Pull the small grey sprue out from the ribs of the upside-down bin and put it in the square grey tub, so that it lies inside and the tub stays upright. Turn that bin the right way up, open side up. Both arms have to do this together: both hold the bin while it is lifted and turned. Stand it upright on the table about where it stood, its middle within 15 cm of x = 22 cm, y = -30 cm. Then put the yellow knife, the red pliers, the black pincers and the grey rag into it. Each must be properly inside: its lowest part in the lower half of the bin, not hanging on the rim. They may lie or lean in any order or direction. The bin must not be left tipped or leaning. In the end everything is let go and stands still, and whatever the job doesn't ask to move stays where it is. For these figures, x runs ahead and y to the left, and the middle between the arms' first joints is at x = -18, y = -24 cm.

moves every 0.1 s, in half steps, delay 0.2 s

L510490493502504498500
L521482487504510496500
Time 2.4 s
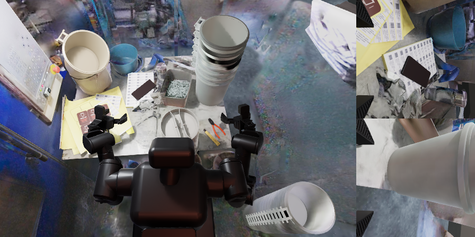C561 R579774414479558579596500526108e574768293 L411778416524557579596498473108e421773296

L542462472506520494494
L558446461510528493494e468494470
L567436454513532491491e464492468
L565438450510532493493
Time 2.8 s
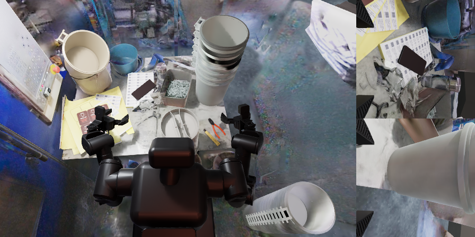C561 R579774414479558579596500526108e574768293 L418773412535552578592496462106e420773294

L569434452513532491491
L571432452513532491494
L571434452513532491492e483496491
L571432452513534491494e480494497
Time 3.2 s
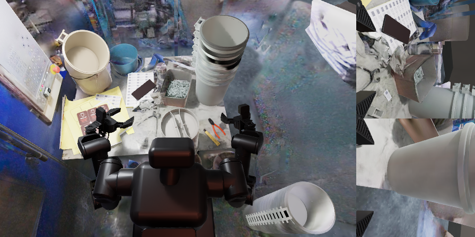C561 R579774414479558579596500526108e574768293 L433760403556543571580493441096e415772290

L567434452513532491492
L571432452515532491494
L573430452515534489492
L575430452513534489494
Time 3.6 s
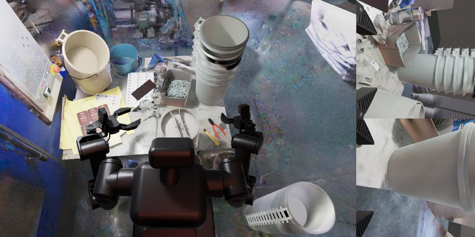C561 R579774414479558579596500526108e574768293 L448746392574532558563493423088e413772291

L575434454513534491492e488496529
L579436455513534491494e488494531
L572458464510528495486
L570476472506526494489
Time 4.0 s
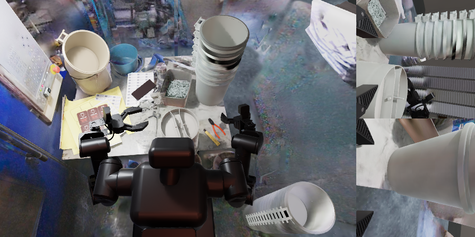C561 R579774414479558579596500526108e574768293 L463733382589521540542496409080e413771296

L563486478504524496492
L561498482502520498484
L559506485502518500486e489494513
L553510489500516500489e485494511
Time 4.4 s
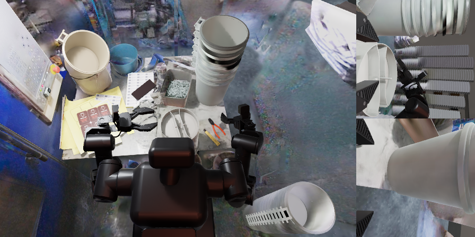C561 R579774414479558579596500526108e574768293 L476728377595517525526499403067e413771301

L541510492500514500500
L532506494500510500500
L526504496500508500493
L520504495500506500493
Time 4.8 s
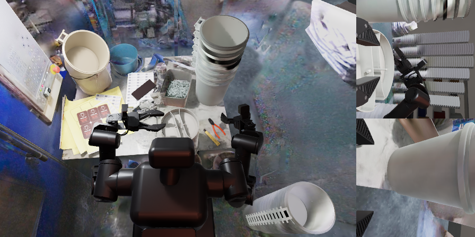C561 R579774414479558579596500526108e574768293 L486730375597517515516500401055e412770303

L516504497500504500495
L514504499500504500500e486494507
L514502499e484494507
L512504499500504502500
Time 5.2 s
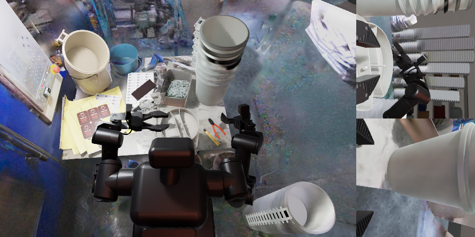C561 R579774414479558579596500526108e574768293 L490730374598516511511500401049e413770305

L514502497
L510502499500504500500
L504502500
hold
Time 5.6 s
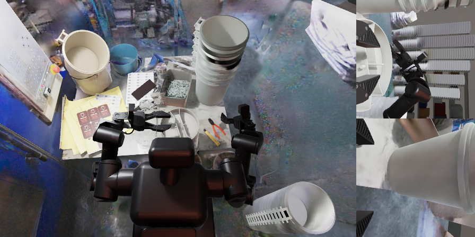C561 R579774414479558579596500526108e574768293 L493731373598517509509500400049e411769306

hold
hold
L514502499500500500494
L528506498500500500494
L546510495500500500486
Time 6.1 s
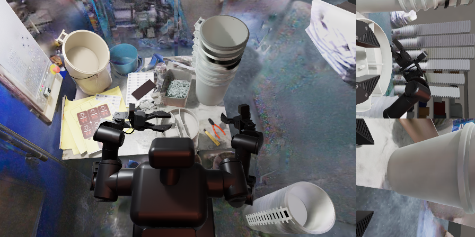C561 R579774414479558579596500526108e574768293 L493731373598517508509500400048e411770306

L558512493500500500489
L548510495500502500488
L534506496500502500493e500498506
L516502501500500500466e490496505
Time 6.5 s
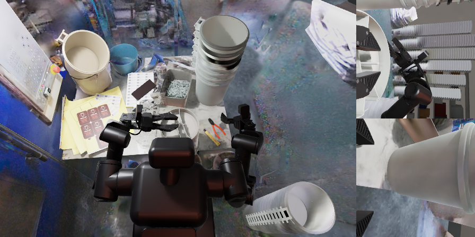C561 R579774414479558579596500526108e574768293 L502733373598517509509499400035e414770306

L504500498500500500468
L500500502500500500478
L500500502500500500495
L500498502500500500495
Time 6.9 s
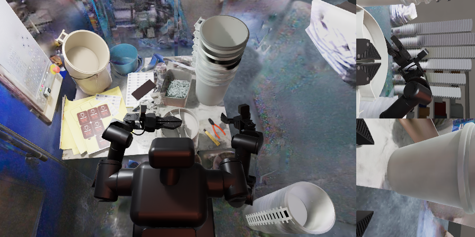C561 R579774414479558579596500526108e574768293 L505734373598517508508499400005e413770307

L500498500500500500495
L500492500e488494505
L500488500e485494511
L500478500
L500470500
L498458502
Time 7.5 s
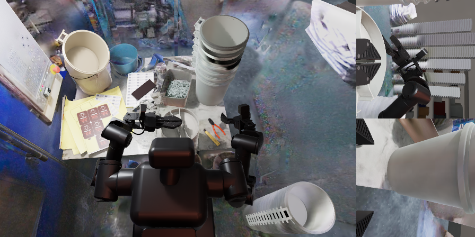C561 R579774414479558579596500526108e574768293 L505732373598517508508499400005e412769309

L498452502
L500454502
L500458500
L500474500
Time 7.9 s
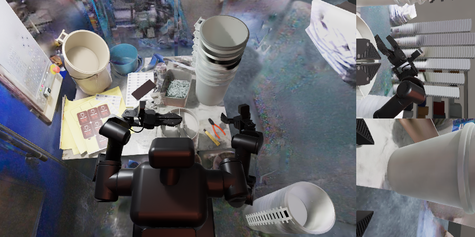C561 R579774414479558579596500526108e574768293 L505725373598517508508498400005e414768315

L500488502e492494506
Le490498499
hold
hold
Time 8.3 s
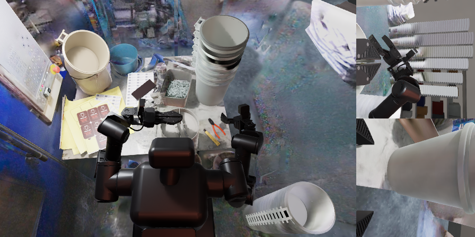C561 R579774414479558579596500526108e574768293 L505721373598517508508499400005e414766320

hold
L498500526500496504495
L497502550498492506495
L498502566498490508495
L500502572495488510495
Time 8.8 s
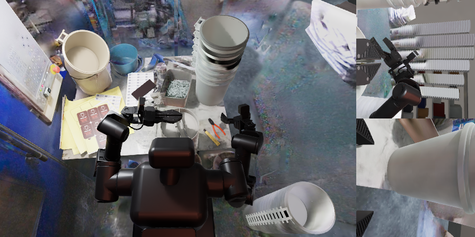C561 R579774414479558579596500526108e574768293 L505721376598518510510499400005e414765322

L500502576495488512495
L501500550498494508495e490472539
L501500550498494508495
L500502564495490510495
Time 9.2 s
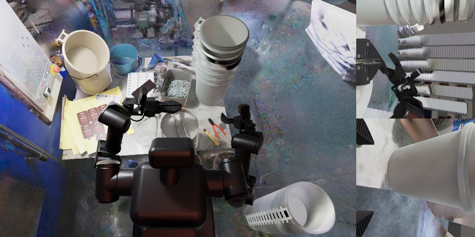C561 R579774414479558579596500526108e574768293 L505721390595525516518497402005e414760332

L500502576495488510495
L501500550498492506495
L501502550496494508495
L500504562495492510495e496460538
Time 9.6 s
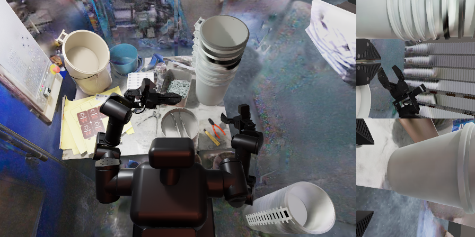C561 R579774414479558579596500526108e574768293 L504721402593531522524496403005e413754339

L500502574495488510495
L499502550498492508495
L499512548498492508495
L495524558495490510495
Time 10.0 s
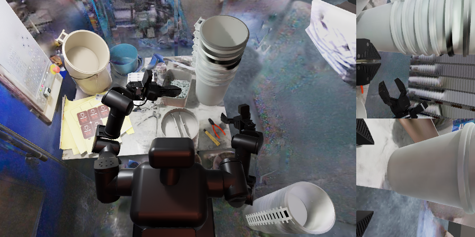C561 R579774414479558579596500526108e574768293 L504722414589537527531495405005e413747346

L494528568493490512495
L498516542496494506495
L496522538498494506495
L493538550497490510495e495482512
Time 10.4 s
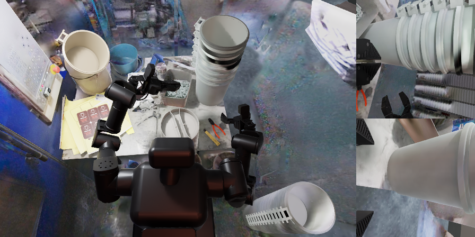C561 R579774414479558579596500526108e574768293 L503726425585543531537495407005e414742350

L490546560495488512495e497478514
L492532540496492508495
L492532540496492508495
L493538550495490510495
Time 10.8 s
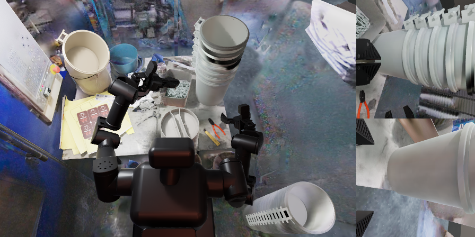C561 R579774414479558579596500526108e574768293 L501732435580549536543495410005e415739353

L491546558495488510495
L494532540496494506495
L494534540496494508495
L493538550495490510495
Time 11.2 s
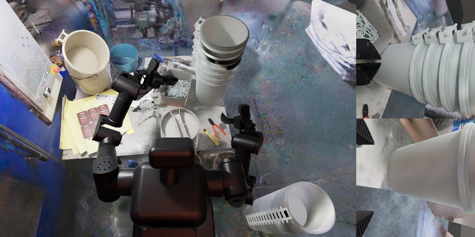C561 R579774414479558579596500526108e574768293 L499740445574554540550495413005e417736355

L493546556495488512495
L494532538498492508495
L498538532496492508495
L502550538496490508495e521484511
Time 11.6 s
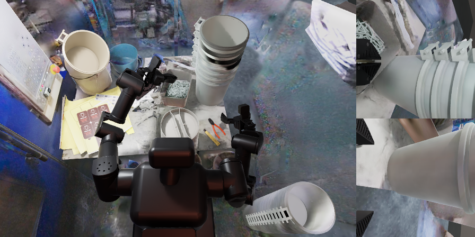C561 R579774414479558579596500526108e574768293 L497747454568560543556496417005e421733358

L506560540495490510495
L508566533495490510495
L519570523495492510495
L521574517496492508495
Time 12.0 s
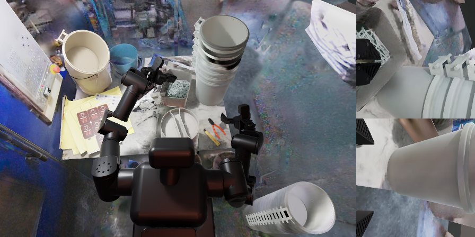C561 R579774414479558579596500526108e574768293 L497757462561565546562498421005e425730360

L513548511496494506495
L514550509496496504495
L515560515498496504495e524492505
L516554507e518492505
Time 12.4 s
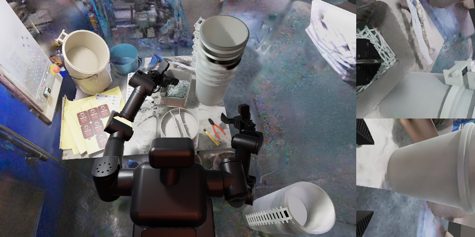C561 R579774414479558579596500526108e574768293 L500768466556569547566499424005e432730361

L506536506
L508524506500500502495
L506520502500500502522
L502510500500500502522
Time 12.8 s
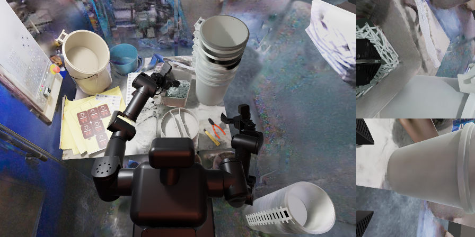C561 R579774414479558579596500526108e574768293 L502777468554570547567499425005e435729361

L502502500500500500518
L502500498500500500508
L496486492500502500505e472494502
L489472485500502498500e456494501
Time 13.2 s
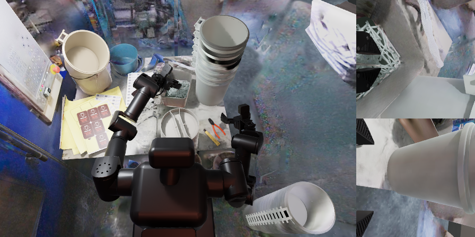C561 R579774414479558579596500526108e574768293 L503779468553570547567500426024e435729361

L469450480504506500508
L470434468504508498507
L468428464504510496510
L470426464504510494508
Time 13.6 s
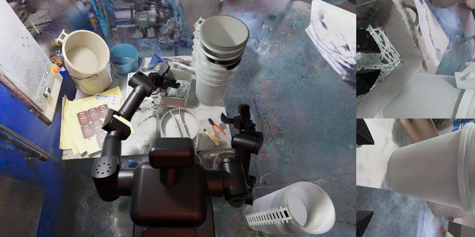C561 R579774414479558579596500526108e574768293 L499772465555569547565499424031e427728361

L474442472504506496508
L481456479502506498505
L495480486
L498492496
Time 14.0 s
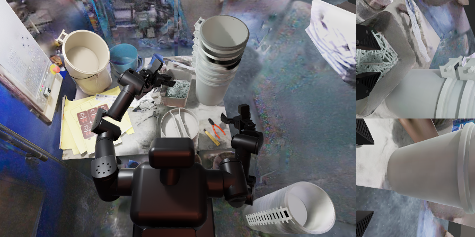C561 R579774414479558579596500526108e574768293 L493759459559567545561500421040e417728359

L504500496
L502502496
L502502496
L502502496
L502502496
L502502496
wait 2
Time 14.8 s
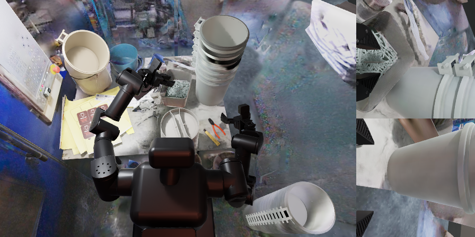C561 R579774414479558579596500526108e574768292 L492757458560566545560500420042e415727359

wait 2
R494500494500494500500 L489500479502502498508
R489502485500490500500 L478498459502506498508
R483506477502486500500 L467500444502508498522
R478506471502480502500 L470496436502510496518
R478508467500480502500e526488459 L466496434502510496513
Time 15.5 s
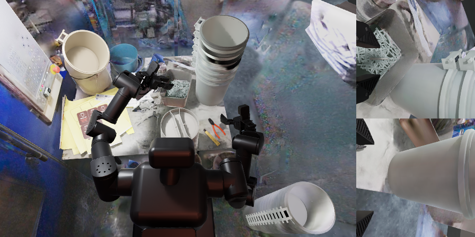C561 R577774412474557578595500531108e575768290 L489757452562566543558500418050e410730356

R491506477500488500500 L477496457502506496505
R489506475500486498500 L479498457502506496518
R478504471502480500500 L475498442502510496517
R476508465500478502500 L466500436504512496513
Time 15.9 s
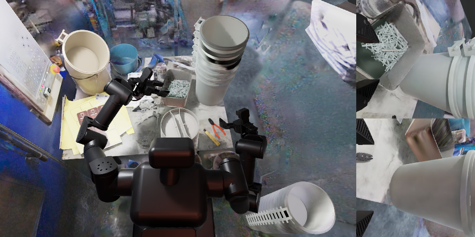C561 R573774407464556575590501543108e578766284 L483757441566564540553499415066e399734348

R487510475498486502500 L479498457504508498505e470516464
R489508475500486500500 L483510457502508496509e474518462
R478506471502478500500e526482469 L483516443502514494509
R476510465500476500500e528480468 L472526434500516496507
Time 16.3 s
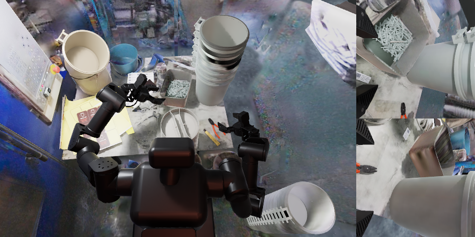C561 R568775402454555570584501555108e581764279 L478757431570561537547500412082e390736340

R491510475498486500500 L482514459500510496500
R487508477500486500500 L486520461502510496506
R480506471502482502500 L487526447502516494506
R476510465500478502500 L480540437500520496505
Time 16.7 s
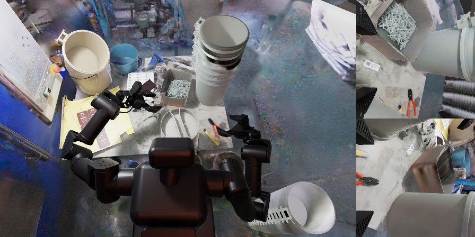C561 R564775396444554563575501566108e584762274 L474761420575559531539499408090e383737331

R487510475500486500500 L484528459500512496500
R485508477500486500500 L484528461500512496506e488510465
R478506471500480502500 L485530449502516494505
R476508467500476502500 L479538441502518494500
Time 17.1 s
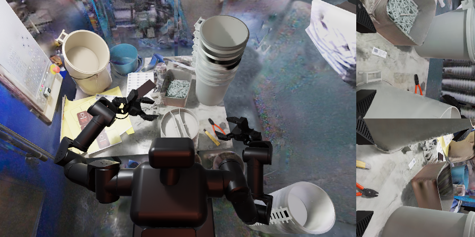C561 R559776391436553556566501575108e586760271 L472767410580556522528499404095e378738323

R485508477500484500500 L482528459500512498500
R483508477500486500500 L484530461500512498506
R476506469500480502500 L485530449502516494506
R472508464500476502500 L482542439500518494505
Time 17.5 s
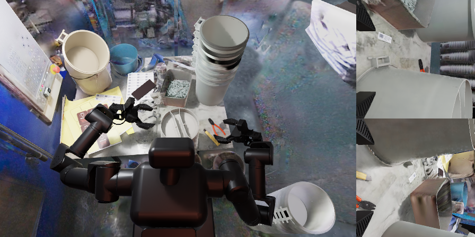C561 R555777386429552548556501583108e588759270 L469772399584553514517499401100e375738316

R483508477500484500500 L486530461500510498500
R477512479500484502500 L502530464500510498500
R466516472502478504500 L515532451500516494500
R462518468500476504500 L520540441498520494500
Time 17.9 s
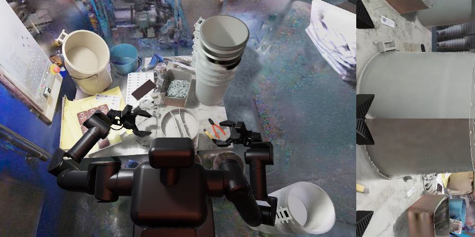C561 R551778380423551538544500590108e590757269 L467778390586550505506500400105e374739312

R458524467500476502500 L525538449498516494500
R455526473500476502500 L530530460500512494500e521532491
R459524478500480504500 L528524466500512496500e520530493
R469516486500484504500 L519516477500508496500
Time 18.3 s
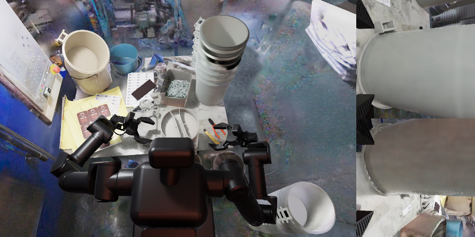C561 R543781374416549525529500596108e591757270 L471784379588546495494500400105e375742310

R475514488500488502500e513494511 L508508492
R479512491502490502500e515492509 L502504498
R483512489500490500500
R486512491498492500500
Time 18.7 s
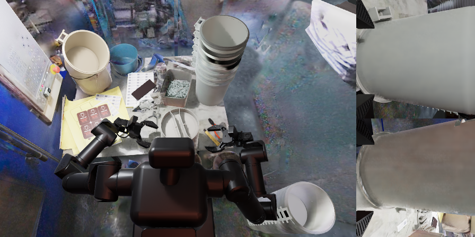C561 R537784372413546516518500598108e592757272 L475787375589544490490500401105e378746309

R488508493500494502500
R488506495500494502500
R488506493
R488506495502494500500
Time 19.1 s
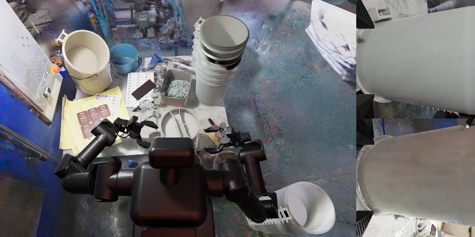C561 R534786370412546512513500599108e593756273 L475787375589545490489500401105e378746309

R492506496e512494505
R496504498e514492505
hold
hold
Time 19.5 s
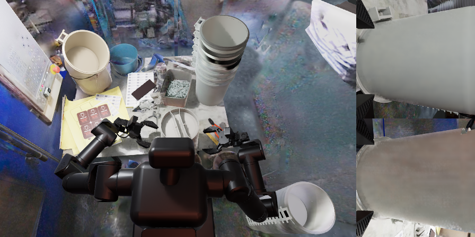C561 R532787369411545510511500599108e594756274 L475787375589545490489500401105e378746309

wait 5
R482506503 L516508499
R464514506 L534514498
R456512505 L540516494
R460508506 L536514494
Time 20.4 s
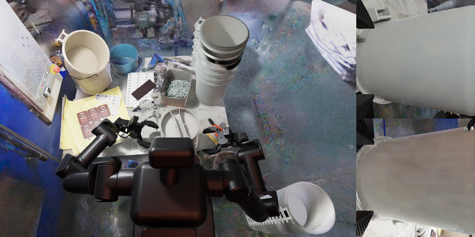C561 R530789369412546509511500599108e594756275 L477788375589545491490500401105e379747309

R472504504 L526508494
R480500503 L520502495
R490494503500500500493 L510498499500500500495
R496492504500500502493 L504496498500500500495
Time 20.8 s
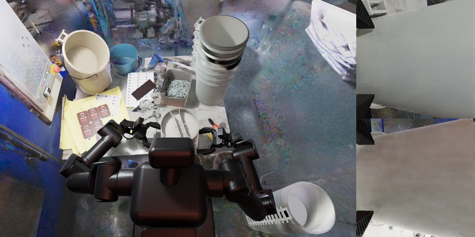C561 R524791370412546509510500599108e592758276 L483790375589545491490500401105e382749310

R498492502500500500487 L502496498500500500488
R496492500500498500489 L502496498500500500490
R496492500502498500483 L504494498500500500483
R494490498502498502484 L506494496498500500484
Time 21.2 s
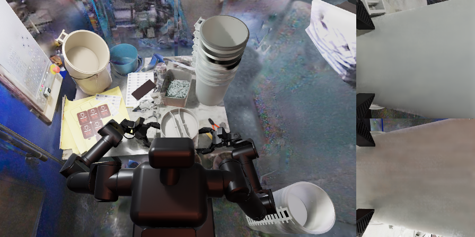C561 R524791370412546509511501599103e592758276 L483790375589545491490500401103e382749310

R492488498502498502485 L508490494500500498486
R488484495500498502488 L508484492500502498489
R486478493500498504490 L513476491500502496491
R486472493502496504490 L513468489500502496492
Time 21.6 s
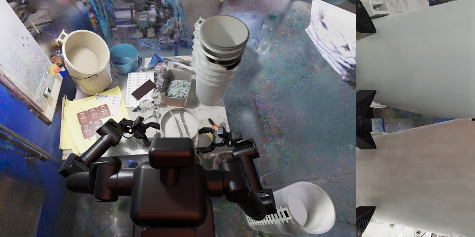C561 R525790371412547510512500599097e592758276 L481790376588547491491500400095e381748310

R486464493504496504491 L515460491502502494492
R484460495506496502490 L515460491504502494490
R484458495510496503490 L517458491506502494490
R484456495512496503490 L517458491508504494490
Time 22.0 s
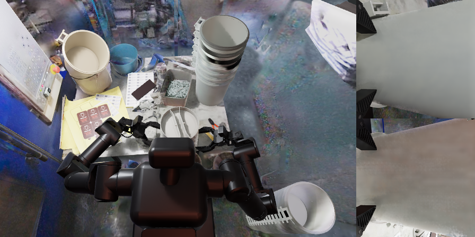C561 R525787371413547511512500599094e593757276 L480786376588547492491500400094e379747310

R484456495516496503490 L517458491512504493504
R484454495520496503490 L516456493518502493500
R484458495522496503490 L519458491520502493500
R482460495522496501490 L517460491520504493500e497502486
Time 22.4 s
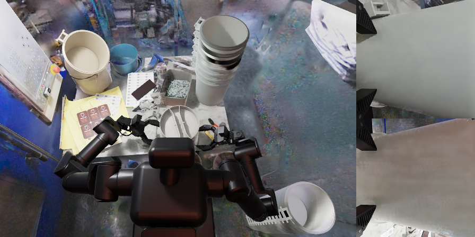C561 R525781372413547514512492599094e593757275 L480781377588547495491508401092e378745310

R482464493518496503490 L517466491516504493500e501506488
R484468493514496503504 L519470489512504493500
R484476493508496502500 L519476487506502492500
R483482491504496504500 L517482487502502494500
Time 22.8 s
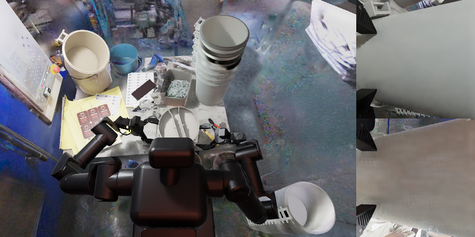C561 R525776372414546520512480597092e593756272 L480776377588547501490520402092e376744308

R483486491502496504500 L519486487500504494500
R483486491502496504500 L519486489500504494500
R482486493502496504500 L519486489500504494500
R483486491502494504500 L519486487500502494500
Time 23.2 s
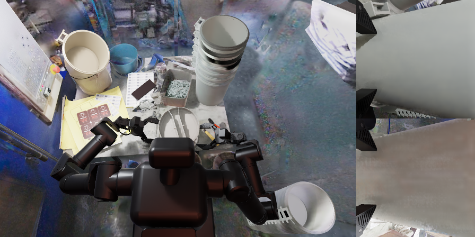C561 R526776372414547521512479597092e593756271 L480775377589546502491522403092e376743307

R483486491502494504500 L517488487500502494500
R483486491502494504500 L517486487500502494500
R481486491502496504500 L517486489500504494500
R481486491502496504500 L517486489500504494500
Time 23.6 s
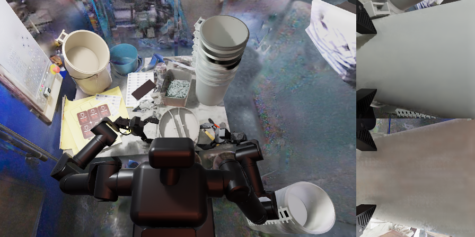C561 R526776372414547521512479597092e593756272 L480775377589546502491522403092e376743307

R481486491502496504500 L517486487500504494500
R483486491502496504500 L519488487498502494500
R483486491502494506500 L519488487498502494500
R482484493510496503500 L517484491506504494500
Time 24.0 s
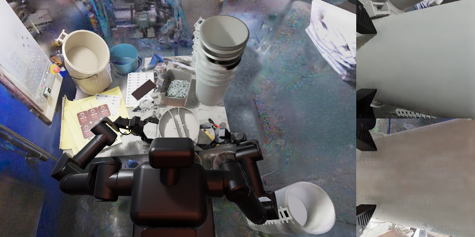C561 R526775373414547521512479597092e593756271 L480775377589546502491522403092e376743307

R482480497516498499500 L516478497514506497500
R480472499524502495500 L516472503524506497500
R480466501532502494500 L516468507532508496500
R480466501536504494500 L516466507536508494500
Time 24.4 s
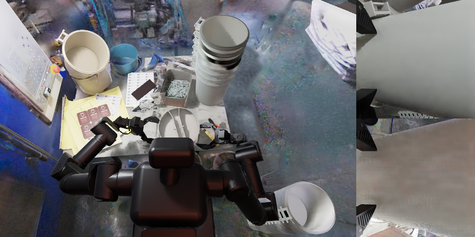C561 R526775374416547525513472595092e592756270 L480774379588547504490528405092e376743307

R480466501539504492500 L516468507538508494500
R480464501539502492500 L516470507538508494500
R480464499541502492500 L516470507538506494500
R480468499541502492500 L516470505539506492500
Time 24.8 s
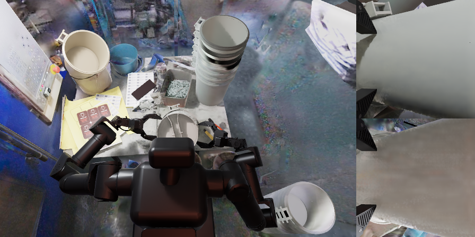C561 R526771377422546542515448584092e589755263 L480770384588545514487553416092e376743307

R480470499540502494500 L518470501539508490500
R482470499541500492500 L518470501539508488500e517524491
R482472497539500492500 L518472499537508488500e519526491
R482472497541500492500 L518472497537506486500
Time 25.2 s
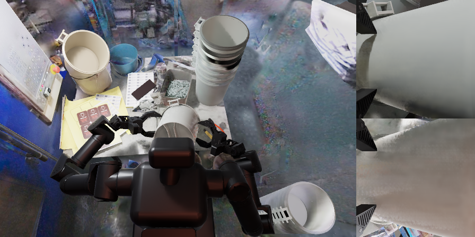C561 R526767379428537558514426566092e584755258 L480766388589539525486574435092e376744307

R482472497541500492500e497494488 L518470495539506486500
R482472497541498492500e506492492 L518470493539508486500
R482472495541496492500 L517470491539508486500
R482474493541496490500 L517472489539508486500
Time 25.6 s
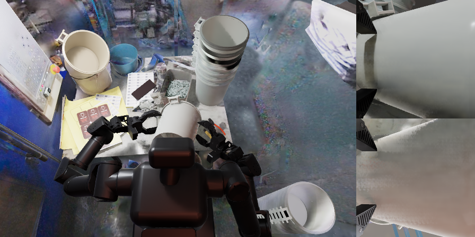C561 R526763381432524570510410542092e581755254 L480762391591526532489590458092e379748305

R482474495539498490500 L517472487537508486500
R482474495539496490500e502500502 L517472485537506486500
R482474495541496490500e514496505 L517472483539506486500
R481476491541494490500 L515474479539508486500
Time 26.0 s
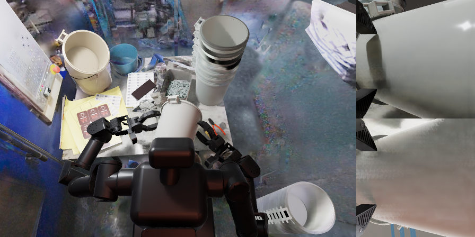C561 R526758382435509575504401515092e578756254 L480758393593510536494599486092e383752305

R479478489539494490500 L513476479539508486500
R481476489539492490500 L515474479537508486500
R483476491539492490500e517500513 L515472477537508488500
R483474491539490490500e531496518 L516472475539508488500
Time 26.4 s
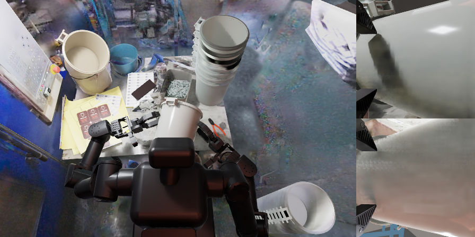C561 R526755382435492575496401486092e579756255 L480754394593493536501599515092e388757304

R481474489539488490500 L516472473539508490500
R483474491539488490500 L518474473537510490500
R484474493539488488500 L518474473539510492500
R484474493537486488500e526504534 L518474473539510492500
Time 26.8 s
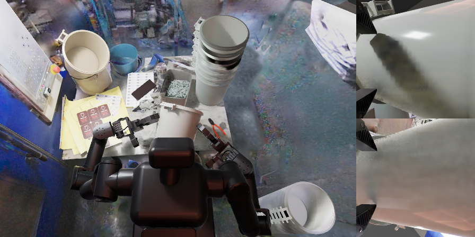C561 R526751381431478568489409459092e582756258 L480750393593479530507591542092e392760303

R485476491537486488500e530502536 L520476473538508494500
R485480491537486486500 L520480471536508496500
R485482491537484486500 L520486469536510498500
R486486491535484486500 L522494469536510500500
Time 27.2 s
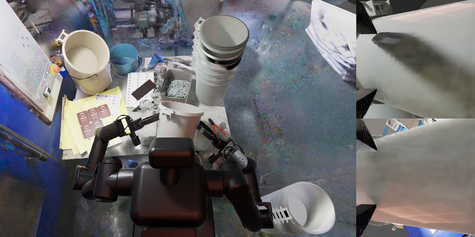C561 R525747380424468556484425436092e586757264 L481745391593469520511575565092e394761304

R488488491535484486500 L522494469538508500500
R487490489537484486500 L522496467538508502500
R487490489537484486500 L522500467536506502500
R487492489535486484500 L522504467536506504500
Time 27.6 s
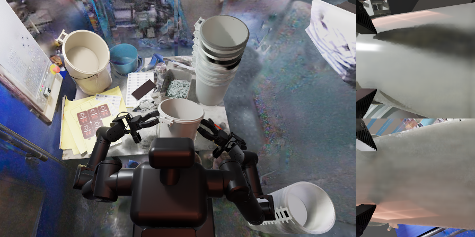C561 R526746380415466541483445418092e590758272 L481744388594466509512554584092e394762304

R487494487535484484500 L522508465536504506500
R487504485535484484500 L522514465536504506500
R487510485537484484500 L522522465536502508500
R487512485533486486500e514496533 L522522467532502508500
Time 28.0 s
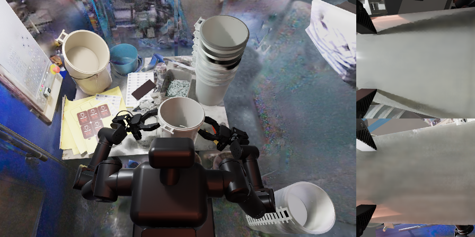C561 R526746379408469526484469406093e593758279 L483744385595469500510529595092e395762303

R487512485529488488500e518492529 L522522469528500506500
R485518485519490491490 L520522473518502503500
R485518487510492497490 L517522479508504500490
R483512487504492500504 L515516483
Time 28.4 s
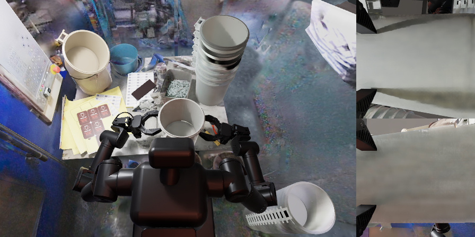C561 R527750378404475514487491401093e595758285 L484749382597476496506508599093e395763300

R483508487502494502500e510494509 L515514483500504498504
R481508487502494502500e512492509 L513512485
R483512489502494502500 L513514485
R485506489502494502500 L515508485e494496502
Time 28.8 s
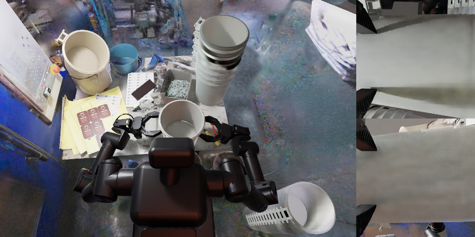C561 R527753378404477513488494401092e596757286 L484752381597477495506505600092e396763299

R485506489 L515508487e492496504
R485508489e510494507 L515512487
R485504489e514490507 L515508487
R485504487 L515506485
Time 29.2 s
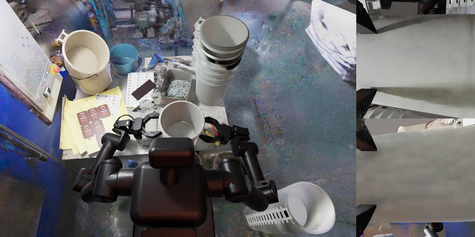C561 R527755378404476512489494401092e597757287 L484755381597477495506505600092e395763299

R485504487 L515502485
R485502489 L515502485
R485502489 L515502485
R485502487 L515500485
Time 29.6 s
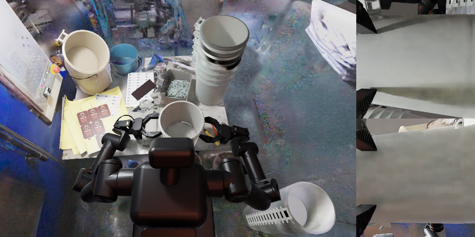C561 R527755378404476512489495401092e598755288 L484755381597477495506505600092e395763299

R485502487 L515500485
R485502487 L515500485
R485502487 L515500485
R485502487 L515500485
R485502487 L515500485
R485502487 L515500485
R485502487 L515500485
R485502487 L515500485
R491502487500494500514 L507502484498504500514
R499502486500494500505 L501502484498504500505
R519502487486504495507 L477500487490494501508
R543500493473516488500 L448500495482480505500
R549502493467518484507e569424446 L442496507479474509507
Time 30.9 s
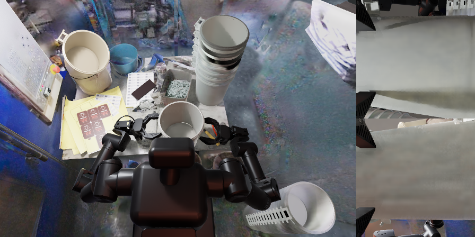C561 R527756376404476511491493401100e600754287 L484755380597477496506507600100e394762298

R544504497467518484507e563420456 L449488515479474509506
R535506512469518482505 L458476534478474507504e451456475
R529506526469518484500 L465470544478472507500e457458489
R515500517483510491500 L482480525488484505500
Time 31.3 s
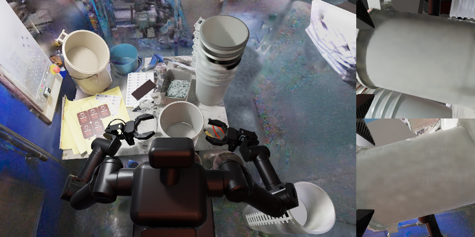C561 R536757377405490528476472407106e610742279 L473754384597482517487522597106e385756289

R513500523483508491500 L484478525488486505500
R516502541475514488500 L477472545480478507500
R512496531485510489500 L482472533490484505500
R512496529485510489500 L484472533490486505500
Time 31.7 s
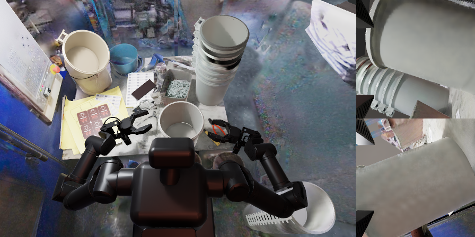C561 R540758382407503538465458417107e615735278 L468750392593490535471534589107e380750288

R516502541475514488500 L479472547480478507500
R512496531483510491500 L484470535490484505500
R512494533485510491500 L484470533490484505500
R515500543475514488500 L477470547482478507500
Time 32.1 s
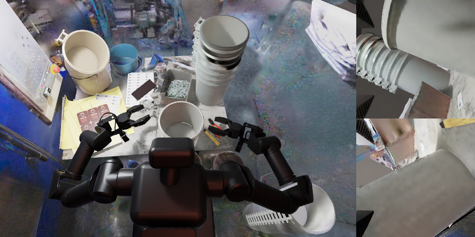C561 R543759389412516544454449427107e619729282 L464745401588498548457542580107e377747291

R514494535485510489500 L482468533490484505500
R516494537485510489500 L495484510459494476500
R517502545473516486500 L504498498421496445500
R523498555471518484500 L496500506410494437500
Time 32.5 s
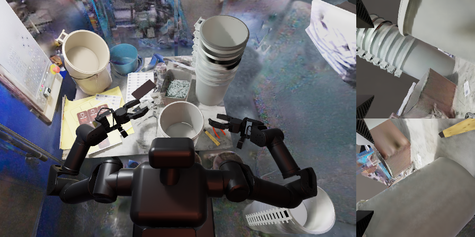C561 R545759395417529548445442440107e622723289 L460740407582506558449553567107e375745296

R523500553471518484500 L496504506408494434500e495492516
R514500533447530513500e515404555 L496510504406494436500e494492506
R507496514430544538500e508424533 L496514504405494438500
R510508505450532529500 L500514502446496465500
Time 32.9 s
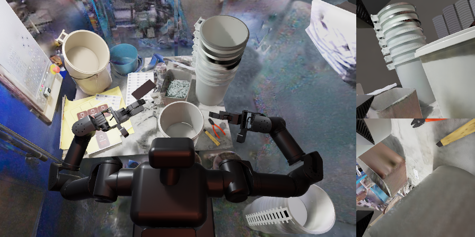C561 R548759404425545549436433464107e625712300 L461738407582504557484598515107e375745300

R510510501446534533500 L502516500446498465500
R504502502427548548500 L502504500419496445500
R506508500417554553500 L502512498406494436500
R504514496415554553500 L506512492408496436500
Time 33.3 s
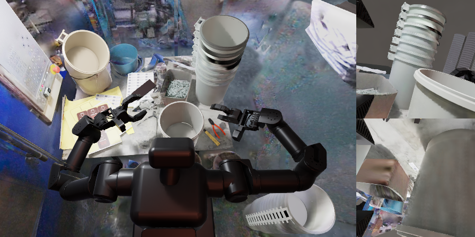C561 R549759405426546549455412515107e626704302 L460738408582504557520592465107e375745299

R498506494416554559500 L506508492408496436500
R496502494418552557500 L504504494408496436500e514518475
R496500494418552557500 L504502492410496437500e517522479
R494496494419550555500 L504500494410496437500
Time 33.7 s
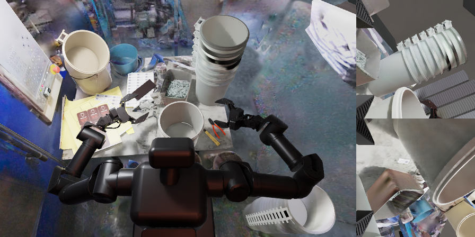C561 R550760406427547550507433574107e626712295 L460740408582504557554531422107e376746294

R500518474442538527487 L502500496409496439500
R505538456468524496487e493520457 L502500498411496439500
R502526466484512493489 L500498500450496465500e522522503
R502526468484512493481 L498524506484500507500e501502516
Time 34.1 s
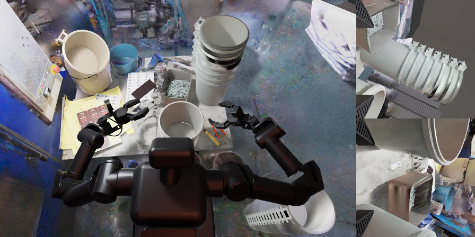C561 R551764403431552549547481586103e625716289 L460740407582504557551450430107e378749292

R510542461479518489486 L499542510492504530500
R502530464485512491489 L502532508495504524500
R502532470486510491482 L504530506495504522500
R508548466483514491486 L504542506492504528500
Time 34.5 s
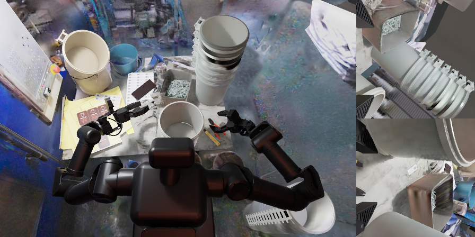C561 R552771395440563549555489583084e624718284 L460744409581515556553441439107e378749296

R504548464483512491489 L502536506494504526500
R502552464483512491482 L504534506495504524494
R504558464483512491485 L504538506492504526494
R504558464483512491489e497512510 L502536506494504526494
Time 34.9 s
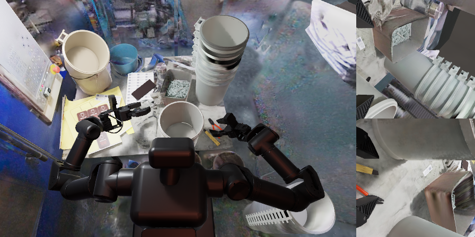C561 R554780389449572546562494578068e624718283 L461751410579531553561448440106e375744301

R504552468485512491489e497514512 L502544508492506530495
R500544474486510493492 L503556510492506536500
R499524486492504498495 L503560512492506540500
R500504498 L505564510492508538500
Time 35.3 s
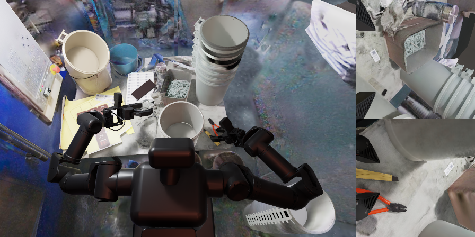C561 R555792382458581541569499572052e624719285 L461760412572549549569458441100e375741310

L505568510492508538495
L503572510490506537495e536504564
L506542506495504522495
L504542506495504522495
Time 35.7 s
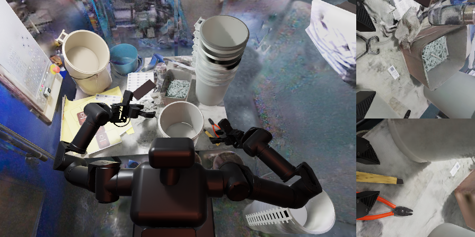C561 R555794381459582540570501571049e624719286 L461774414558570542576474440097e379739322

L500558508492504530500
L506544502493506522500
L504536504495504518500e510478533
L498538506497502520500e506474532
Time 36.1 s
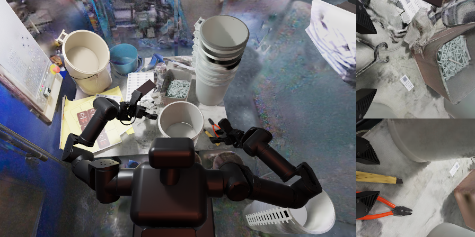C561 R555794381459582540570500571049e624719286 L462784416546581537577485438092e385740331

L498538502495504520500
L500530502495504516500
L500524502497502512500
L500520500497502510500e501480516
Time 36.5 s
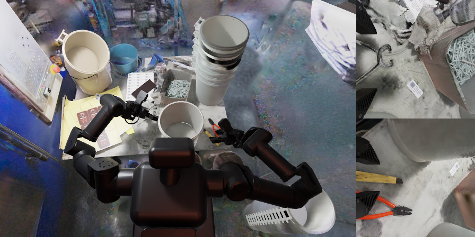C561 R555794381459582540570500571049e624719286 L462791417536587534577493437092e387736337

L498518500498502508500e495474516
L494516504498500508500
L496516502498500508500
L500516498498502508500
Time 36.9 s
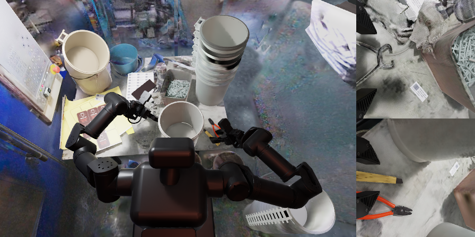C561 R555794381459582540570500571049e624719286 L462794417531589533577497436092e389734341

L498512498500502506500e499480512
L498508500e494480508
L494504500
L496502498
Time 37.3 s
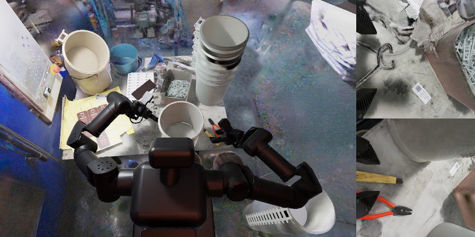C561 R555794381459582540570500571049e624719286 L462797417528591532576499436092e390733342

hold
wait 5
R494506506496504496500 L506514502498504502500
R489512511492508494500 L510524505498510502500
R487518521491512489492 L514536503498510502500
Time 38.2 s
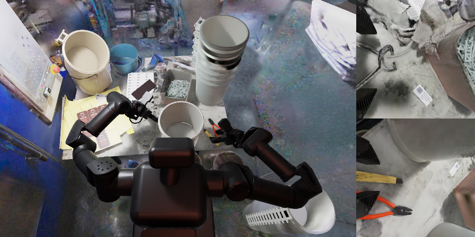C561 R555794381459582540571501571049e624719288 L462797418527591531576499435092e390731343

R484524527489516487492 L510542505500510502500
R487524523492512492493 L508534500498506500500e502494504
R483520521496506496500 L502524500
R491520510 L496506502500500500478
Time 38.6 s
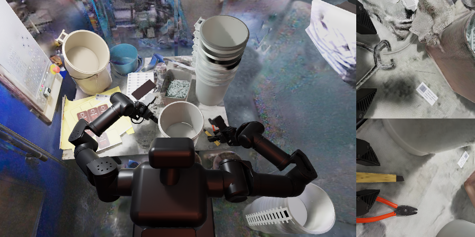C561 R553799384469587537577500564043e623720300 L464804418529591529572499430092e391731344

R496516506 L496498502500500500478
R500512500500502500460 L498492500500500500474
R500508498500502502460 L498492496500500500484
R500506498498500502469 L491494489500500500489
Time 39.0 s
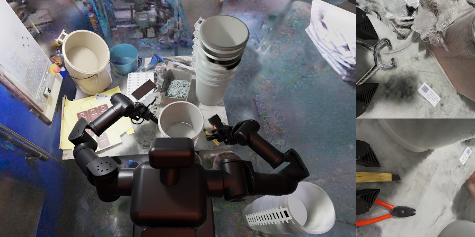C561 R551802386471588537578500563036e620727303 L464805418529592528571499430073e391731344

R502506496498500500481 L485496483500500500494
R504504498500500498481 L481498479500500500494
R502504496500500498481 L481500477
R502490496 L485500481500500500491
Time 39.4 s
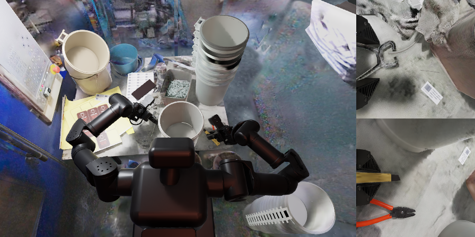C561 R551802387470588537578500562019e620727303 L462804416529592528571499430060e389730343

R500476496 L489498485500500500493e483488491
R504450502 L494498492500500500489e488486497
R506432504 L496498498500500500491
R514422509 L500498500500500500460
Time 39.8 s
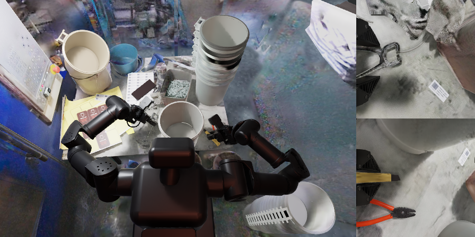C561 R551799385470589536578501562019e621725303 L459804412529591528571499430052e385729340

R517422509 L500498500500500500460
R517432509 L500498500500500500460
R517444509 L500484500500500500460
R518450507 L500470500500500500460
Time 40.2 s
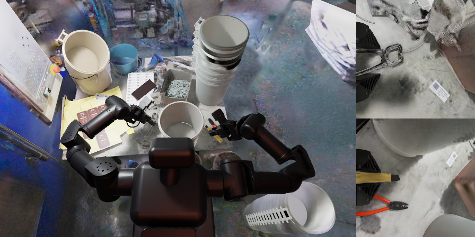C561 R552785385470588536578501563019e623719305 L459804412529592528571499430045e385728340

R514470505 L502442506
R508488504e506476500 L503424510
Re504480500 L503422512
R502504498 L503434510
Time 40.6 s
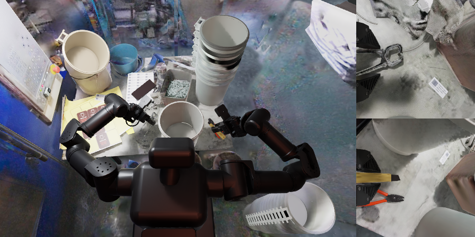C561 R555777387471588537578500563019e624714305 L459797411528592527571498430045e384726341

R500504498 L504446506e493466510
R500502498 L504456506e494464508
L497466510
L500472506
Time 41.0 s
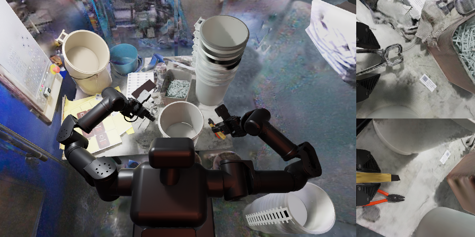C561 R555777387471588537578500562019e625712305 L459786411529592527571498430045e384721343

L500476504
L502478506
L502480508e494472504
L504482506e494468504
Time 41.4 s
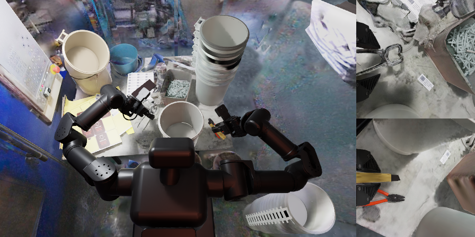C561 R555777386471588537578500562019e625712305 L459781411528592527571499430045e383717344

L498482506
L500484504
L500488504
L500494504
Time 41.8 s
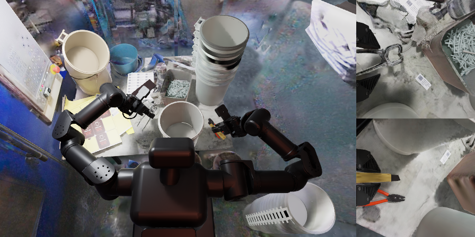C561 R555777386471588537578500562019e625711305 L459779412529592528571499430045e382713344

L500496504
L500496504
L500496504
L500496504
L500496504
L500496504
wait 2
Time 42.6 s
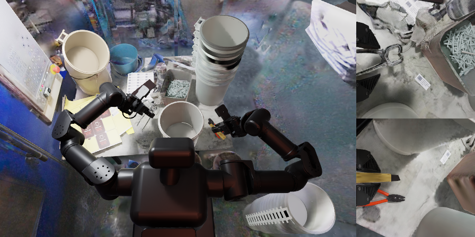C561 R555777386471588537578500562019e625711305 L459778412529592528571499430045e382713344

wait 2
R496476500
R494452500502500502490
R496414508506502502490
R494392506506502502490
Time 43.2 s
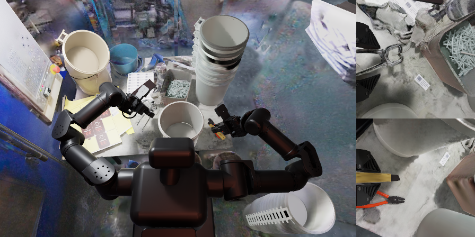C561 R554774386470588536578501562019e625709306 L459777412529592528571499430045e382713344

R493378510508500502490
R493376510508500502490
R485384509508502500490e487518551
R467388510508500502490e480522571
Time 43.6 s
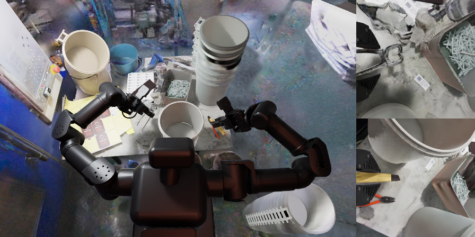C561 R552754385468587538578502562019e626699307 L459777412529592528571499430045e382712344

R446412507506498504490
R436434506508498502490
R434458500
R432468496504498502490
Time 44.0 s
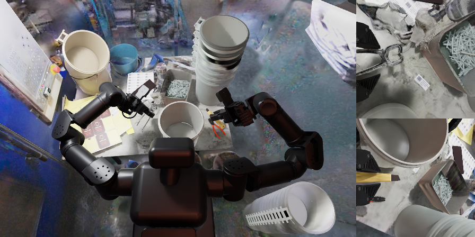C561 R545736385467585542579501561019e623701318 L459777412529592528571499430045e382712344

R428474496
R426478492
R448486493
R448490495502498502490e484478527
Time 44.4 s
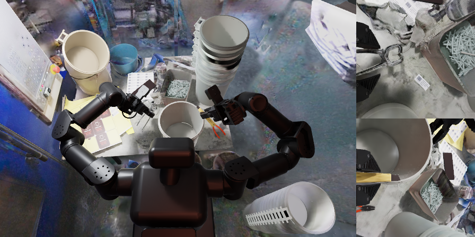C561 R532730385466584543579501561019e618701329 L459777412529592528571499430045e382712344

R438492496e478474535
R426490492
R450494493
R448500493
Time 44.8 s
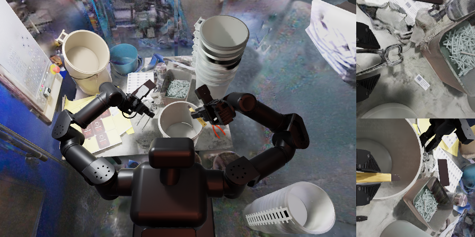C561 R520728384465583544580501561019e613699336 L459777412529592528571499430045e382712344

R438504494e468474536
R424508490e461468542
R444528495498498494490
R456554493493498490490
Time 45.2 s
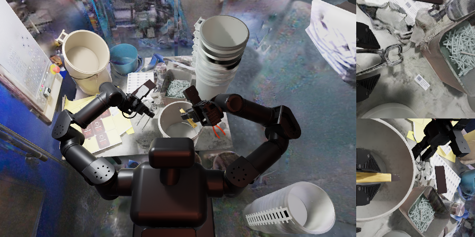C561 R508728382465583543579502561019e606697345 L459777412529592528571499430045e382712344

R472548494490498491490
R486554497488500491490e483484513
R498566502487500489490e487482509
R504576502485500485490
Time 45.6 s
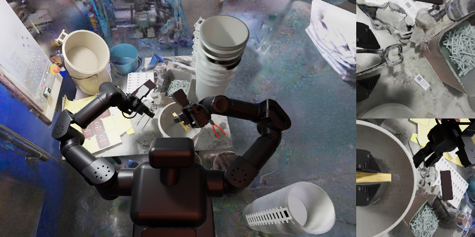C561 R501736381468587539579501562019e599697351 L459777412529592528571499430045e382712344

R502552502490500491490
R500552500490500491490
R502564498488500491490e483502511
R502580498485500489490e479504515
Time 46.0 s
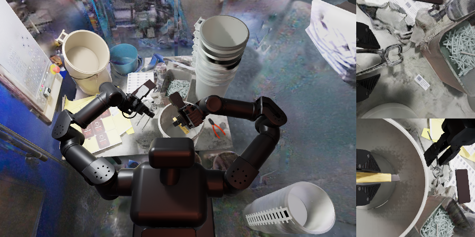C561 R501748381475591532579500561019e596696353 L459777412529592528571499430045e382712344

R504552502490500491490
R500552500492500492490
R500564498490500491490
R500580496488500491490
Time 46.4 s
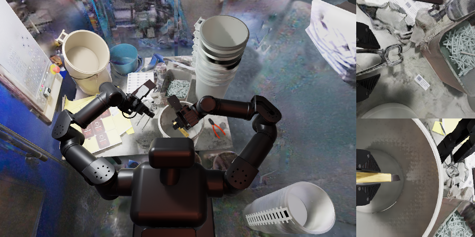C561 R501760381480595525579500561019e593698355 L459777412529592528571499430045e382712344

R502554498492500494490
R502554496492498494490e483508509
R500564500492498494490e479514509
R502566500492500494490
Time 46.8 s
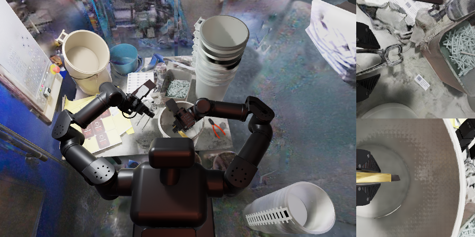C561 R501772381484597519579500561020e589702357 L459777412529592528571499430045e382712344

R502556496494500496490
R502550498
R500534498498500498522
R500520496498500498522
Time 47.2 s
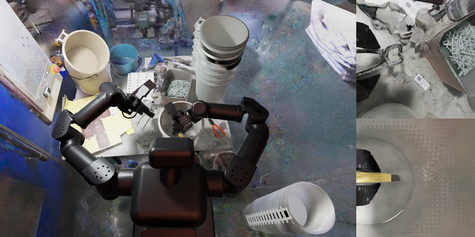C561 R501783381487598516579500561020e587705358 L459777412529592528571499430045e382712344

R500506500498500500519
R502500500500500500508
R502470500504500502500
R502440500508500504500
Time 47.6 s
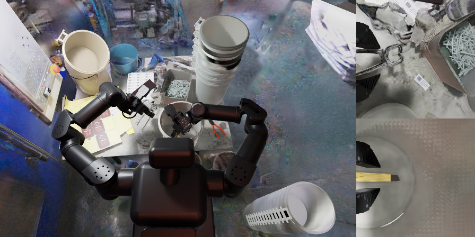C561 R501786381488598515579501561038e586707358 L459777412529592528571499430045e382712344

R502410506512500509500
R502398506515500511500
R504392506517500511500
R504392502517498511500
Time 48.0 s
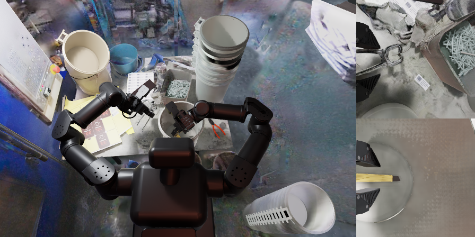C561 R501774380484597519579501561040e590703356 L459777412529592528571499430045e382712344

R506392502519500513500
R510392501521500515500
R514392499523500517500
R514392497525500518500
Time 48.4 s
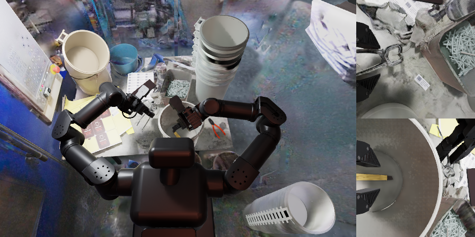C561 R502754380475592530579501561040e598695352 L459777412529592528571499430045e382712344

R512414497521500515500
R508434496517500511500
R504466498508500504500
R500486500
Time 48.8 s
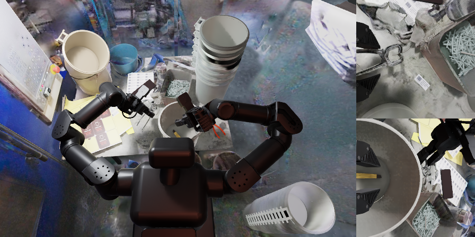C561 R505735379466584543579501561040e606690344 L459777412529592528571499430045e382712344

hold
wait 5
R521500509 L506478496504502496490
R543498517500502500500 L512458495506506494490
R565494526500506500500 L518436493509508490490
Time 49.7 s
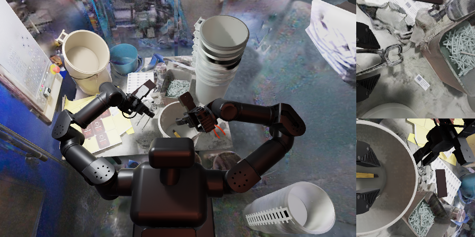C561 R506732379465582544578500562040e608689342 L459777412529591528571499430045e382712344

R569496526498506500500 L519430491509508490490
R572494530498508498500 L519428491509508490490
R547496521 L512454495504506494490e488472491
R545496519 L510454495506506492490e487472489
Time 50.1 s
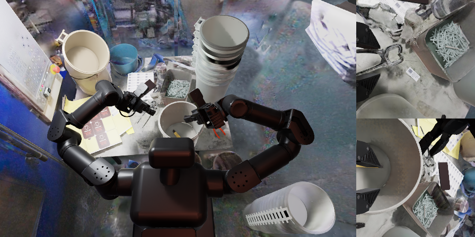C561 R517732383466583544580500560040e614689334 L462765411536588531568499426045e380709342

R559496522498502500500 L512444493506508492490
R574494530498508500500 L516430493509508490490
R545496521 L512454497506504494490
R543506517498504500500 L512456493506506494490
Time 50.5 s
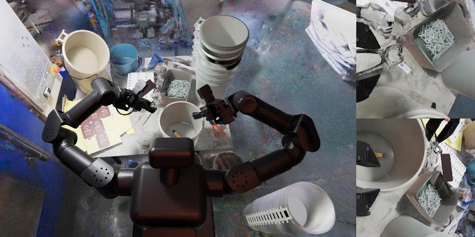C561 R528731387468584544581500559040e618690328 L465754409542584533564498423044e378705341

R553518517498502498500 L521444489506508492490
R565520524498506498500 L523428491509508490490
R557536519496506500513 L531438484506508492490e500472500
R551550517496506500513 L539448478504508496490e506470506
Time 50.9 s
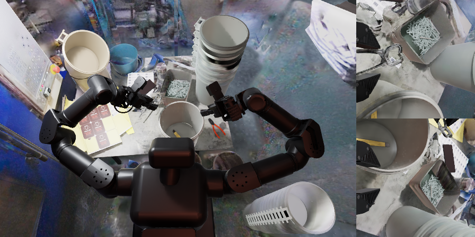C561 R538733391469584544582500557040e621690323 L469744408548581534560498420044e377701340

R549558513496504498510 L541456476504508498490
R545560511498504498513 L550464475502506500490
R545562511498504500511 L554470471500506502490
R544564507496504500508 L558472469498508502490
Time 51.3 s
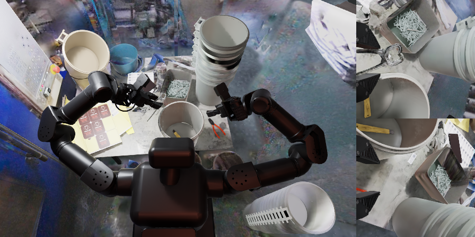C561 R548742395471585544584500554052e623693317 L477733404553578534556499417044e379696342

R528544502 L533484486
R522546501496502498509 L535490484500502502490
R526558508498502500508 L550490475500502504490e527468518
R532572504496504500506 L564486466498506504490e535460524
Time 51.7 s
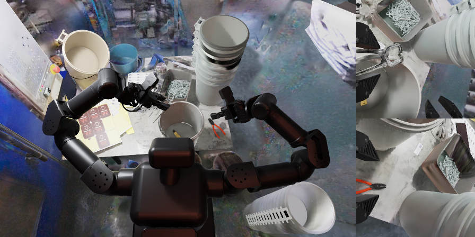C561 R555752397473586544585500553062e625694312 L487729399553579531552499415045e385692347

R524576497496504498500 L560492469500506504490
R512578495496504498500 L562498470498504504490
R506582492494502500500 L562502466498504504490
R506582494494502500500 L550502475
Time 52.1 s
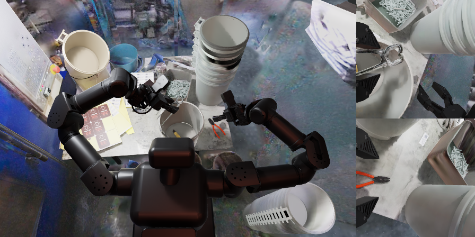C561 R560764400475586544586500551069e625696310 L499726392552580529549499413045e391686352

R506582494 L535502482500502504490
R502578494496504500500 L529502484
R500556492 L521500491
R500544494 L506502498
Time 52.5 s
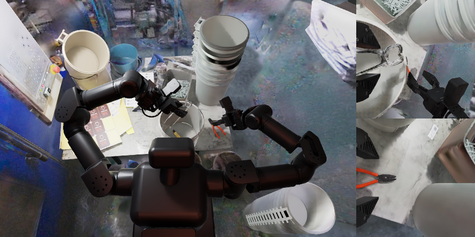C561 R561779400476587543587500549069e625699311 L508726387551582527547499412045e398683355

R502540498
R502542494496502498500
R502534494
R500526498
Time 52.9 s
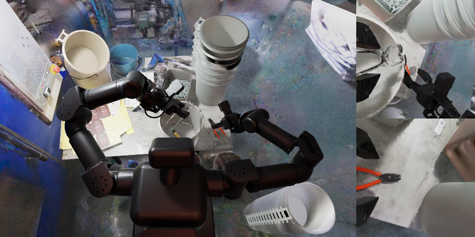C561 R562787400477588542588500548069e625701312 L510726386551582527547500412045e400682356

R500522498e498516500
R500520496e498516498
R500520494
R500518496
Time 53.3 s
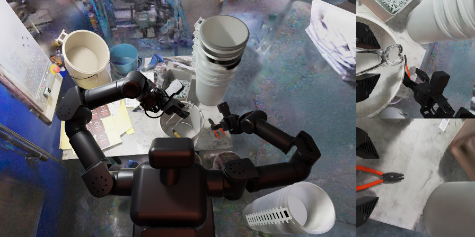C561 R562792400478588542588500547069e624703313 L510726386551582527547500412045e400682356

R500516500
R500512500
R500510496
R498504498
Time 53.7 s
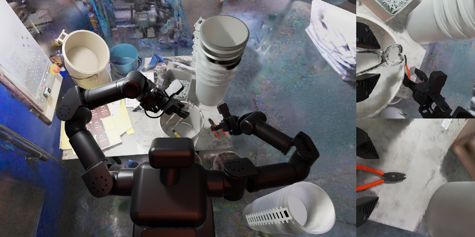C561 R562794400478588542588500547069e624704313 L510726386551582527547500412045e400682356

R500504498
R500504498
R500504498
R500502496
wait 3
R498512502 L500520500498500504490
R494524506498496500500 L500542500496500508490
R494530504498494500500 L500564500493502512490
R498530504 L498572502491500514490
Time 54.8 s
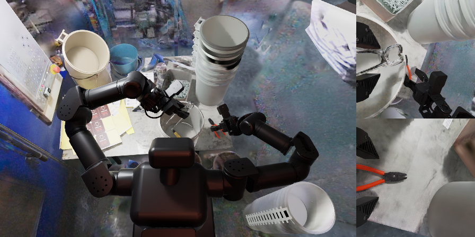C561 R562796400477588542588500548069e624705314 L510729386549583526547499412045e400683357

R498528502500496500500 L498570498491500514490
R498522500 L498570498493500514490
R500516500 L498572500493500514490
R500512500 L498570500493500512490
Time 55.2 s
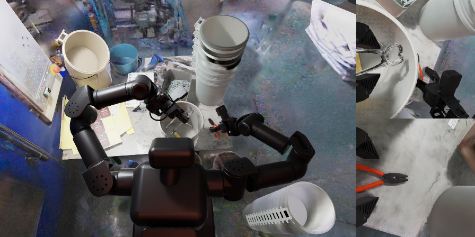C561 R561801401476588541586500551069e623707315 L510742386542588522547499412045e404686359

R500506500500500500460 L498570500493500512490
R500502500500500500460 L498574500493500512490
R500500500500500500460 L498570500495500512490
R500500500500500500460 L498570498495500512490
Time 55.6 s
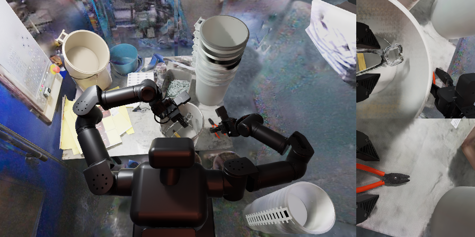C561 R561803400476588540586500551052e623708316 L510756386535592518548499412045e409690362

R502498500500500500461 L498572498493502512490
R502498500500500500461 L498568500493500510490
R502498500500500500461 L498568500496500508490e522542507
L500572498496500508490e522546505
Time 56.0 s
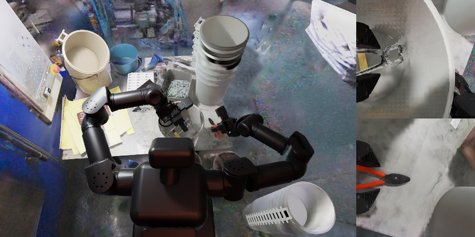C561 R561803400476588540586500551039e623708316 L509770386527595514547499412045e414696364

L500552494496500506490
R500484500 L500536498
R500470500 L500534502
R500444508 L500528498498500500516
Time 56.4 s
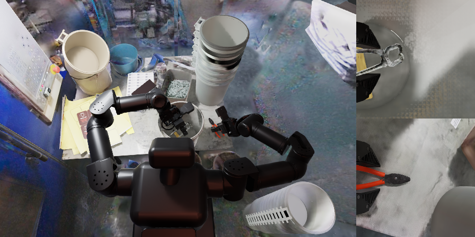C561 R561803400476588540586501551039e623707315 L509782385523597512548499412045e418702365

R499426510 L500516496498500502516
R499416512 L502504500500500500514
R499416510 L500500500500502500507
R501428510
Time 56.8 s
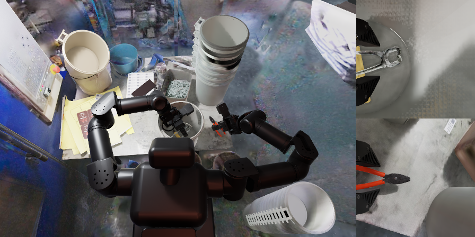C561 R561793399476589539586501551039e624704314 L509786386523597512548499412055e418705365

R501418510 L498470498502500498500
R502404508 L498442498504500494500
R499388512 L500412502507500488500
R501388512 L500400500509502488500
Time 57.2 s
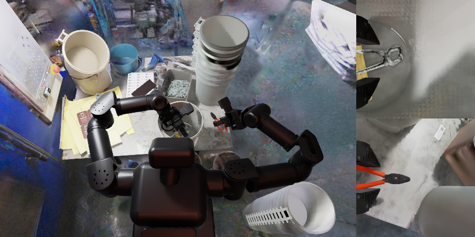C561 R561778399476589538586501551039e624700313 L509783385524596512548499412059e417703365

R501414514 L500406500509502488500
R499440514 L498418498507502488500
R500462508 L494432498507500490500
R502476508 L494432494509500490500
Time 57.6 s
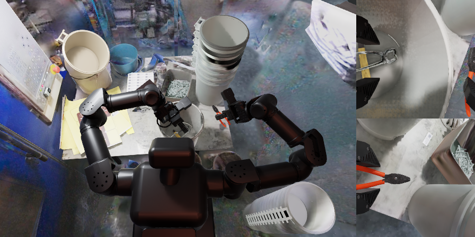C561 R561761399476589539586501551039e624697314 L509765385532593516547498412059e410696363

R500490506 L495428490509500488500
R500496504 L494432492507502488500e469492484
R500496504 L492438492507502488500e469496484
R500496504 L493448488507500488500
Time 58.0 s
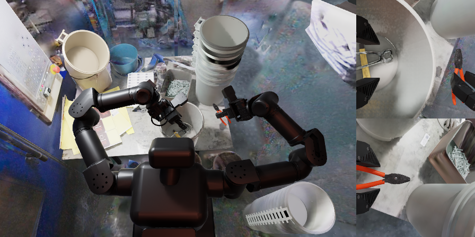C561 R561757400476588540586500551039e624697315 L508751383539590520548499412059e404692360

R500496504 L493454490507500490500
R500496504 L494462492504502492500
R500498504 L496470494504502494500
R500498502 L496476494
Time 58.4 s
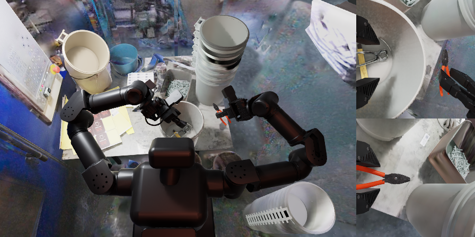C561 R561757400476588540586500551039e624696315 L506741382546586524548499412059e398691357

L498480494502500496500
L498482498
L496486496502500498500
L498488496502502498500
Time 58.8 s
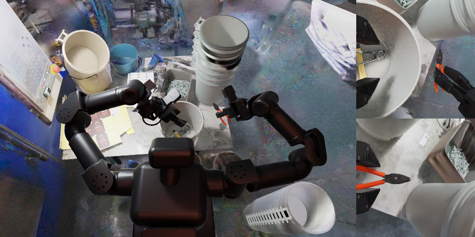C561 R561757400476588540586500551039e624696315 L506736381549584525548499412059e396690355

L498486498502502496500
L498488498
L496494498
hold
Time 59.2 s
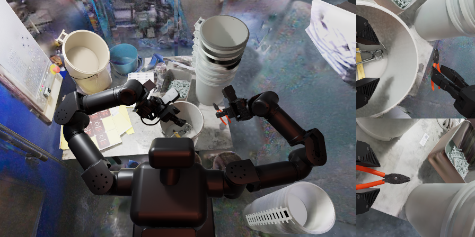C561 R561757400476588540586500551039e624696315 L506733380551582526547499412059e394689355

hold
hold
hold
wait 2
R482482495504496504490 L487500517502502500500
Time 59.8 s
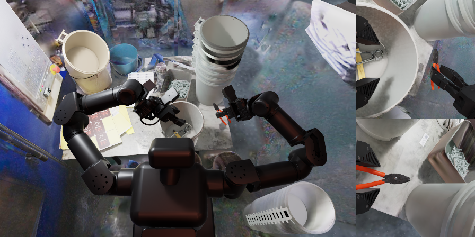C561 R561757400476588540586500551039e624696314 L505733380551582526547499412059e394689354

R467464490510490509490 L472498536504504502500
R455450487513486511490 L459496556
R457446487515484509490 L456496560502502502500
R453444487515482511490 L454496563502504502500
R469460490512488507490 L469496542
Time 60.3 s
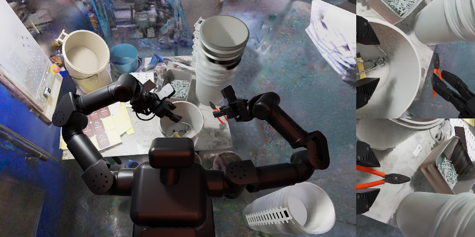C561 R554750398467584544582502557039e625695312 L499732387550582526544502410059e392690353

R465466488508492504490 L469496542502502500500e488496491
R451460485508490504490 L461500550504504500500e485492489
R441452484510486507490 L450498561504504502500
R461468490506490504490 L470498538
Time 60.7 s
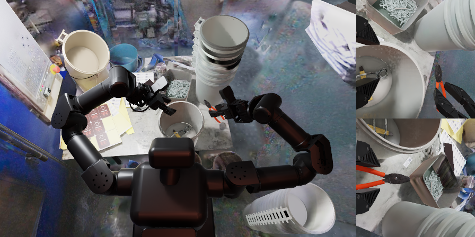C561 R547741396460579546577502564039e626694309 L492732397551582526541503409059e391692353

R457474487502492500490 L474508533500502502505
R445472483500492498490 L468520540502504502505e483490485
R431466480500490498490 L461526548502504502500e477490481
R455476489 L470520532
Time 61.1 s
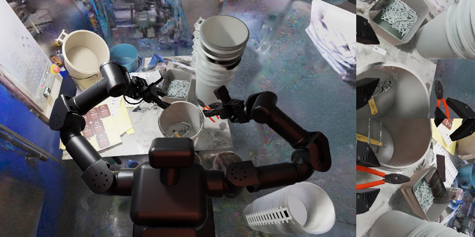C561 R537735393455577546572501569039e624693313 L485732406550583526538505408061e389692351

R451482487498494498490 L476534527502502502513
R443486483496496498490 L472548532502504502512
R427484478496492498490 L468564532500504502510
R453490487498494498490e473504548 L479546521
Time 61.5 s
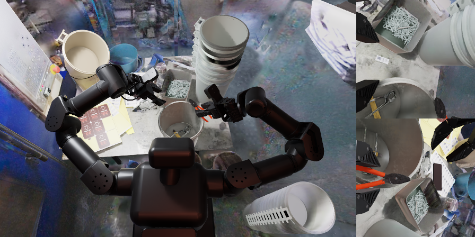C561 R527730389455578543570501572039e620693324 L479737413550583526535508407069e386691349

R451494485498494498490e469504548 L479546521500502502514
R439500480496496496490 L476552529502504502513
R425502476496494496490 L468568532500502502510
R449502483498496498490 L477550521
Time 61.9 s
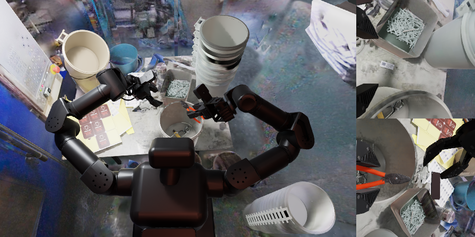C561 R516728386455580540567500574039e614693334 L475746418550583526532510406081e384695347

R465502488498496498490 L477548521500502502509
R467502488 L472554530502504502508
R461502488498496498490 L464568534500502504506
R475502490 L475550521
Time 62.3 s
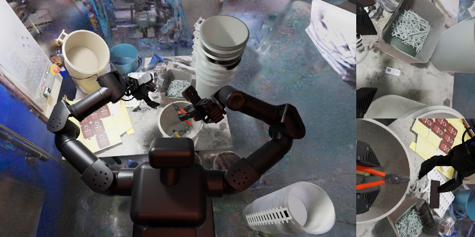C561 R506728383455581538565500576039e608691343 L470755424550583526530511405091e383698347

R490502497 L479546521500502502500e502528500
L476552531502504500500e506534502
L470566534502504500500
L477548523
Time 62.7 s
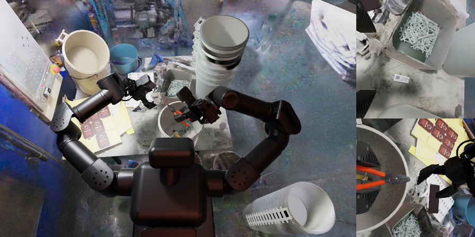C561 R502728382455582537564500577039e605691346 L465765429549583526528513405096e384703347

L477548521
L474552531502504502500
L468564532
L477550521
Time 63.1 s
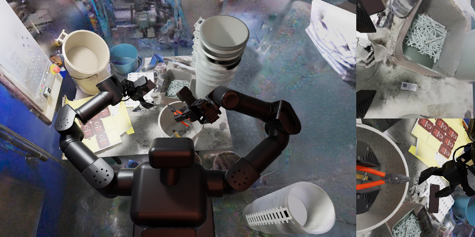C561 R502728382455582537564500577039e605691346 L460774435550583526525515404096e385707348

L481540517500502502500
L483536519
L483536517
L485530513500500502500
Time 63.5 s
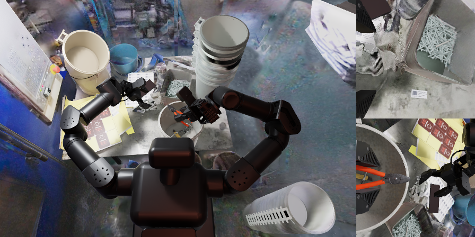C561 R502728382456582537564500577039e605691346 L456782440549583525523515404096e388711349

L487524509
L490520507
L492518506500502502500
L494518506
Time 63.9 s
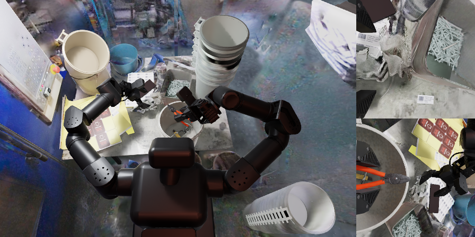C561 R502728382456582537564500577039e605691346 L454787442549583526523516404096e390713351

L494518506
L492518506
L494514504
L496510502
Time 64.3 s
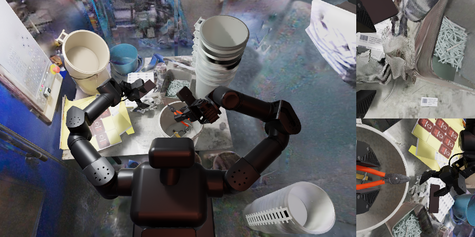C561 R502728382456582537564500577039e605691346 L452789444549584525522516404096e391714351

L498506500
L500506498
L500506498e500512498
L500506498
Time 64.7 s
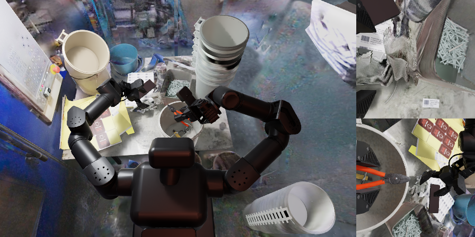C561 R502728382456582537564500577039e605691346 L452790444549584525522516404096e392714352

L502504498
hold
hold
hold
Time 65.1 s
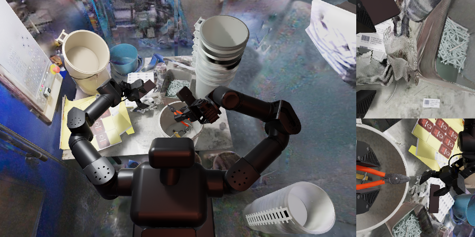C561 R502728382456582537564500577039e605691346 L452791444549584525522516404096e392716351

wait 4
R500524498496500496490 L502512500
R500548498492500492490 L500524500
R500568498489500487490 L498536500
R502574498489500487490 L496540500
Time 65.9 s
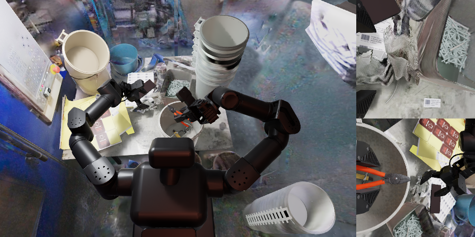C561 R501730382457583536564500577039e604691347 L452792444549584525522516404096e392716351

R502578498489500487490 L498542498500498500500
R502550498492500492490 L498528498
R500550496492500492490 L498524498
R502562500491500489490 L500522502
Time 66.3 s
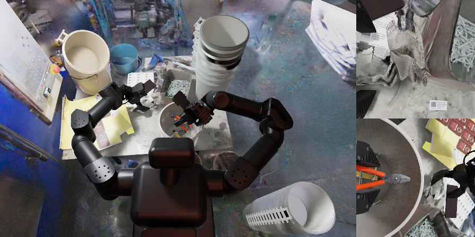C561 R502744382464588530564500577039e600695350 L452799444549584525522516404096e394720352

R502580496489500487490 L500528500
R502550498492500492490 L498520500
R500550496492500492490 L496514498
R500562500492500492490 L498510500
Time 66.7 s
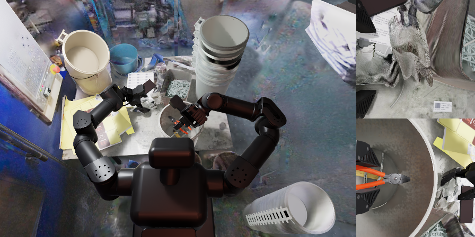C561 R502756382470592525564500577039e597699353 L452803444549583525522516404096e395722352

R502578494491500489490 L498512500
R502550494492500494490 L500508500
R500550496494500494490 L501504490
R500562500494500494490 L503500478
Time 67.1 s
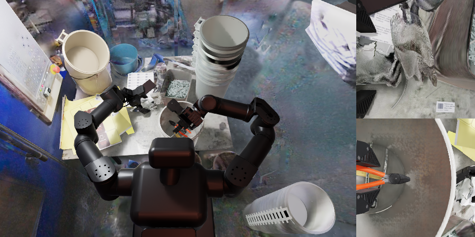C561 R502767381475595520564500577039e593704355 L452805444549583525522516404096e395722352

R500564492492500494490 L503500476
R502550494496500496490 L505492480500498500479
R500544498 L505484482500498500479
R500532496498500498520 L505482486500500500463
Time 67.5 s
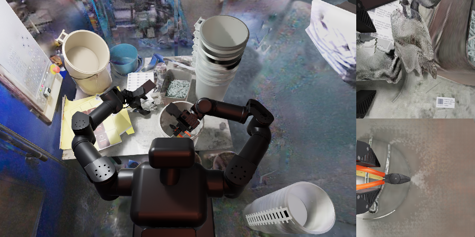C561 R502778382479596517565500576039e590708356 L452805441548584526523516404095e393722350

R500518496498500500520 L507488486500502500473
R498502498498500500517 L505490486500500500461
R500498498498500500508 L503492484498500500471
R502466502504500502500 L503494486498500500460e491506489
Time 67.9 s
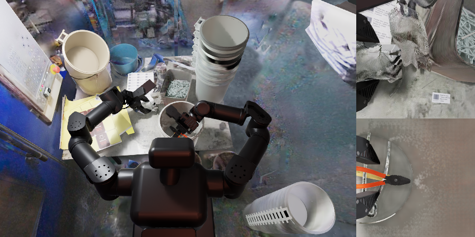C561 R502783381480597517564500577053e590711356 L453802438548583527523517404061e390720348

R502438502508500506500 L501498486498500502469e491506489
R502442504508500506500e519488491 L499500490500498500478
R502442504508500506500e519488491 L499504490500500500466
R500436498506500508500 L499504490498500500466
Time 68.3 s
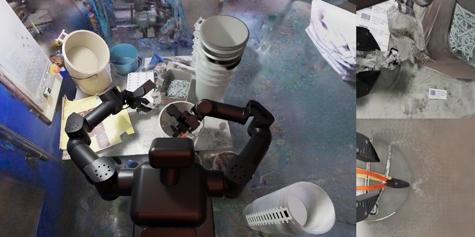C561 R502776381478596518564500576057e592708355 L454800436548583526523517404034e388720347

R502422502510500509500 L501502490498500502466
R502444504508500506500 L500502492
R504444502508500508500 L500492496
R506434498509500511500 L498482498
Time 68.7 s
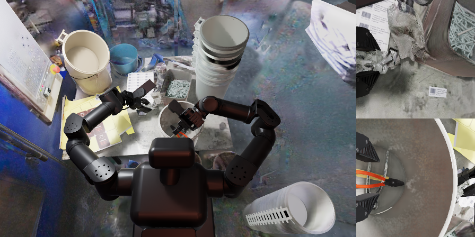C561 R502764381473594522564501577058e595705353 L454799435548584526523517404034e387720346

R506420500511500511500 L498474498
R504444498508500508500 L500480500
R506426498513500513500 L502454500
R510398493517500519500 L500426500
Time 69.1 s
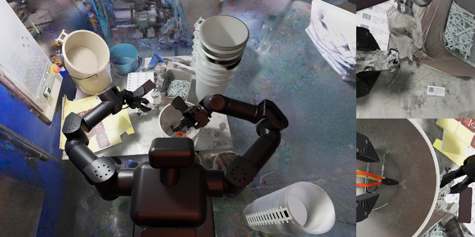C561 R503752380467590527564501577058e600700350 L454797435548584526523516404034e386718346

R512398497517500517500 L502394506
R512424499513502513500 L502386504
R506462498508500506500 L504396504e490474497
R502486500 L502410504e494482498
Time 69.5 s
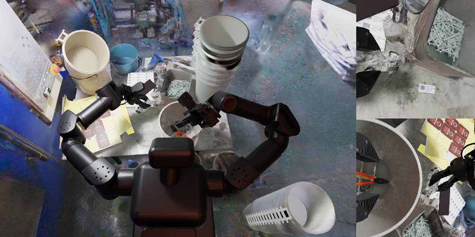C561 R504736379457584535564501577058e606696345 L454783434547584525523515404034e384713346

L504422502
L500422504
L500418504
L502420504
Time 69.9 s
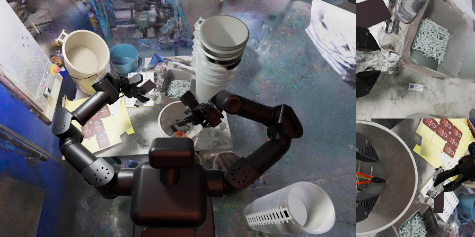C561 R505732379456582537564501576058e608695343 L454766435548584525523516404034e383708346

L502424502
L504432502
L504444502
L502454502
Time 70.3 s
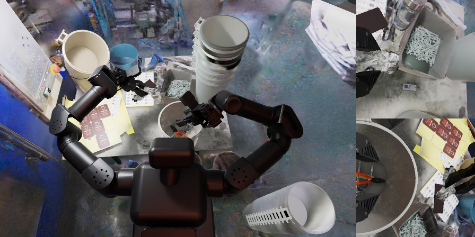C561 R505732379456582537564500577058e608695343 L454751435548584525523516404034e383703346

L500464502e502496502
L500470502e502500502
L502476500
L502482500
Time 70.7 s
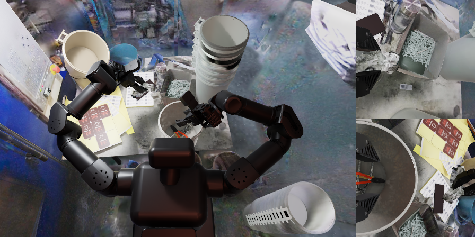C561 R505732379456582537564500577058e608694343 L454743435548584526523516404034e384700347

L500482502
L500482502
L498482502
L500482502
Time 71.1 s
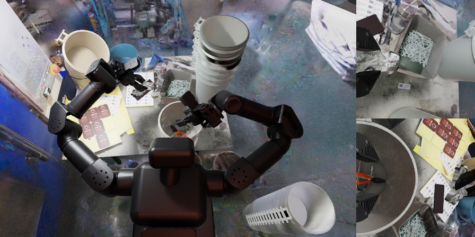C561 R505732379456582537564500577058e608694343 L454740435548584525523516404034e384699348

L500488502
L500492502
hold
hold
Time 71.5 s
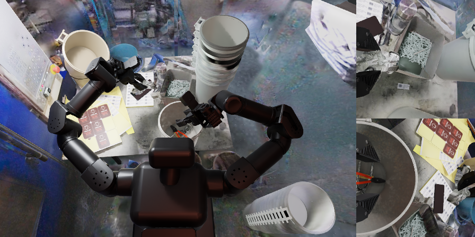C561 R505732379456582537564500577058e608694343 L454738435548584525523516404034e385698348

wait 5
R522498499500500500505 L517496483498504496490
R542496500500500500505 L534492468496510492490
R560494504500502500514 L549488455497514490490
R566496502498502500512 L553488451497516488490
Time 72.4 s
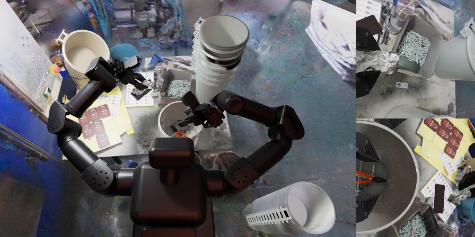C561 R507732379456582537564500577060e609694341 L456736433550583524521515404034e384698348

R570496504500502500509 L555488449497516488490
R546498505 L534494468496510492490
R546496505500502502511 L534492468496510494490
R556498501498500502510 L547488457497514490490
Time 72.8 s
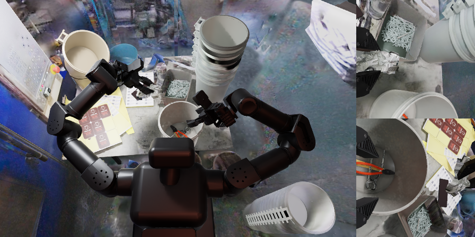C561 R520731379456582537564499577072e617694331 L466734425558580517513511401034e384700347

R574494504498504500508 L559486447497518488490
R546496503 L536494468498510494490
R546496505500502500511 L536490468496508498490
R556498501500500500510 L545482457496510498490e515508513
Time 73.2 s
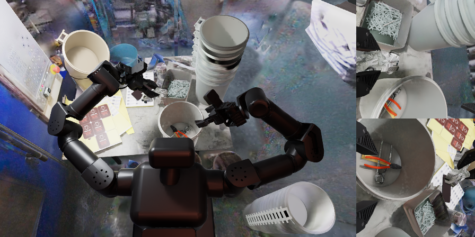C561 R530730379456582537564500577082e621693321 L475731417564576510505509400034e384701348

R574494504500502500508 L557474449496514496490e519508517
R546498503 L536486468498510498490
R546498503500504500511 L534486468498508502490
R554498499498502502511 L540478460496508504490
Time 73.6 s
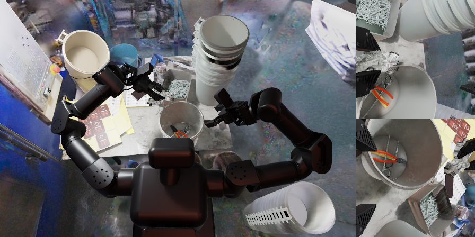C561 R541729380456582537564500577092e625692312 L483728409566575503498506400034e387701350

R572494502500502500509 L555468449496512504490
R546498501 L534478468498506504490
R530500500500502500506 L534484468500506504490
R526500498498500500505 L543486458498506504490
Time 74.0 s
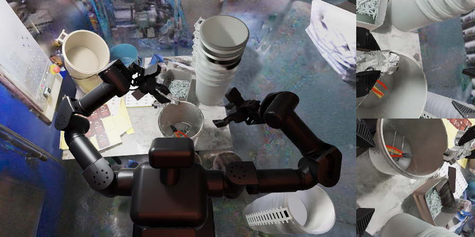C561 R552728380456582537564500577102e627689301 L491724402564577498493503400034e392698353

R536500500 L557482447498510506490
R522500499 L534488468500506504490
R506500498 L534496468500506504490
L542502460498504506490
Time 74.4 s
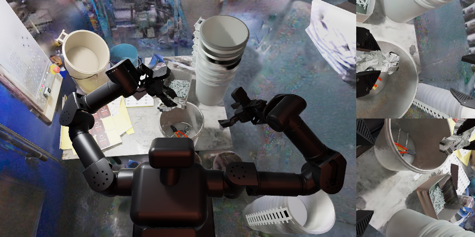C561 R558728380456582537564500577107e627688296 L499721394561579494488501401034e397696357

L557500445498508506490
Re501494490 L549520453500508508490
Re501492490 L540542460501506512490
R502504498 L524538473499504510490
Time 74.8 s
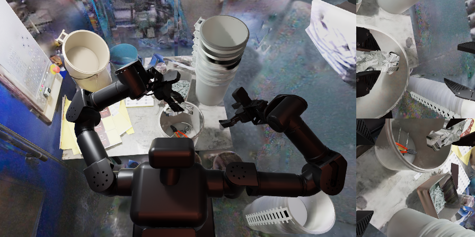C561 R558728380456582537564500577107e627688295 L508722387558581491485499401034e404694360

R500504500 L511550485499502510490
L500566496501500510490
L500580492501502514490
L500580494501502514490
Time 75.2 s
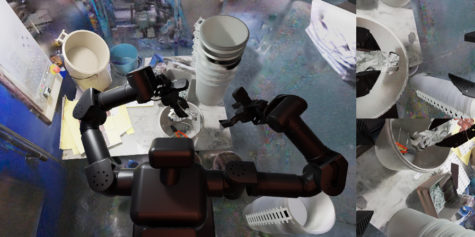C561 R558728380456582537564500576107e627687294 L512730383552585491484499401034e410695363

L500580494501502514490
L496580494501500514490e510508503
L498552494500500508490e504498502
L498550496501502510490
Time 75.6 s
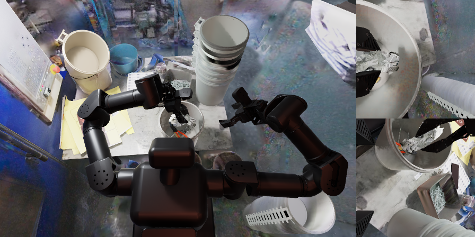C561 R558728380456582536564500577107e627687294 L512745382543590492483499401033e412699364

L498562502503500514490
Re499494490 L498578496501500518490
Re499492490 L496552498499500510490
R502504496 L496552498501500510490
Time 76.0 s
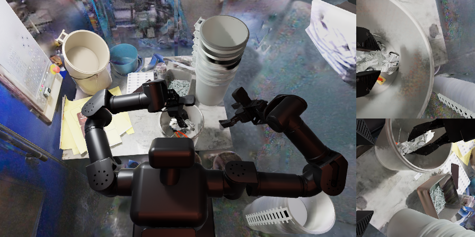C561 R558728380456582537564500577107e627687294 L512757382536593493483499401033e415700365

R502502496 L498564500503500512490
L498566492499502512490e524504505
L496554496500500508490e512502503
L496546504
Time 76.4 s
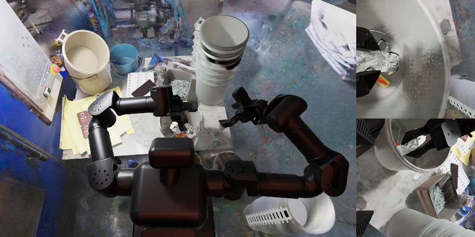C561 R558728380456582537564500577107e627686293 L512768382528596494483499401033e419702366

L500532498500500502534
L500520496498500502534
L500506498500500500530
L498502498500500500514
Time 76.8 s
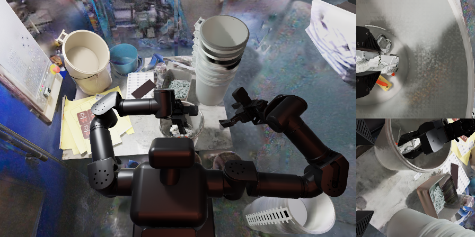C561 R558728380456582537564500577107e627686293 L512775382526597495483499401044e421704366

L498472498498500494500e482472497
L498442498497500488500e468464494
L492426508501500486500
Re499490490 L492426498499500486500
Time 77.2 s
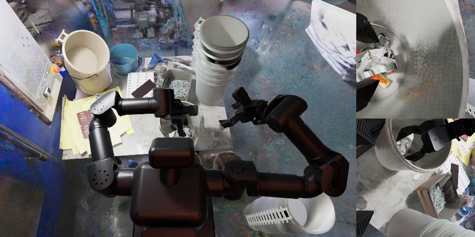C561 R558728380456582536564500577107e627685293 L512772381528596493483498401066e419702365

Re499490490 L494434498499500488500
L488434499499500488511
L480432497499502490511
L480438499498500492509
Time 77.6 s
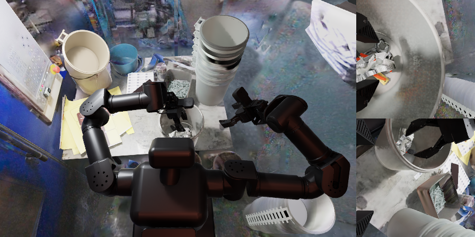C561 R558728380456582537564500576107e627684292 L510758381536593492484498401067e412696363

L478440499500500492516
L472436500500500492513
L474438500500500494510
L478444499500500494516
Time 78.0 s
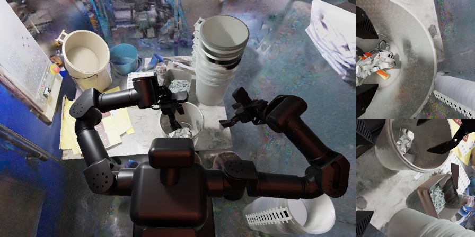C561 R558728380456582536564500577107e627684292 L505746381542590491483498401082e405692361

L480450499498502496513
Re499490490 L480456501500500496510
Re499490490 L484466503500500496505
L486474499
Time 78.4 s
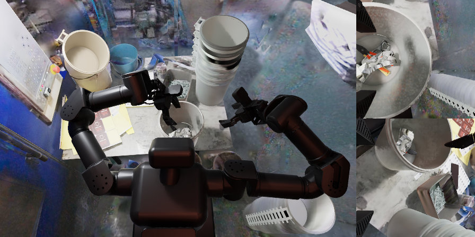C561 R558728380456582537564500577107e627684292 L501735381545589491483498401098e400687358

L492480500500500498506
L492482502500498498506
L492484500500500498505
L492486500
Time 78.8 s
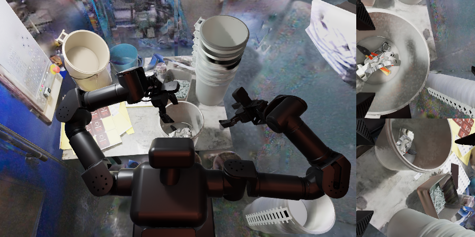C561 R558728380456582536564500577107e627683291 L499730381546588491483499401103e398685356

L494488502
L494488502
L494488502
L496494502
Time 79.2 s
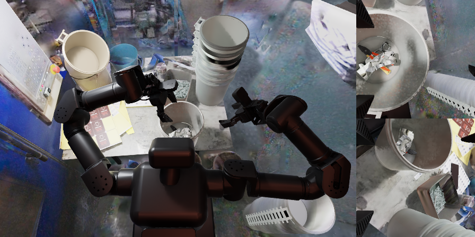C561 R558728380456582536564500577107e626683291 L497727381547588490483499402107e397684355

Re498494492
Re498494492
hold
hold
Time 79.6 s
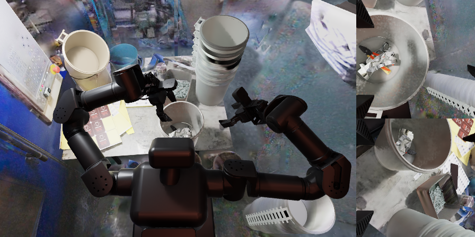C561 R558728380456582537564500577107e626682291 L497726381547588491483499402107e397683355

hold
hold
hold
hold
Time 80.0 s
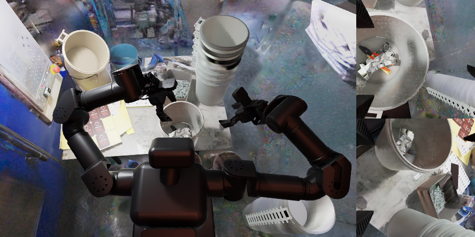C561 R558728380456582536564500577107e626682291 L497726381547588491483499402107e396683355

hold
hold
hold
hold
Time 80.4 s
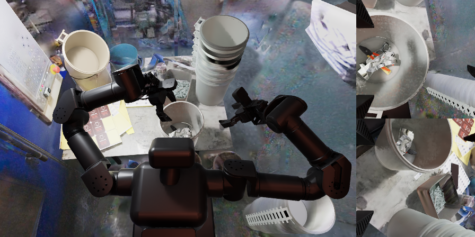C561 R558728380456582536564500577107e626682291 L497726381547588491483499402107e396683355

hold
hold
hold
hold
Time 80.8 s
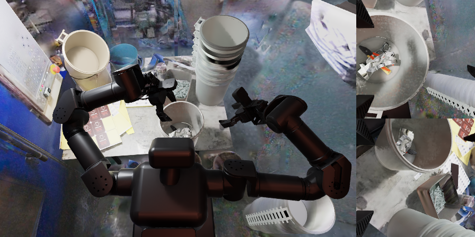C561 R558728380456582536564500577107e626682291 L497726381547588491483499402107e396683355

done
